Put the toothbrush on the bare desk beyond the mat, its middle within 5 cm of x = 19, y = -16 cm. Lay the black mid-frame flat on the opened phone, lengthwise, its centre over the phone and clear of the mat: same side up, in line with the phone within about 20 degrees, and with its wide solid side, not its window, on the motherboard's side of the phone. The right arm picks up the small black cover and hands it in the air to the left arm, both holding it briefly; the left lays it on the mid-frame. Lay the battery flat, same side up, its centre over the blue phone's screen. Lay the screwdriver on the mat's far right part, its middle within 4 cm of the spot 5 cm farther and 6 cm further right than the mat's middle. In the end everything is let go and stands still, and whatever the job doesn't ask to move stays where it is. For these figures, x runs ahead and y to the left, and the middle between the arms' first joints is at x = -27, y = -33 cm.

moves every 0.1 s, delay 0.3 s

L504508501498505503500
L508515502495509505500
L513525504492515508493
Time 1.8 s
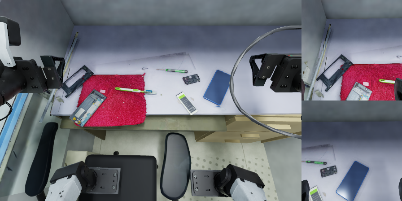C567 R571573309499554584600502500098 L434575309500552585600502499098

L517532505490520510493
L519537505489523511492
L520537504489524512500
L523538504490524512494
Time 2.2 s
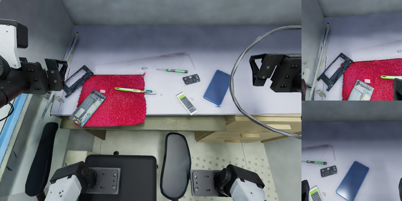C567 R571573309499554584600502500098 L436579309503555583599507492093

L525538504491524511500
L519529503494518508500
L517529504495517509500
L519530507495519510500
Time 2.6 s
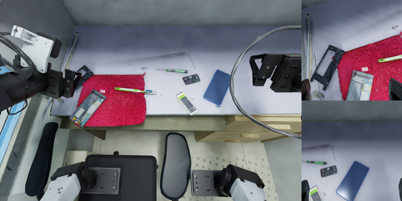C567 R571573309499554584600502500098 L441591312514567573594515469085

L515523506496515508500
L514526507495515509492
L514526507495517510492
L519530509493520512492
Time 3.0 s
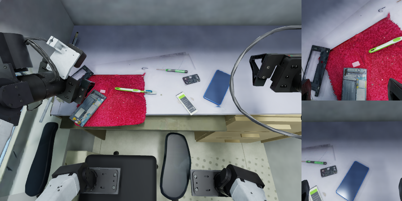C567 R571573309499554584600502500098 L448602312521575563585518450084

L520533508492521512495
L519529507492522513493
L517524508493522513500
L517519509493522513494
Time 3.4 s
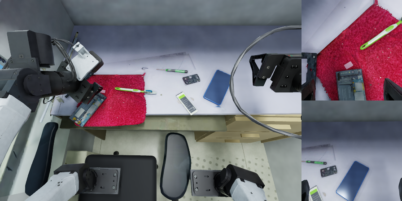C567 R571573309499554584600502500098 L453610314524582552573520434074

L517515509493522512500
L517513506492522512494
L516513504491522512500
L515511502490522513494
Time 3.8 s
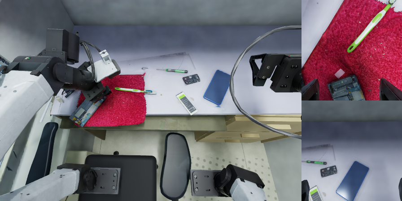C567 R571573309499554584600502500098 L460620317524589538553520418066

L514510501489522513500
L515507500488522513494
L516506498488522513495
L520508498487522513493
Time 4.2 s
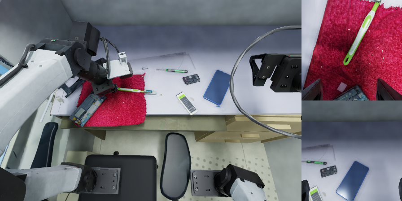C567 R571573309499554584600502500098 L466624321521594525531518407058

L523510498486522513500
L515508496488516510500
L511511494489514510500
L508511492489513510500
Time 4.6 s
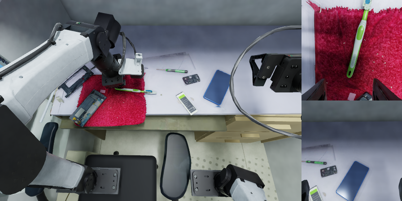C567 R571573309499554584600502500098 L474625324514598513508512401050

L509511495490512509500
L509513494491509507500
L504513492493505505500
L501511492494502503500
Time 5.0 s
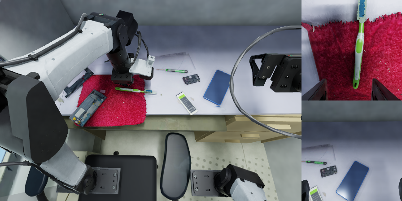C567 R571573309499554584600502500098 L479628326507600505492506400049

L501510494495501502500
L502511494496501502500
L504512495496501502500
L504513495496501502500
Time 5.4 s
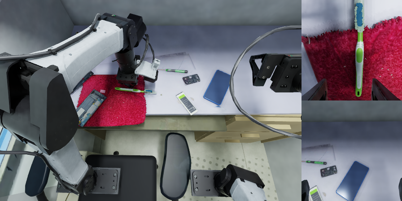C567 R571573309499554584600502500098 L482631327503600502487502401049

L503512495496500502500
L500510494496500502500
L499507494496500501500
L499506493496500501500
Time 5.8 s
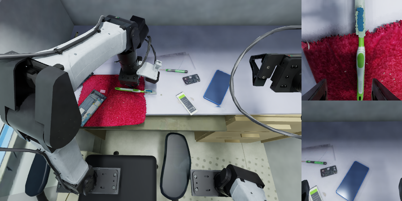C567 R571573309499554584600502500098 L483633327503600502485502401049

L498506493496500501500
L498506492496500501500
L498507492495500502500
L498507491495499502500
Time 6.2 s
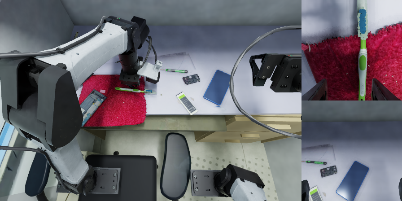C567 R571573309499554584600502500098 L484634327503600502485502401049

L498506491495499502500
L498506491495500502500
L498506491495500502500
L498506491495500502500
L498506491495500502500
L498506491495500502500
L498506492495500502500
L498504493496499501500
L498502495
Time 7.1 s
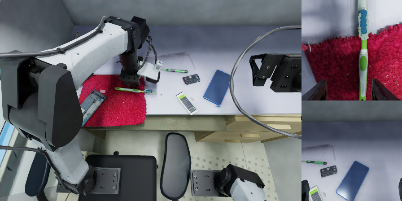C567 R571573309499554584600502500098 L484634327503600502485502401049

L499500497
L499500497
L499512494499497500500
L497524491498496500500
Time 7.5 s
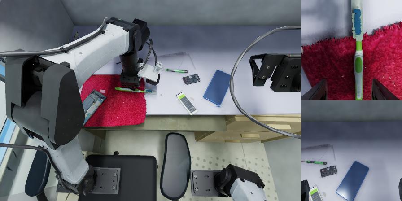C567 R571573309499554584600502500098 L483635326502600499485499401049

L497528491498496500500
L500524496500496499500
L502518501502497498500
L501517500502497498500
L501512500502498498493
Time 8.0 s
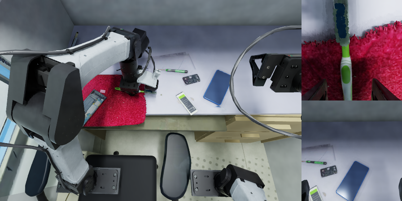C567 R571573309499554584600502500098 L482642322500600495487495401049

L502508500501498498493
L501507499500498499486
L501507497499499499486
L501507495498499499486
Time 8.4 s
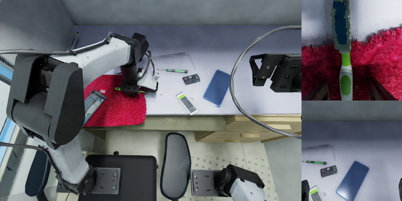C567 R571573309499554584600502500098 L482645323501600497488497401044

L500507494498499499486
L500507494498499499486
L500507494497499499487
L500506494498499499490
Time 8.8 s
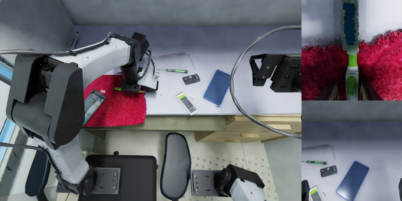C567 R571573309499554584600502500098 L482645324501600499488499401024

L500506494498499499492
L502492498498499499492
L503479501498499499495
L504466505
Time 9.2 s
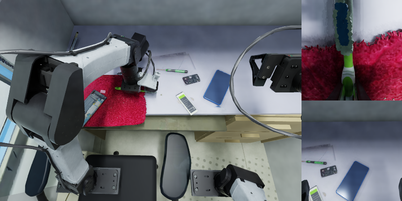C567 R571573309499554584600502500098 L482646324501600499488499401011

L506458509500499499490
L504470504
L500486496497499500490
L498497491496499500490
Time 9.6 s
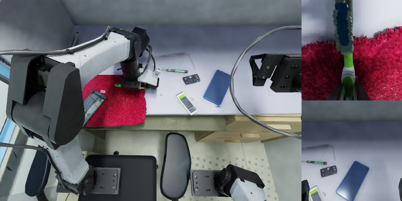C567 R571573309499554584600502500098 L483639326501600500488500401011

L499499493497499500490
L500499496
L501499497
L501499497
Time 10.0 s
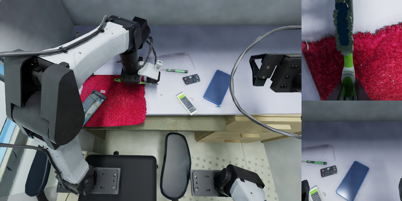C567 R571573309499554584600502500098 L483634327501600500488500401011

L501499498
L501499498
L501499498
L501499498
L501499498
L501499498
L501499499
L501499499
hold
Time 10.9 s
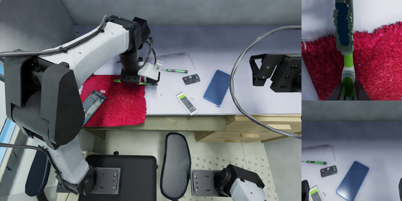C567 R571573309499554584600502500098 L483634326501600499489499401011

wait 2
L493501512
L485503525500498499490
L484504528
L477505533500498500490
L476504533500499500490
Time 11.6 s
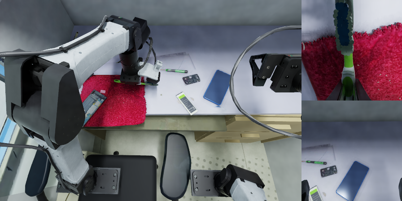C567 R571573309499554584600502500098 L483634327502600498490498401011

L475504537500499500490
L480503527
L479506525
L478508526499501500490
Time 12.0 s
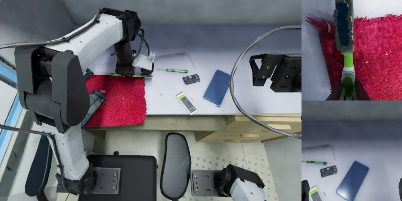C567 R571573309499554584600502500098 L477636338502600498495499400011

L475510534500500500490
L478509526
L483519516
L489528508
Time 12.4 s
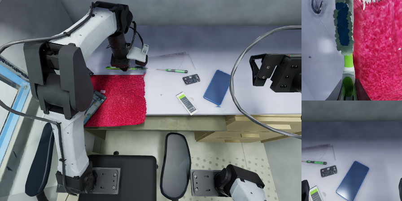C567 R571573309499554584600502500098 L470639349503600499497499400011

L494531506
L495532505
L495522505
L495512506
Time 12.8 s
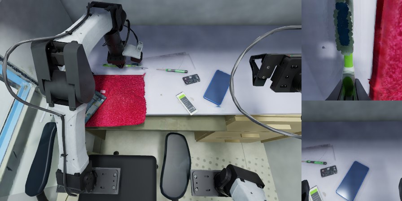C567 R571573309499554584600502500098 L467643353502600498498498400011

L495507506502501500521
L495507504501501500521
L494507502500500501516
L494506502
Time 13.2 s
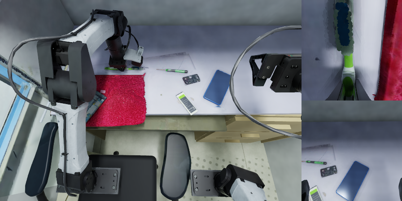C567 R571573309499554584600502500098 L467648353503600498498498400013

L494490502501501500500
L495474503502501500500
L490455502504499500500
L486439502505498500500
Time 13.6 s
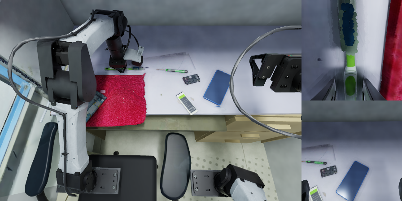C567 R571573309499554584600502500098 L467649353503600498497499400031

L472447494503491502513
L460457488501485503513
L463472487500486503507
L460483485498484504511
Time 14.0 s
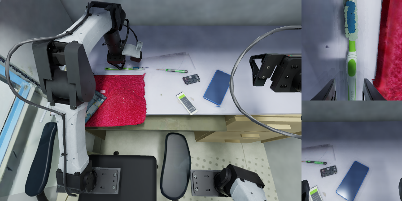C567 R571573309499554584600502500098 L466640354503600499499500400034

L459489483497483505511
L462489485498485505505
L458486485499483506511
L455484485500482506511
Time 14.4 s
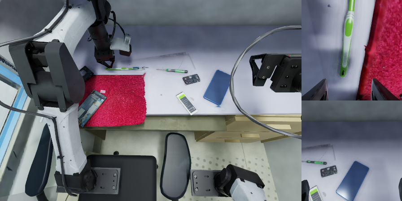C567 R571573309499554584600502500098 L455634351502600498513498401051

L460484486501484505506
L458485485500483506511
L456485484499482506511
L462486486499484506506
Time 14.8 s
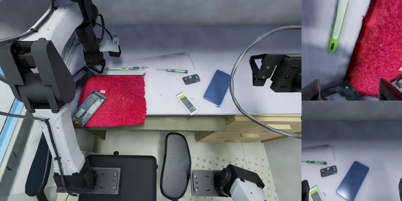C567 R571573309499554584600502500098 L444634346499600493530494405064

L459486483499484506510
L457486482499483506510
L460486483499485506506
L461491484498485506510
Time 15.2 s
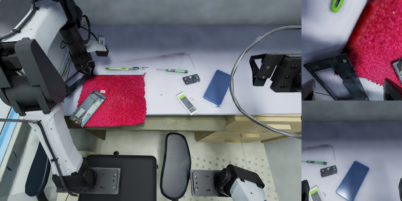C567 R571573309499554584600502500098 L432633342497600490546493412077

L467495485497487505510
L472498487497489505505
L475501488497491504500
L479502490497492504500
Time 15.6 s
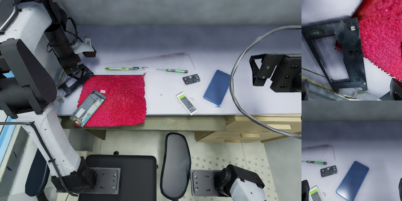C567 R571573309499554584600502500098 L421633338496599487560492420092

L483506491497494503500
L487509492496496503500
L489511493496497502500
L490513494496497502500
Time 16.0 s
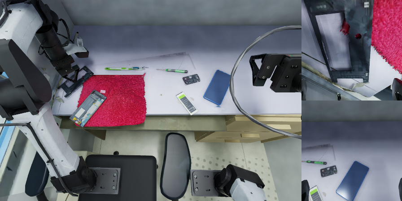C567 R571573309499554584600502500098 L416632336496599485567492426094

L489514493496497502500
L489514494496497502500
L489512495497497503500
L490509497498498503500
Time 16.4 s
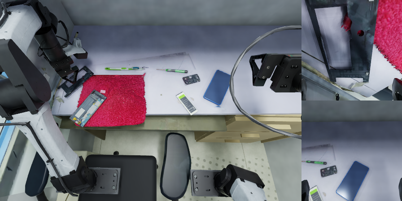C567 R571573309499554584600502500098 L415634335496599483569491428094

L491506497498498503500
L491505498499499503500
L491505498
L491505498
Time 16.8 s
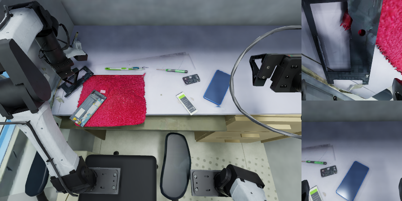C567 R571573309499554584600502500098 L414636334496598481570489430094

L492505497
L492505497
L493504497
L494503498
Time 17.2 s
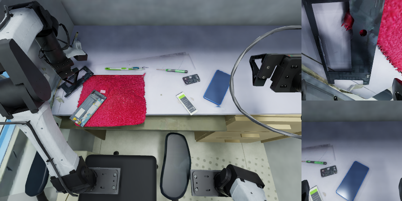C567 R571573309499554584600502500098 L414636334496598482571490430094

L494503498
L495502498
L495502498
L495502498
L495502498
L495502498
L495502498
L495502499
L497501499
hold
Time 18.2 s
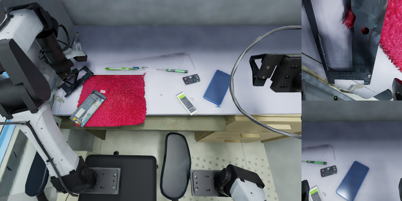C567 R571573309499554584600502500098 L413637334495598481571490430094

hold
hold
L499510499
L499519498500499500500
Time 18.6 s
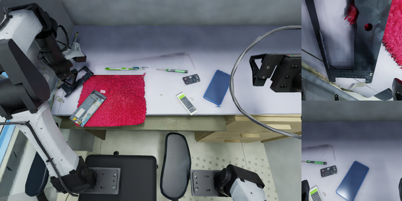C567 R571573309499554584600502500098 L412637333494598481571491430094

L499522498
L498519500
L498515504
L498513504
L498509503502500501494
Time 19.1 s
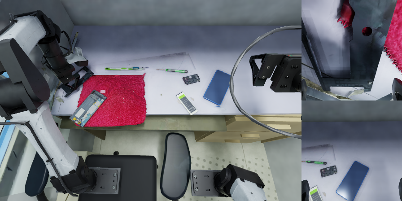C567 R571573309499554584600502500098 L412643331495598479571489431094

L499506503502500501494
L499503502501500500488
L499501502501500500488
L499500502501500500488
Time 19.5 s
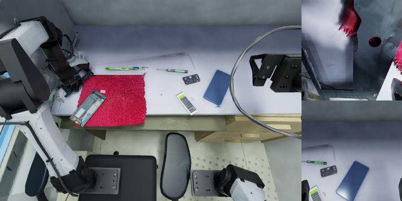C567 R571573309499554584600502500098 L412646331494598480572490431090

L499499502501500500488
L499499501500500500488
L499499501500500500488
L505495501500500500494
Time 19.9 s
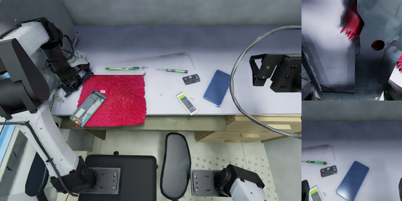C567 R571573309499554584600502500098 L412647332494598481572491431074

L511491500500500500494
L515484501500500500494
L516476502500500500504
L516465504
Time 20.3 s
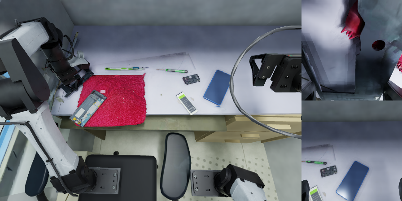C567 R571573309499554584600502500098 L412647332494598481572491431073

L513456507
L509463504
L507475499
L507485495
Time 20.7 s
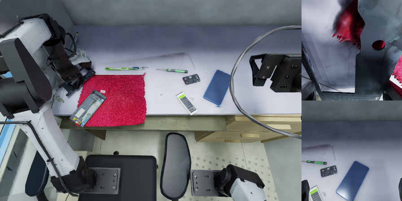C567 R571573309499554584600502500098 L415643333494598480572490431073

L507487497
L506488499
L506488501
L506488501
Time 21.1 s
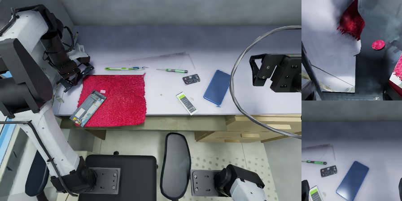C567 R571573309499554584600502500098 L415638333494598479573490432073

L506488501
L506488501
L506488501
L506488501
L506488501
L506488501
L505488502
L503489502
L502490503
L501492502
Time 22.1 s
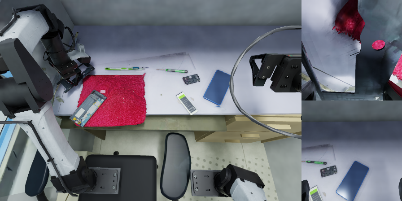C567 R571573309499554584600502500098 L416638332494597478572489432073

L501492502
L501493503
L501493503
L501493503
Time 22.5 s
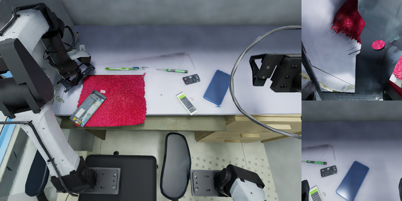C567 R571573309499554584600502500098 L416637332494597478572489431073

L501493503
L501493503
L501493502
L501495502
L501498501
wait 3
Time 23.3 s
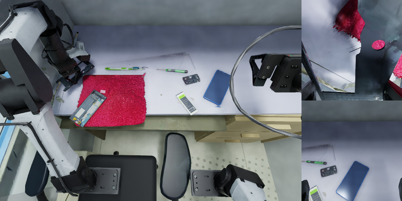C567 R571573309499554584600502500098 L417635333494598480572491431073

R498507503499494499500 L504491493503498501500
R496515505498489497500 L507481486505497503500
R493520507497484496500 L513483473505495503500
R492523508497481496500 L516490468504493504500
R492521509498480495500 L516501465502492504500
R490519508499479495494 L516508465500492504500
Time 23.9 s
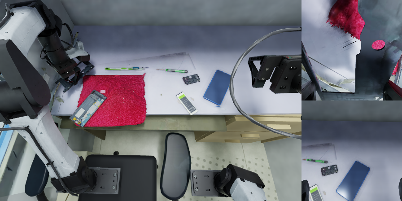C567 R571575309496555584600500505098 L418631330493598482573493432073

R489519508500479495494 L515509466501491505500
R489517508501479495500 L514506466501491506500
R489522509500479495500 L513507466502491506500
R489526511500479495500 L513510466502490506500
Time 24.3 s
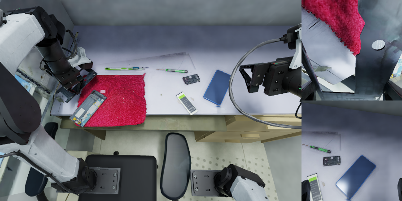C567 R569583312484561578598499521094 L425628316492598483577495437073

R489528510500479496500 L512513466501490506500
R487531512500477495495 L507527477498492505500
R486533513499475495495 L501539488496495504500
R488524510500480496500 L497536498496497503500
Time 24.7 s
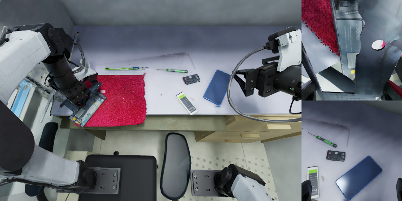C567 R567592315471564571591495541093 L433629302490598483583498444073

R487524509500478496500 L496533501497498503500
R484523510501476496500 L496529503498499503500
R483528512499472495495 L496523501498500503500
R484526514499471495495 L496519499497500502500
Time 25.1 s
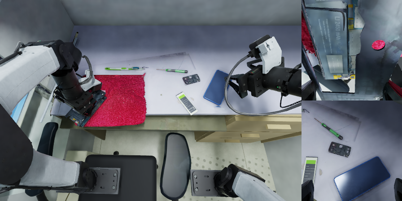C567 R565602318463568563583494555088 L434636298490597480585498447073

R484520513500470495495 L496514499497500502500
R484517511499470495500 L496513497497500502500
R483517508498470496500 L496512496497500502500
R483517506496471496500 L496512496496500502500
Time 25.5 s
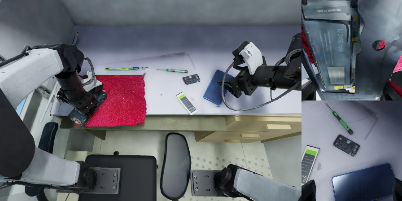C567 R562613323452573548564492576083 L434639299490598481585499448073

R483515503495471497495 L496512496496500502500
R484514501494471497495 L496512496496500502500
R486512499493472496495 L496512496496501502500
R487512497492472495500 L496512496496501502500
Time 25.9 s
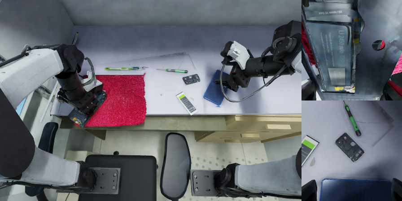C567 R559619329446577533540490591079 L434639300490598481585499448073

R487510496491472495500 L496512496496500502500
R487509495490472495500 L496512496496500502500
R485510496488472495500 L496512496496501502500
R484511497487472495500 L496512496496501502500
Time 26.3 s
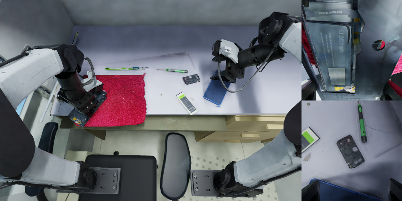C567 R556622333444581519517489598075 L434639300490598481585499448073

R483516497487475495494 L496512496496501502500
R485519494487480496494 L496512496496500502500
R489518489487485497500 L496512496496500502500
R493512487489490499500 L496510496497500502500
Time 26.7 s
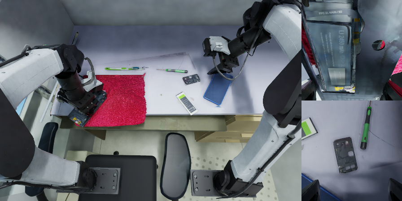C567 R552625340448585502490491599073 L434639300490598481585499448073

R496511486490494500500 L496508496
R496511486491496500500 L497507497
R495512488492497501500 L497507497
R495513489492498501500 L497506497
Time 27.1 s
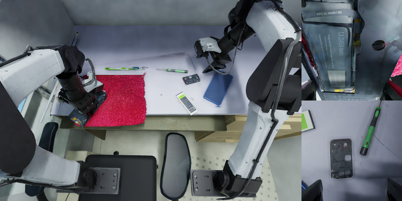C567 R549630342452587492476496597069 L434640299489597480585499448073

R495513490493498501500 L497506497
R495514491493498501500 L497506497
R494516491493498501500 L497506497
R495515490492499501500 L497506497
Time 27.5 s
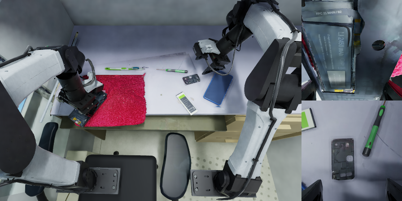C567 R549632342452587490474497597069 L434640299489597480585499448073

R495512489492499501500 L497506497
R496509488492499501500 L498505498
R496508487492499501500 L499503499
R496507487492499501500
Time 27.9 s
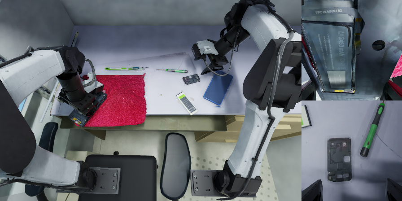C567 R549634343452587490474497596069 L434641299488597479585499448073

R496507487492499501500
R496507487492499501500
R496507487492499501500
R496507487492499501500
R497506487493499501500
R498503489494499501500
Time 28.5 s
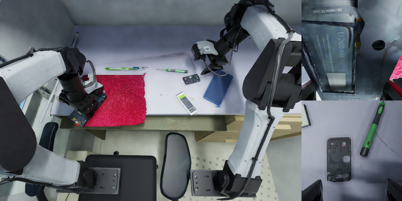C567 R549634343452587490474497596069 L433642299488597479585499448073

R499501492496500501500
R499500495
R499500496
R499500496
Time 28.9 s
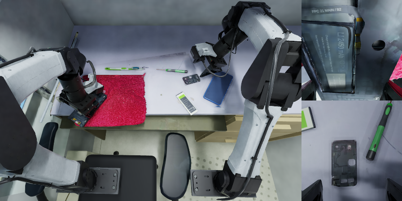C567 R548636341452586486473501596069 L433642299488597478585499448073

R499500496
R499500496
R499500496
R499500496
R499500496
R499500496
R499500497
R500499498
R500499499
hold
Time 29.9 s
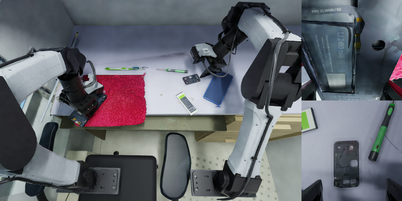C567 R548636340452586484473502596069 L433642299488597478585499448073

hold
hold
R500514499 L500500500500501500525
R500528497 L500500500500501500525
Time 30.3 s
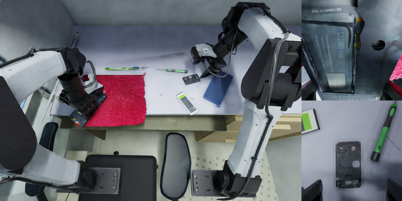C567 R548636340452586484473503596069 L433642299488597478585499448073

R500534497 L500500500500500500516
R500530502503501500500
R501522507506501500500 L500485502502500500500
R501519507506501500500 L500470503505500500500
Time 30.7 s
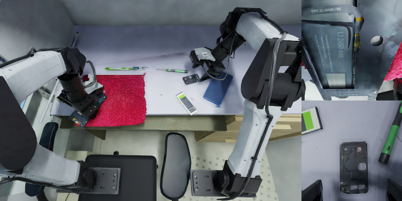C567 R548641337451585480473507596069 L433642298488597478585499448097

R501512507505501500500 L500469503505500500500
R503511507504500498495 L500459502503500500500
R504511506503500497495 L500454499498501500500
R505511505503500496490 L500463497497501499500
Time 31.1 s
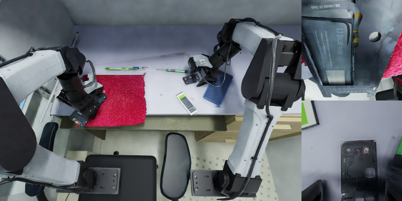C567 R547647336449584481474506596069 L433640299488597478585499448097

R505511504502500496490 L500475494
R505510502501500496490 L501488491497501499500
R505508500500500496490 L501491493
R506508500500500495490 L501492496
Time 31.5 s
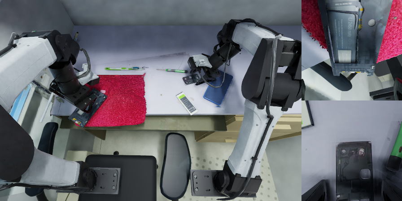C567 R546647337448584483474503596058 L433630301487597480585500448097

R506507500500500495490 L501492498
R506506500500500495490 L501493499
R506506500500500496490 L501493499
R506505500500500496490 L501493499
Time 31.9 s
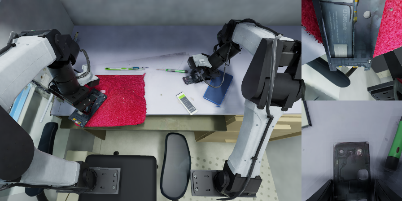C567 R546647338447584484474502597043 L433629299488597477585499448097

R506505500500500495490 L501493499
R506494501500500495495 L500493499
R507486502500500495495 L500493499
R506479503500500496495 L501493500
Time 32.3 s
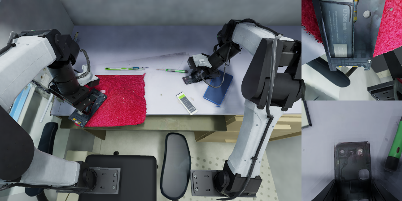C567 R546647338447584484474502597038 L433629299488597477585499448097

R505481504501500497505 L501494501
R503481503 L500494501
R503482501 L500495502
R503481503 L500495502
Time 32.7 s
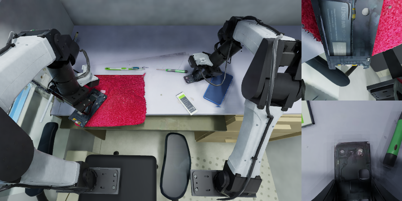C567 R547645338450585483473503596038 L433629298488596477585498448097

R503482503 L500495502
R503482503 L500495502
R503483503 L500495502
R503483503 L500495502
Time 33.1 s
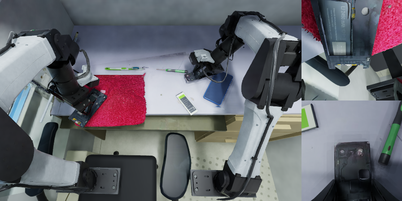C567 R547641338450585483473504596038 L433629298488596477585498448097

R503485503 L500496502
R503489502 L500497501
R503492502
R503493502
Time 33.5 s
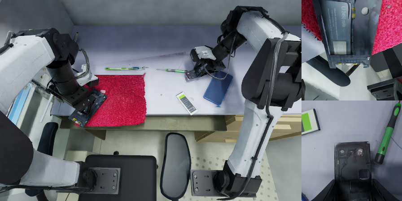C567 R547638339450585483473504596038 L433628298488597478585499447097

R502494502
R503494503
R503494503
R503494503
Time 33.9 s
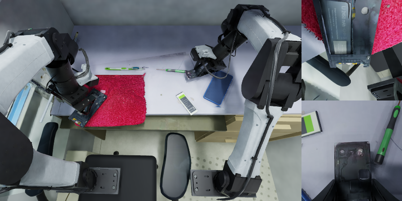C567 R547637339450585482473504596038 L433627299488597478585499447097

R503494503
R503494503
R503494503
R502494503
R502495503
R501496502
R501496501
R501496501
R501496501
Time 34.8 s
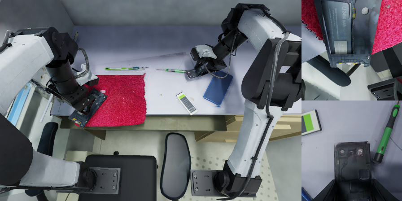C567 R548636339451585483473504596038 L433627299488597478585499447097

R500496501
R500496501
R500496501
R501496501
R501496501
R501496501
R496494500500502500500 L507499506502503496500
R492492499500503502500 L513498511504507492500
R486489497500505503500 L522497518507511487496
R479487495501506505500 L529496523508514483500
R472483494502507507500 L533496526510516480494
R469481497503508509500 L536496529511518478500
R468482500504509510500 L537498528511519478500
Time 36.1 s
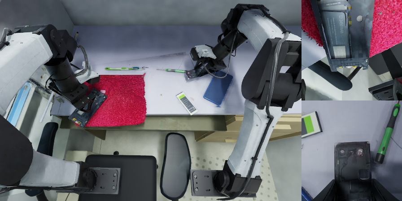C567 R547636338451585482476506597038 L436626301493598482582495442095

R467484500503510511500 L538498529511519477500
R467486500503510511500 L539499530511519477495
R466486501503510510500 L539500530510519477495
R465486502504509510500 L540501530510520477494
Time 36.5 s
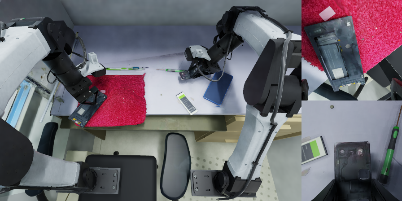C567 R539633335445582484481506598038 L443623308509599492570488430090

R465485503504509510500 L540501530510520476500
R465486503504509511500 L541500530510520476495
R466487503504509511500 L541499529510520476500
R466488503504509511500 L542498529511520476500
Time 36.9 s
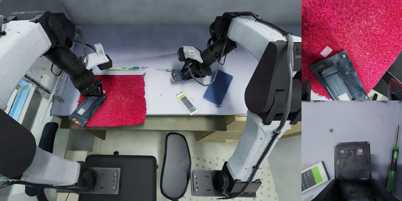C567 R530632332439579488488507599038 L452621316527596499554484418084

R466488503504509511500 L543498528511519475500
R465488504504509511500 L543499527511519475495
R465487504504509511500 L544500525510519475495
R466488505505508511500 L544502521510520475494
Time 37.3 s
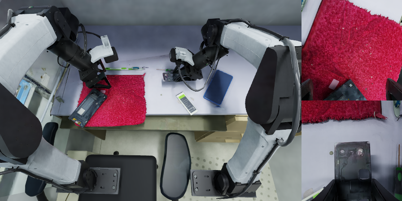C567 R521631330434575492495507600038 L461620324545589501535483408080

R469488505505507510500 L541503517510518476500
R477487507505506509500 L533504512508514480500
R481487508505505508500 L529504509507512482500
R484487507505504508500 L527505508507511483500
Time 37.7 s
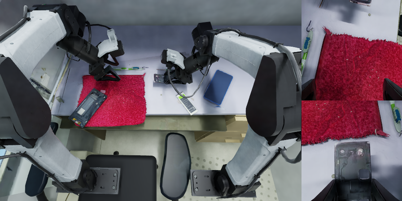C567 R512631328430571496502507600038 L471620330562579499516487402073

R485488505505503507500 L526506507506511484500
R486488504505502507500 L524507506505509486500
R488488504505501507500 L520506505504507488500
R488488504505500507500 L519506504504506489495
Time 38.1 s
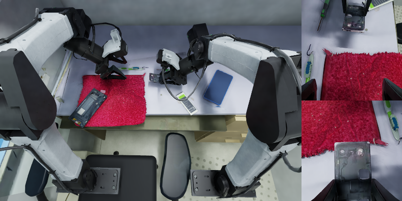C567 R508631329428569500507508599038 L477620332571570497503492400072

R488488503505500506500 L519507503503506489495
R488488501504500506500 L519510502502507489500
R488488501504500506500 L518511500501506489500
R491488502504500506500 L515509500500505491500
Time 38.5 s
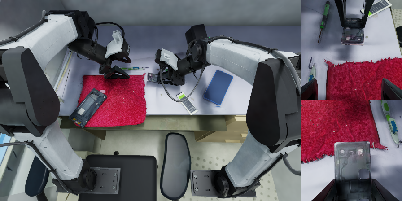C567 R506631329427568502509507599038 L481620333576565496497497400069

R492488502505500506500 L512506500500503492500
R493488502505499505500 L511506500499502494500
R493488502505499505500 L510507500498502494500
R493487503505499505500 L510508500498502495500
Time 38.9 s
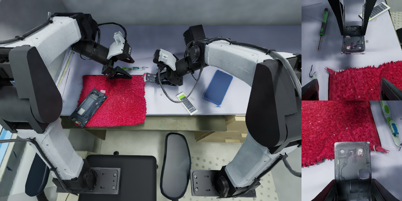C567 R505631329426568502510508599038 L483621334579561494492500400068

R493487503505499505500 L510508500497501495500
R493487502505499505500 L510508500497501495500
R493487503505499505500 L510507500497501495500
R493487503505499505500 L510507500497501495500
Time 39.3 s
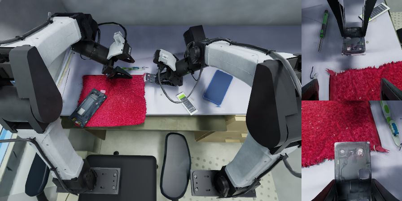C567 R505631329426567502510508599038 L483621334579561494491501400068

R493488502505499505500 L510507500497501495500
R493488502505499505500 L509507500497501495500
R493488502505499505500 L509507500497501495500
R493488502505499505500 L508506500498501496500
R493488502505499505500 L507504500499501496500
R494489502505499504500 L506503500499501496500
R495491502504499504500 L506503500499501496500
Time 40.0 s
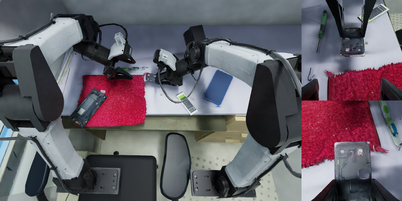C567 R505631329426567503511508599038 L484622334580560493491500400068

R496493501503499503500 L506504500499501497500
R496493501503499503500 L506504500499500497500
R496493501503499503500 L506504500499500497500
R496493501503499503500 L506504500499500497500
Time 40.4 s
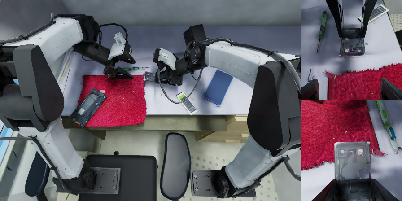C567 R504630329425566504511506599038 L484622334580559493491500400068

R496493501503499503500 L505504499498501497500
R496493501503499503500 L505504499498501497500
R496494501502499503500 L506504498498500497500
R497496501 L506504498498500497500
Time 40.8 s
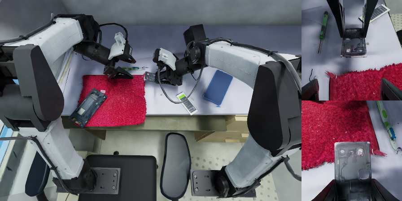C567 R504630329425566504510506599038 L484622334580559493491501400068

R498498500 L505504498498500497500
L505504498497501497500
L505504498497501497500
L506504498497500497500
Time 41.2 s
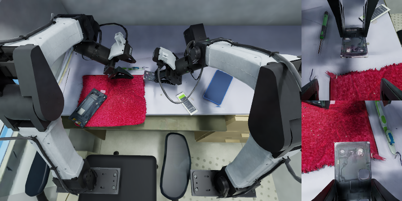C567 R503628329423564504510505599038 L484622334580559493491501400068

L505504498498500497500
L505503498498500497500
L505503498498500497500
L515508496498500497500
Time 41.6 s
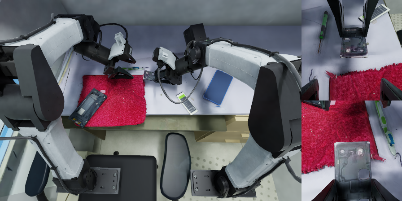C567 R503628329423564504509505599038 L484622334580559493491501400068

L523512494498500497500
L523511494498500497500
L522507496499499497500
L518503500500498497500
L517503500500498497500
L515499500501498497500
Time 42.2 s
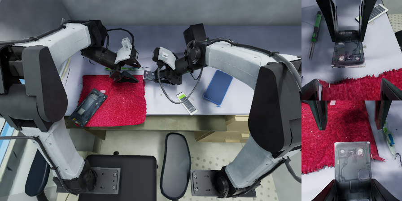C567 R503628329423564504509505599038 L489626332580559490489499401068

L515498499501499497500
L513498499501499497500
L512497499501499497500
L512497498501499497500
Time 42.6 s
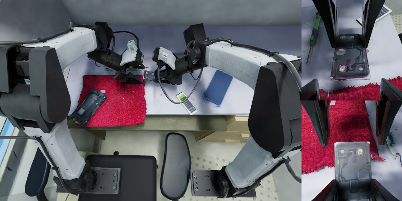C567 R503628329423564504509505599038 L493629332580559491490498401068

L513497498501499497500
L511496498501499497500
L508495499501499497500
L506494499501499497500
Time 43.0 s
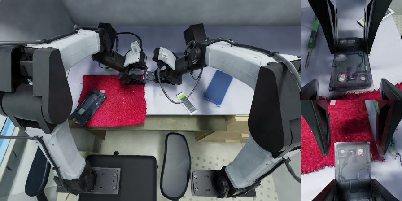C567 R503628329423564504509505599038 L495630332580559491490498400068

L505493498501500497500
L504494498
L504494497
L505493497
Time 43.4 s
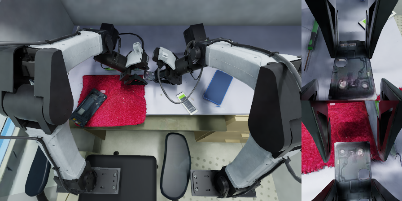C567 R503628329423564504509505599038 L497631332580559492491499400068

L505493497
L504494497
L504493497
L504494497
L505494497
L504493497
L504493497
L504492497
L503491497
L503491497
L503491497
L503491497
L503491497
L503492498
L503494498
L502496498
L502495498
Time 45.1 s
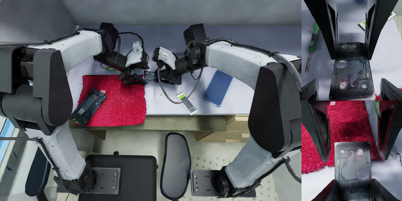C567 R503628329423564504509505599038 L497630332580559492491499400068

L502496498
L503496498
L503496498
L503495498
L502496498
L502496498
L502495498
L503495497499500497494
L503495495498500496494
L503495495498500496488
L502496496499500497488
L502496496499500497488
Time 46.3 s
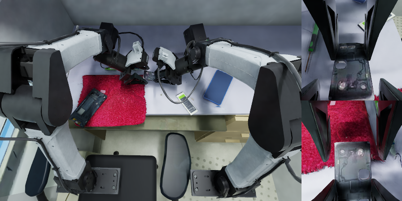C567 R503628329423564504509505599038 L497629332581558492491499400064

L502497496499500498488
L502497496499500498488
L502497496499500498488
L502497497500500498488
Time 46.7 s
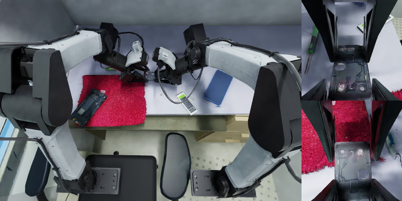C567 R503628329423564504509505599038 L497629332581557491491498400046

L502497497500500498488
L502497497500500498494
L502497497500500498494
R501501500500500500531 L502497497500500498494
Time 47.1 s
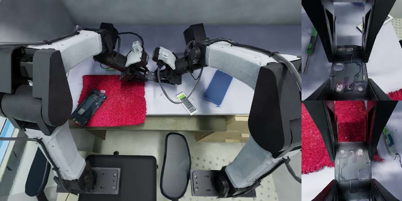C567 R503628329423564505509504599038 L497629331581557491491498400039

R501501500500500500531 L502497498500500498504
R501501501500500500518 L502497499
L501498501
R511491499503500500500 L487497500
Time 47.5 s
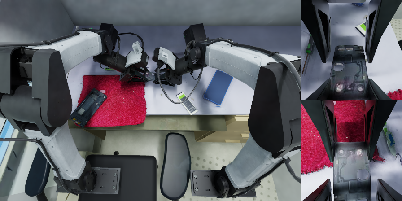C567 R503628329423564504509505599059 L497629331582557491491497400039

R522480498505500501500 L472495499
R524478496505500501500 L469494499
R527484495501504496500 L466487496504494499500
R526496491496508491500 L469479492508489498500
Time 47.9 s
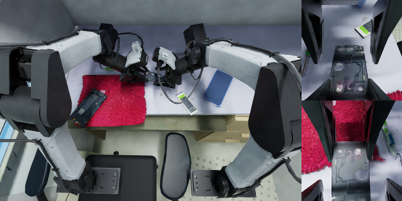C567 R503627329423564505509504600068 L496628330582556491491497400039

R524505489491513487500 L467483484507482497500
R525509489489517483500 L464490485506478497500
R520510494491515486500 L474499495503483497500
R520511495490516485500 L474504498502482498500
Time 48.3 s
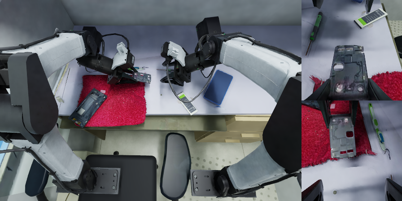C567 R510620327424565510513501599068 L485625327583555499498500400039

R521513494489518483500 L471505496503479497500
R518512495490515486500 L476504495502483498500
R518510493490516485500 L473500496503481498500
R520510492490518484500 L470499498504480498500
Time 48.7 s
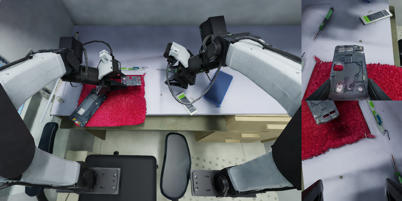C567 R515620326434574514527506596068 L476624321583553516518503402039

R518510494492514486500 L474503496502483498500
R520509493491516485495 L471501494502482498500
R522510492490518483495 L469501493503480498500
R519509493492515486500 L473503493501483498500
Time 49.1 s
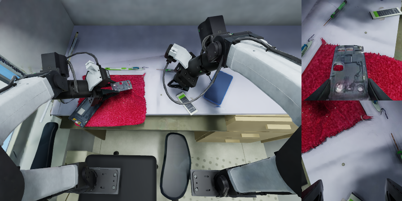C567 R518621324445582516541510591068 L468624315579551533537503407039

R520507493492515485500 L471502492501482498500
R522506494491517483500 L468502492502480498500
R519506496493514486500 L473503492501484498500
R518508497492514485500 L472503490501484498500
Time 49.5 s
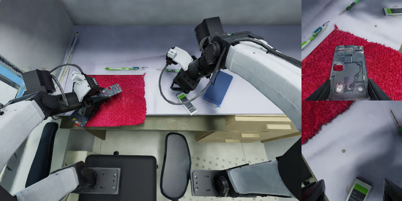C567 R522623321457589515554512584063 L459625310572549549554504416039

R519513497491515484500 L468502489501483498500
R516513499492513486500 L470505487500484498500
R517518498490514484500 L472507486501482498500
R519521497488516482500 L473511485501481497500
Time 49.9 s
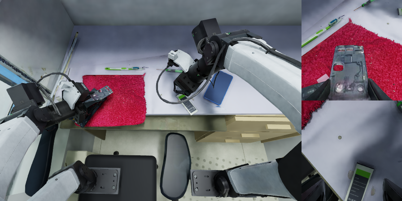C567 R526625318469594512565512575063 L450625306563547562569504427039

R518519497488516481500 L478521488499485497500
R516515497490515482500 L486524495498491497500
R515511498492513484500 L492524501498497497500
R515510499493511486500 L492521502498497498500
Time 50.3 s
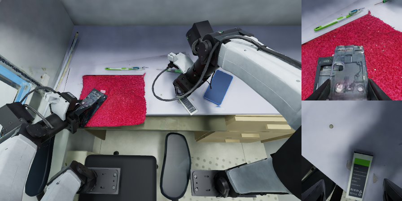C567 R528629317481598506575510565063 L441628301549545574582503444039

R513509500495509488500 L492513503
R512512500496506491495 L493509504
R511514500497503492495 L493508504
R511516500498502493500 L494509503
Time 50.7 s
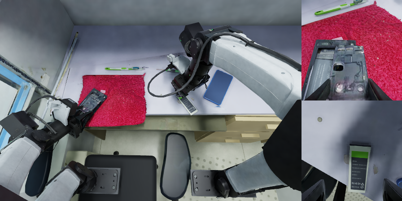C567 R530631316491600501583507556063 L440635299548546574585496447039

R511519500497502494500 L495509502
R511520499497501494500 L495509502
R511519501498501494500 L495510502
R510518501498501494500 L495509502
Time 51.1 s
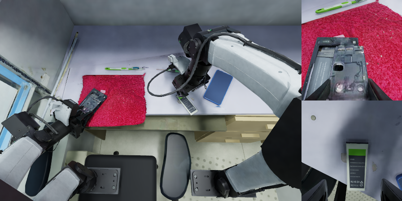C567 R531632315494600500585505553059 L440637299548546575585498447039

R510516501498501494500 L495506502
R509514502498501494500 L495504502
R509513502498501495500 L495503502
R509512501498501495500 L496503501
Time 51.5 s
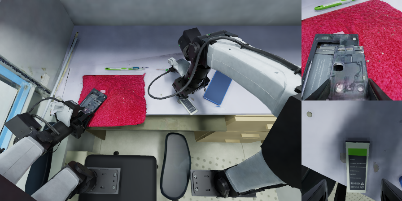C567 R532634315494600500585505553059 L440639299548546575585498447039

R509512501498501495500 L496504501
R508512500497500495500 L496504501
R508511501498500495500 L496504501
R508511501498500494500 L496504501
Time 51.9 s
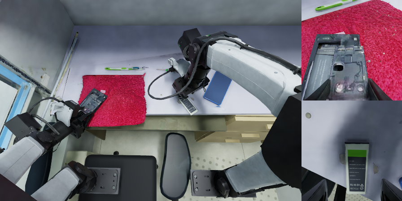C567 R532635315494600500585505553059 L440639299547546575585499447039

R508511501498500494500 L496504501
R509511501497501495500 L497503501
R510511501497501495500 L498501501
R509511501497501495500
R508511500497500495500
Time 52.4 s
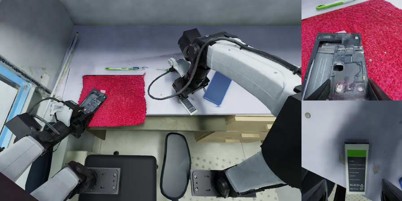C567 R532635315495600500585505553059 L439640300547546575585498448039

R508511500497500494500
R508511500497500494500
R514520494497501493500 L499501500500500500516
R521528487496502492500 L499501500500500500516
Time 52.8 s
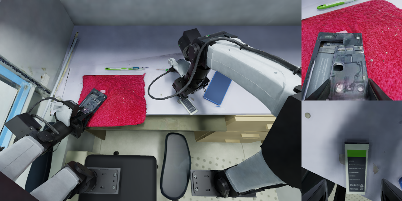C567 R532635315495600500585505553059 L439640300547546576586498448039

R524534482496503491500 L499501499500500500511
R524531485498503491500
R520523494501503493500 L500485500
R516516500503502494500 L501470500
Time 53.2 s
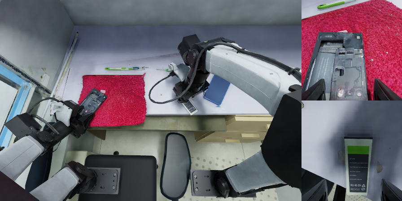C567 R533640311497600496585505553059 L439640300547546576586497449054

R512509504504502495500 L500469501
R511508504504501496500 L498464501498498501513
R511509502503501496500 L499465497494494499513
R511510500502501496500 L498467497493493499506
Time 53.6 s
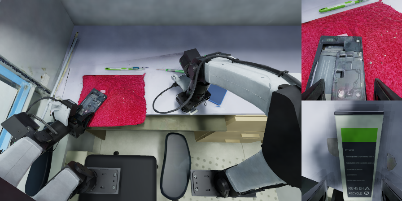C567 R537648306500600493586503551059 L438635300546545577586500449054

R510507501501501495494 L493465497490488501520
R510507501500501495494 L491467497487484501520
R510507501500501495488 L493476496488485501511
R510507500499501496488 L492479496489486501512
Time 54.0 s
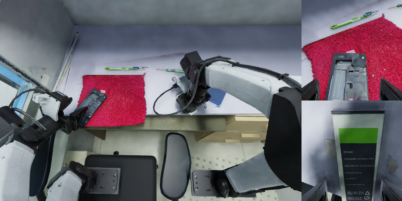C567 R537649306500600496586502551057 L436623301541545579588503453071

R510507500499501496488 L490485496488486500512
R510506499499501496488 L492489497491489501506
R510506499499501495488 L494493498494492502500
R510506498498501495488 L496498498496495502500
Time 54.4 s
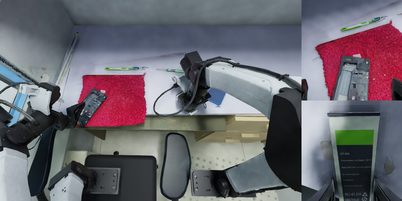C567 R538649307500600497586501551042 L435614300530552580593501464094

R509506498498501495494 L496499499497497502500
R506495502498501496494 L497498500498498502500
R504487504498500497494 L497497500499499503500
R503481507498500498504 L497496500499499503500
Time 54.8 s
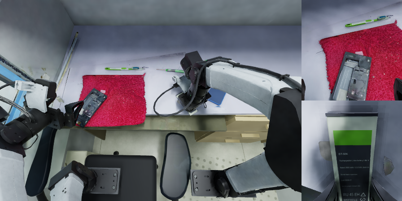C567 R538649307500600498586501551035 L434612300526556579596497471097

R503484507 L497496501499499503500
R503486504 L497496501499499503500
R504488501497500498500 L497496501500499503500
R503487503498500498500 L497495501500499503500
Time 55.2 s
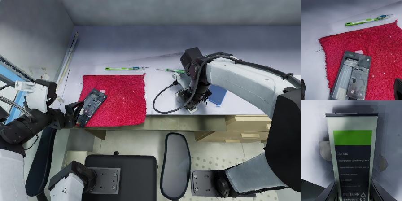C567 R537645308500600497586501551035 L434613300526557578596497471097

R503487504 L497495501500499503500
R503489504 L497496501500499503500
R503489503 L497496501500500503500
R503489504 L497496501500500503500
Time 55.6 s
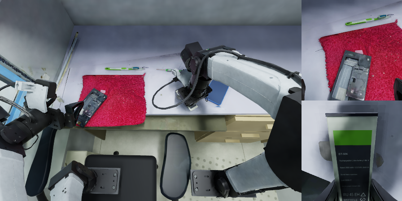C567 R536642309499600496586502551035 L434613299526557578596497471097

R504490504 L497496501500500503500
R504493503 L498495501500500504500
R505496502 L498495501500500504500
R505498501 L497495501500500503500
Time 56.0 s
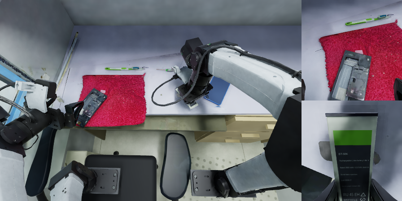C567 R536639310499600496586503551035 L434613299526557578596497471097

R505498502 L497495501500500503500
R504498503 L497495502500500503500
R505498503 L498495502501500503500
R505498503 L497496501501500503500
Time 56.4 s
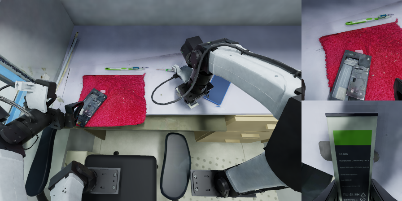C567 R536638310499600496586503551035 L433613299525557578596497472097

R505498504 L497496501501500503500
R504498503 L498496501500500503500
R504498503 L499496502500500503500
R504498503 L498496501500500503500
R505498504 L497496501500500503500
R505498504 L497496501500500503500
R504499503 L497496502500500503500
R504500502 L498496502501500503500
R504500502 L497495501501500503500
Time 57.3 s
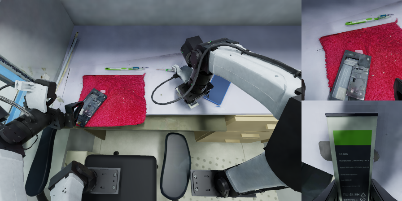C567 R536638310499600495586503551035 L434612299525557578596497471097

R505500502 L497495501501500503500
R505500502 L497496502500500503500
R505500502 L498496502501500503500
R504500502 L498496502501500503500
R504500502 L497495501501500503500
R504500502 L497496502500500503500
R503500502 L497496502500500503500
R503500502 L498496502501500503500
R503500502 L497495501501500503500
R512500506500506499500 L497495501501500503500
R520500510500512499500 L497496502500500503500
R530500513499519499500 L498496502501500503500
R535501515499523499500 L498496502501500503500
R536503514498524499500 L497495501501500503500
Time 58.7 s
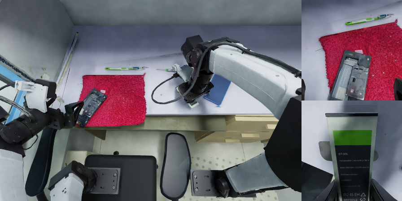C567 R537637310499600496587503549035 L434612299525557578596497471097

R536506513497525499500 L497496502500500503500
R535507512497525499500 L497496502500500503500
R535506513497525499500 L498496502501500503500
R537506514497525499500 L497495501501500503500
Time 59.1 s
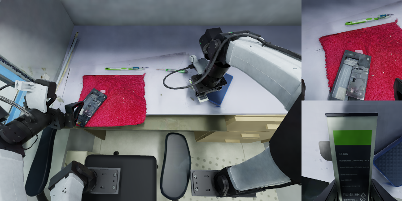C567 R548635316498600498596502527035 L434612299525557578596497471097

R539507515497526499500 L497495501501500503500
R536510513497526499500 L497496502500500503500
R531514510497526500500 L498496502501500503500
R520525506497519500500 L498496502501500503500
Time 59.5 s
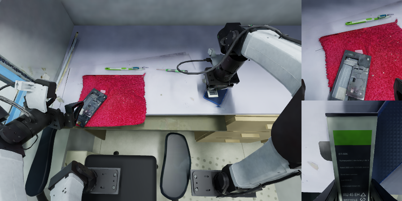C567 R561636321498600498600502501035 L434612299525557578596497471097

R512534504498512500500 L497495501501500503500
R506536503499506500500 L497496502500500503500
R503536500498503500500 L497496502500500503500
R503526500 L498496502501500503500
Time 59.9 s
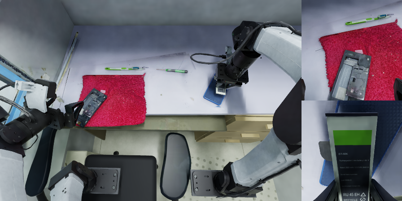C567 R570638325497600497597502477035 L434612299525557578596497471097

R503518501 L497495501501500503500
R502513500499501500521 L497495501501500503500
R502512498498501500521 L497496502500500503500
R502512497498501500514 L498496502501500503500
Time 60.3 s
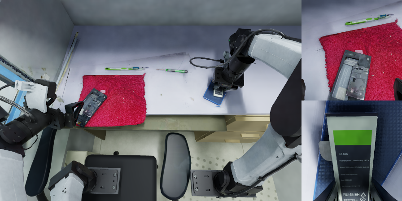C567 R571645325497600497597502474035 L434612299525557578596497471097

R502512496 L498496502501500503500
R502495497500501500500 L497495501501500503500
R502479498502501499500 L497496502500500503500
R498463500503498500500 L497496502500500503500
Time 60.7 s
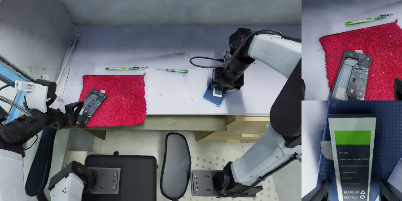C567 R571645326497600499597502474055 L434612299525557578596497471097

R495449504504495500500 L498496502501500503500
R490457508505488501500 L497495501501500503500
R486474505503481501500 L497496501501500503500
R480495502500475502500 L497496502500500503500
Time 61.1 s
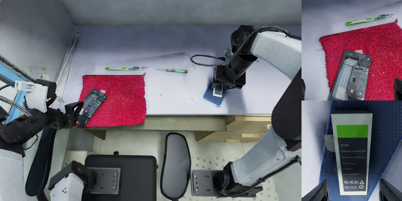C567 R571640327497600500597503474056 L434612299525557578596497471097

R477505504500472503500 L498496502501500503500
R477509510501471503500 L498496502501500503500
R477513513501470503500 L497496501501500503500
R477514516502470503500 L497496501500500503500
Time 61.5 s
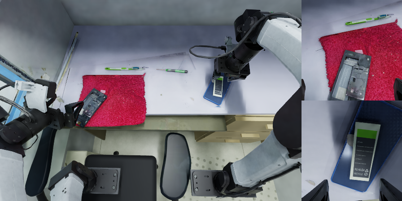C567 R567630329496600505599505489056 L434612299525557578596497471097

R476513516502470504500 L497496502500500503500
R476509517504470504495 L498496502501500503500
R476506519505470504495 L497496501501500503500
R476505518505470504500 L497496501501500503500
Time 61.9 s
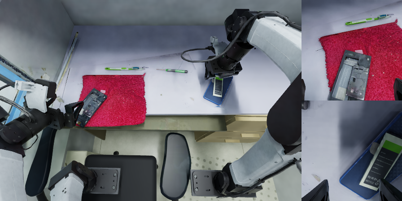C567 R558632332491600504598508519056 L434612299525557578596497471097

R476506518505470504500 L497496502500500503500
R475507516505470504500 L498496502501500503500
R475508516505470504500 L498496502501500503500
R475508516505470504500 L497496501501500503500
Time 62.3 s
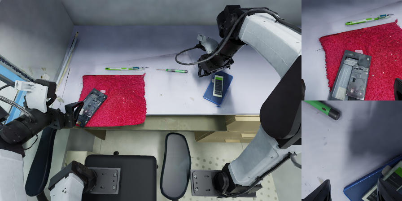C567 R552631336487599506590510542051 L434612299525557578596497471097

R475507516505470505500 L497496502500500503500
R475507515504470505500 L497496502500500503500
R474507514504470505500 L498496502501500503500
R472508514504470504495 L497495501501500503500
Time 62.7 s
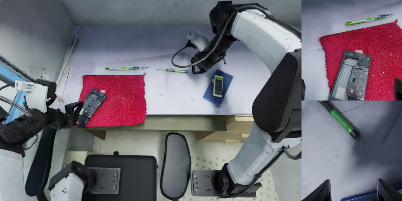C567 R545630340481598508576509565051 L434612299525557578596497471097

R470509512503470504495 L497496501501500503500
R471511511503470504500 L497496502500500503500
R474513510502471504500 L498496502501500503500
R482513504500478504500 L498496502501500503500
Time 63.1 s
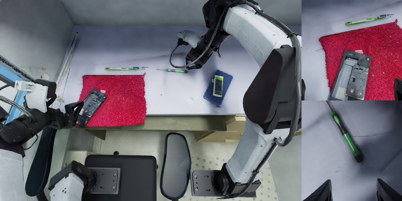C567 R537629346476597509555506583048 L434612299525557578596497471097

R485515503500479504500 L497496501501500503500
R486515501500479503500 L497496502500500503500
R486515502501480503500 L497496502500500503500
R488517500500485503500 L498496502501500503500
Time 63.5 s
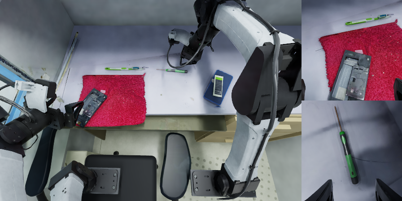C567 R531629349471596507534503594047 L434612299525557578596497471097

R490519498498489502500 L497495501501500503500
R492520499498492502500 L497496501501500503500
R492522500498493502500 L497496502500500503500
R491522501498494502500 L498496502501500503500
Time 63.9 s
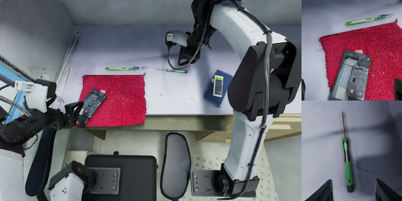C567 R528630350469595505520501598047 L434612299525557578596497471097

R492519501498495502500 L498496502501500503500
R493518500498496502500 L497496501501500503500
R494515500498496501500 L497496502500500503500
R495513500498497501500 L497496502500500503500
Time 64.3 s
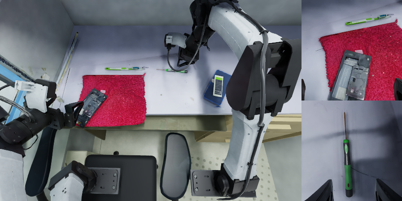C567 R527633350468595504516501599047 L434612299525557578596497471097

R495513499498497501500 L498496502501500503500
R495513499498497501500 L497495501501500503500
R495513499498497501500 L497496501501500503500
R495513499498497501500 L497496502500500503500
R496513499498497501500 L498496502501500503500
R496512499498498501500 L498496502501500503500
R497508500 L497496501501500503500
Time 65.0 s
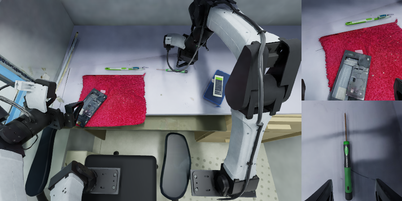C567 R527633350468595504515501599047 L434612299525557578596497471097

R498505500 L497496502500500503500
R498504500 L497496502500500503500
R498504500 L498496502501500503500
R499504500 L497495501501500503500
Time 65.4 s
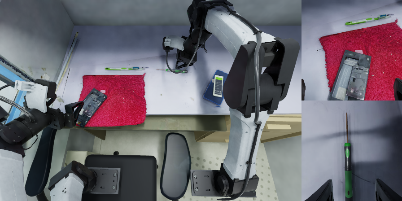C567 R526636350468595502513502599047 L434612299525557578596497471097

R499504500 L497496501501500503500
R499504500 L497496502500500503500
R499504500 L498496502501500503500
R499504500 L498496502501500503500
R499504500 L497496501501500503500
R499502500 L497497501500500503500
L497497502500500503500
L498496502501500503500
L497496501501500503500
R501512498 L497496501501500503500
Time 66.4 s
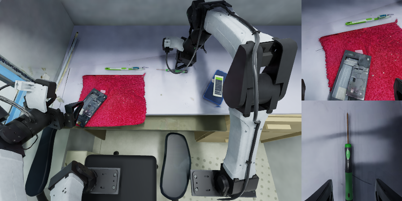C567 R526637350467595501513503599047 L434612299525557578596497471097

R502525497499501501500 L497496502500500503500
R502531494 L498496502500500503500
R503528496 L498496502501500503500
R502522499 L497496501501500503500
R502519499 L497496501501500503500
R502514499501501500493 L497496502500500503500
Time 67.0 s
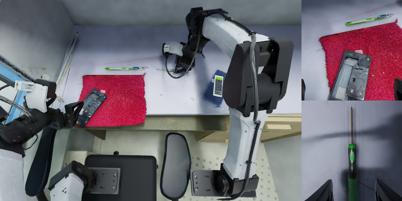C567 R526643348467594500513505599047 L434612299525557578596497471097

R503509499500501500493 L498496502500500503500
R503505499500501500486 L498496502501500503500
R503505497499501499486 L497496501501500503500
R503505496498501499486 L497496501501500503500
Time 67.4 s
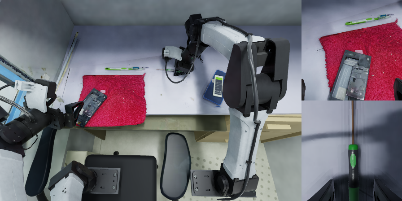C567 R526648348466594501513503599042 L434612299525557578596497471097

R503505495498501499486 L497496502500500503500
R504505495498502499486 L498496502500500503500
R504505495498502499489 L498496502501500503500
R504492497498502499492 L497496501501500503500
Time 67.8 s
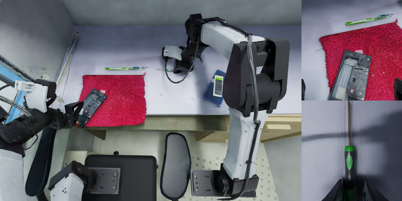C567 R526648349466594502512502599021 L434612299525557578596497471097

R504480498498502498493 L497496501501500503500
R504467500498501498493 L497497502500500503500
R504459503499501498495 L498496502500500503500
R504470499498502498491 L498496502501500503500
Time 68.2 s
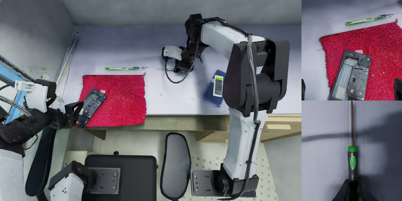C567 R526647349466594502512503599010 L434612299525557578596497471097

R505486493496502498491 L497496501501500503500
R506498489494502498491 L497496501501500503500
R505500492496501498491 L497497502500500503500
R505499495498501498491 L498496502501500503500
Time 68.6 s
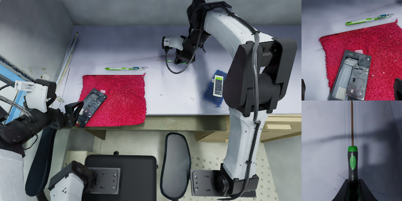C567 R525637352465594504512501599010 L434612299525557578596497471097

R505499497 L498496502501500503500
R504499498 L497496501501500503500
R504499498 L497497502500500503500
R505499498 L497496502500500503500
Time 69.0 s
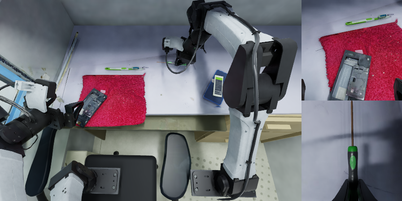C567 R525637350466594501512503599010 L434612299525557578596497471097

R505499498 L498496502501500503500
R504499498 L497495501501500503500
R504499498 L497496501501500503500
R504499498 L497496502500500503500
R505499498 L498496502501500503500
R505499498 L498496502501500503500
R504499498 L497496501501500503500
R504499498 L497497502500500503500
R504499498 L497497502500500503500
R496488495502502499491 L498496502501500503500
R487476492504502500491 L497495501501500503500
R475476485504502500491 L497496501501500503500
R465474483505502500491 L497496502500500503500
R463476483506502500491 L498496502501500503500
R463482484505503500491 L498496502501500503500
R466486484504504500491 L497496501501500503500
R467486485504505500491 L497497501500500503500
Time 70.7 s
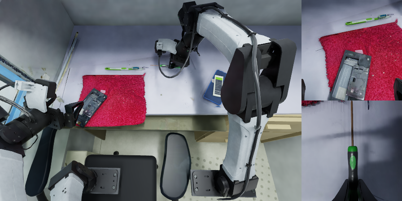C567 R514634344465594500510503599010 L434612299525557578596497471097

R466485485504505500491 L497496502500500503500
R465483486505505500491 L498496502501500503500
R466482486505506501491 L497496501501500503500
R466484485505506501491 L497496501501500503500
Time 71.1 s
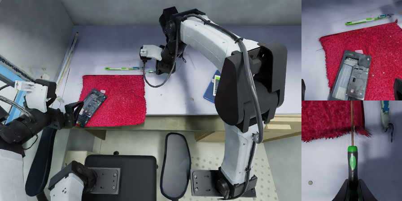C567 R504635337466594499509505599010 L434612299525557578596497471097

R466485485504506501491 L497496502
R466486487504505501491 L498496502501500503500
R469496488503505500491 L498496502501500503500
R472506489502505499491 L498496502501500503500
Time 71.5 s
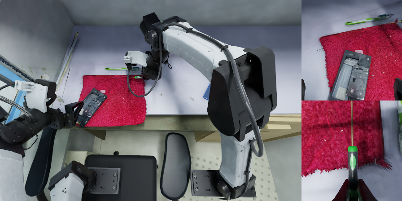C567 R491634330466594499509504599010 L434612299525557578596497471097

R476513492501506498491 L497496502500500503500
R485525496500506498491 L497496502500500503500
R494537500500505498491 L497496501501500503500
R501536503500505498491 L497495501501500503500
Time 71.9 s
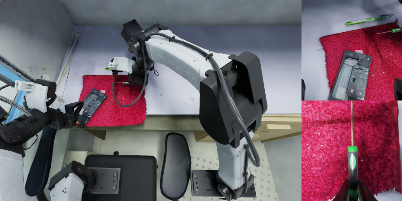C567 R479634324466594499509504600010 L434612299525557578596497471097

R502529505502504498491 L497496501501500503500
R501515508503504500491 L498496502500500503500
R501507509504503500491 L498496502501500503500
R503507506502503499521 L498496502501500503500
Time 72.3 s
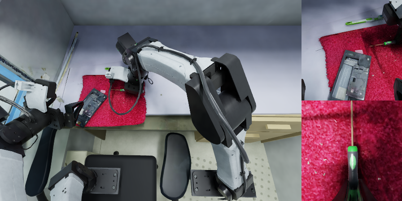C567 R477645321468595497511507599010 L434612299525557578596497471097

R504507504501503498521 L497496501501500503500
R505507504501503498517 L497496502500500503500
R505507504501503498500 L497496502500500503500
R504493504502503499500 L498496502501500503500
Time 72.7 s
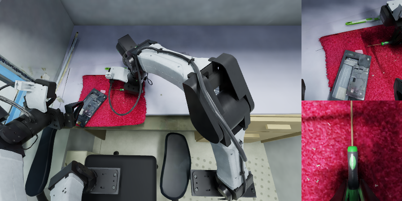C567 R475645322466594499511505599021 L434612299525557578596497471097

R503478505504503500500 L497496501501500503500
R505459504504503501500 L497496501501500503500
R507439503505503501500 L497497502
R518428496506503502523 L498496502501500503500
R529426487506503502523 L498496502501500503500
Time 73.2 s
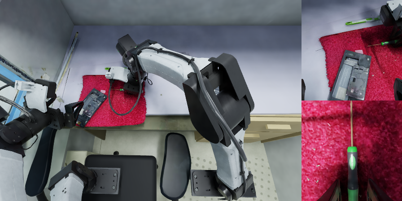C567 R476644322467594498511506599030 L434612299525557578596497471097

R542437477505503501537 L498496502501500503500
R551451472502502499526 L497497502500500503500
R543473477500501497533 L497497501500500503500
R531486484499500497521 L497496501501500503500
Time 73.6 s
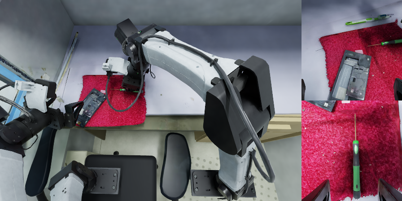C567 R479627320464593502512502599059 L434612299525557578596497471097

R520495488499500498510 L497496501501500503500
R517497490 L498496502501500503500
R515493492500500499500 L498496502
R513488494 L498496502
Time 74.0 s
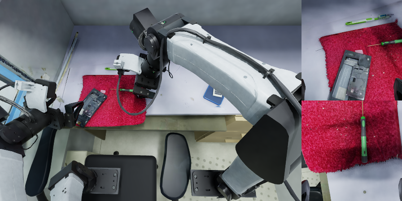C567 R490618314466594502513502599098 L434612299525557578596497471097

R513488495502500500500 L497497501500500503500
R512489494 L497497502500500503500
R510491496 L497496502
R508491497 L497496501501500503500
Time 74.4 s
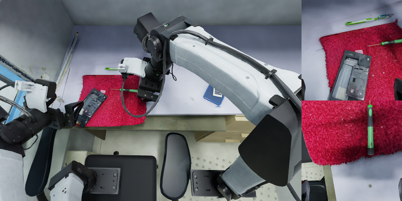C567 R493620312468595499513505599098 L434612299525557578596497471097

R507491498 L497495501501500503500
R507491499 L497496501501500503500
R506491499 L498496502501500503500
R506491499 L498496502501500503500
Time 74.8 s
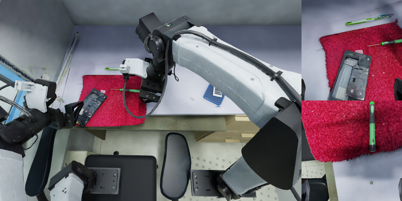C567 R494619311468595499512505599098 L434612299525557578596497471097

R506491499 L498496502501500503500
R506491499 L497497502500500503500
R506491499 L497497502500500503500
R506491499 L497496502501500503500
R505491500 L497496501501500503500
R503494500 L497496501501500503500
L498496502501500503500
R501502500 L498496502501500503500
R501502500 L498496502501500503500
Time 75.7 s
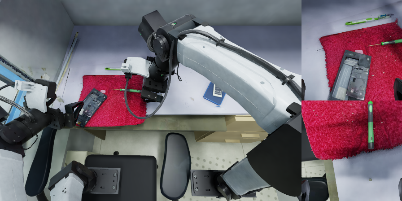C567 R496617310467594501513504599098 L434612299525557578596497471097

R501502500 L497496502500500503500
R501502500 L497497501500500503500
R501502500 L497496501501500503500
R501502500 L497496501501500503500
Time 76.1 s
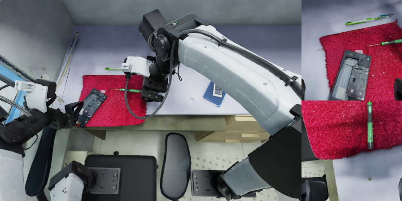C567 R496617310467594501513503599098 L434612299525557578596497471097

L498496502501500503500
L498496502
L498496502
L497497501
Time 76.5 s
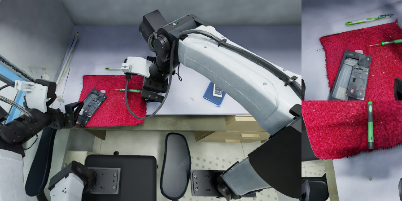C567 R496617310467594501513503599098 L434612299525557578596497471097

L497497502500500503500
L497497502
L498496502500500503500
L497496501501500503500
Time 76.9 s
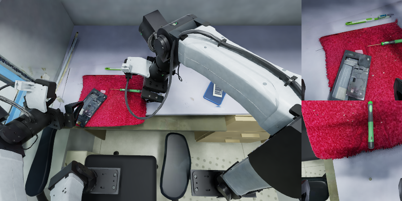C567 R496617310467594501513504599098 L434612299525557578596497471097

L497496501501500503500
L497496501501500503500
L498496502501500503500
L498496502501500503500
L498496502
L497497502500500503500
done
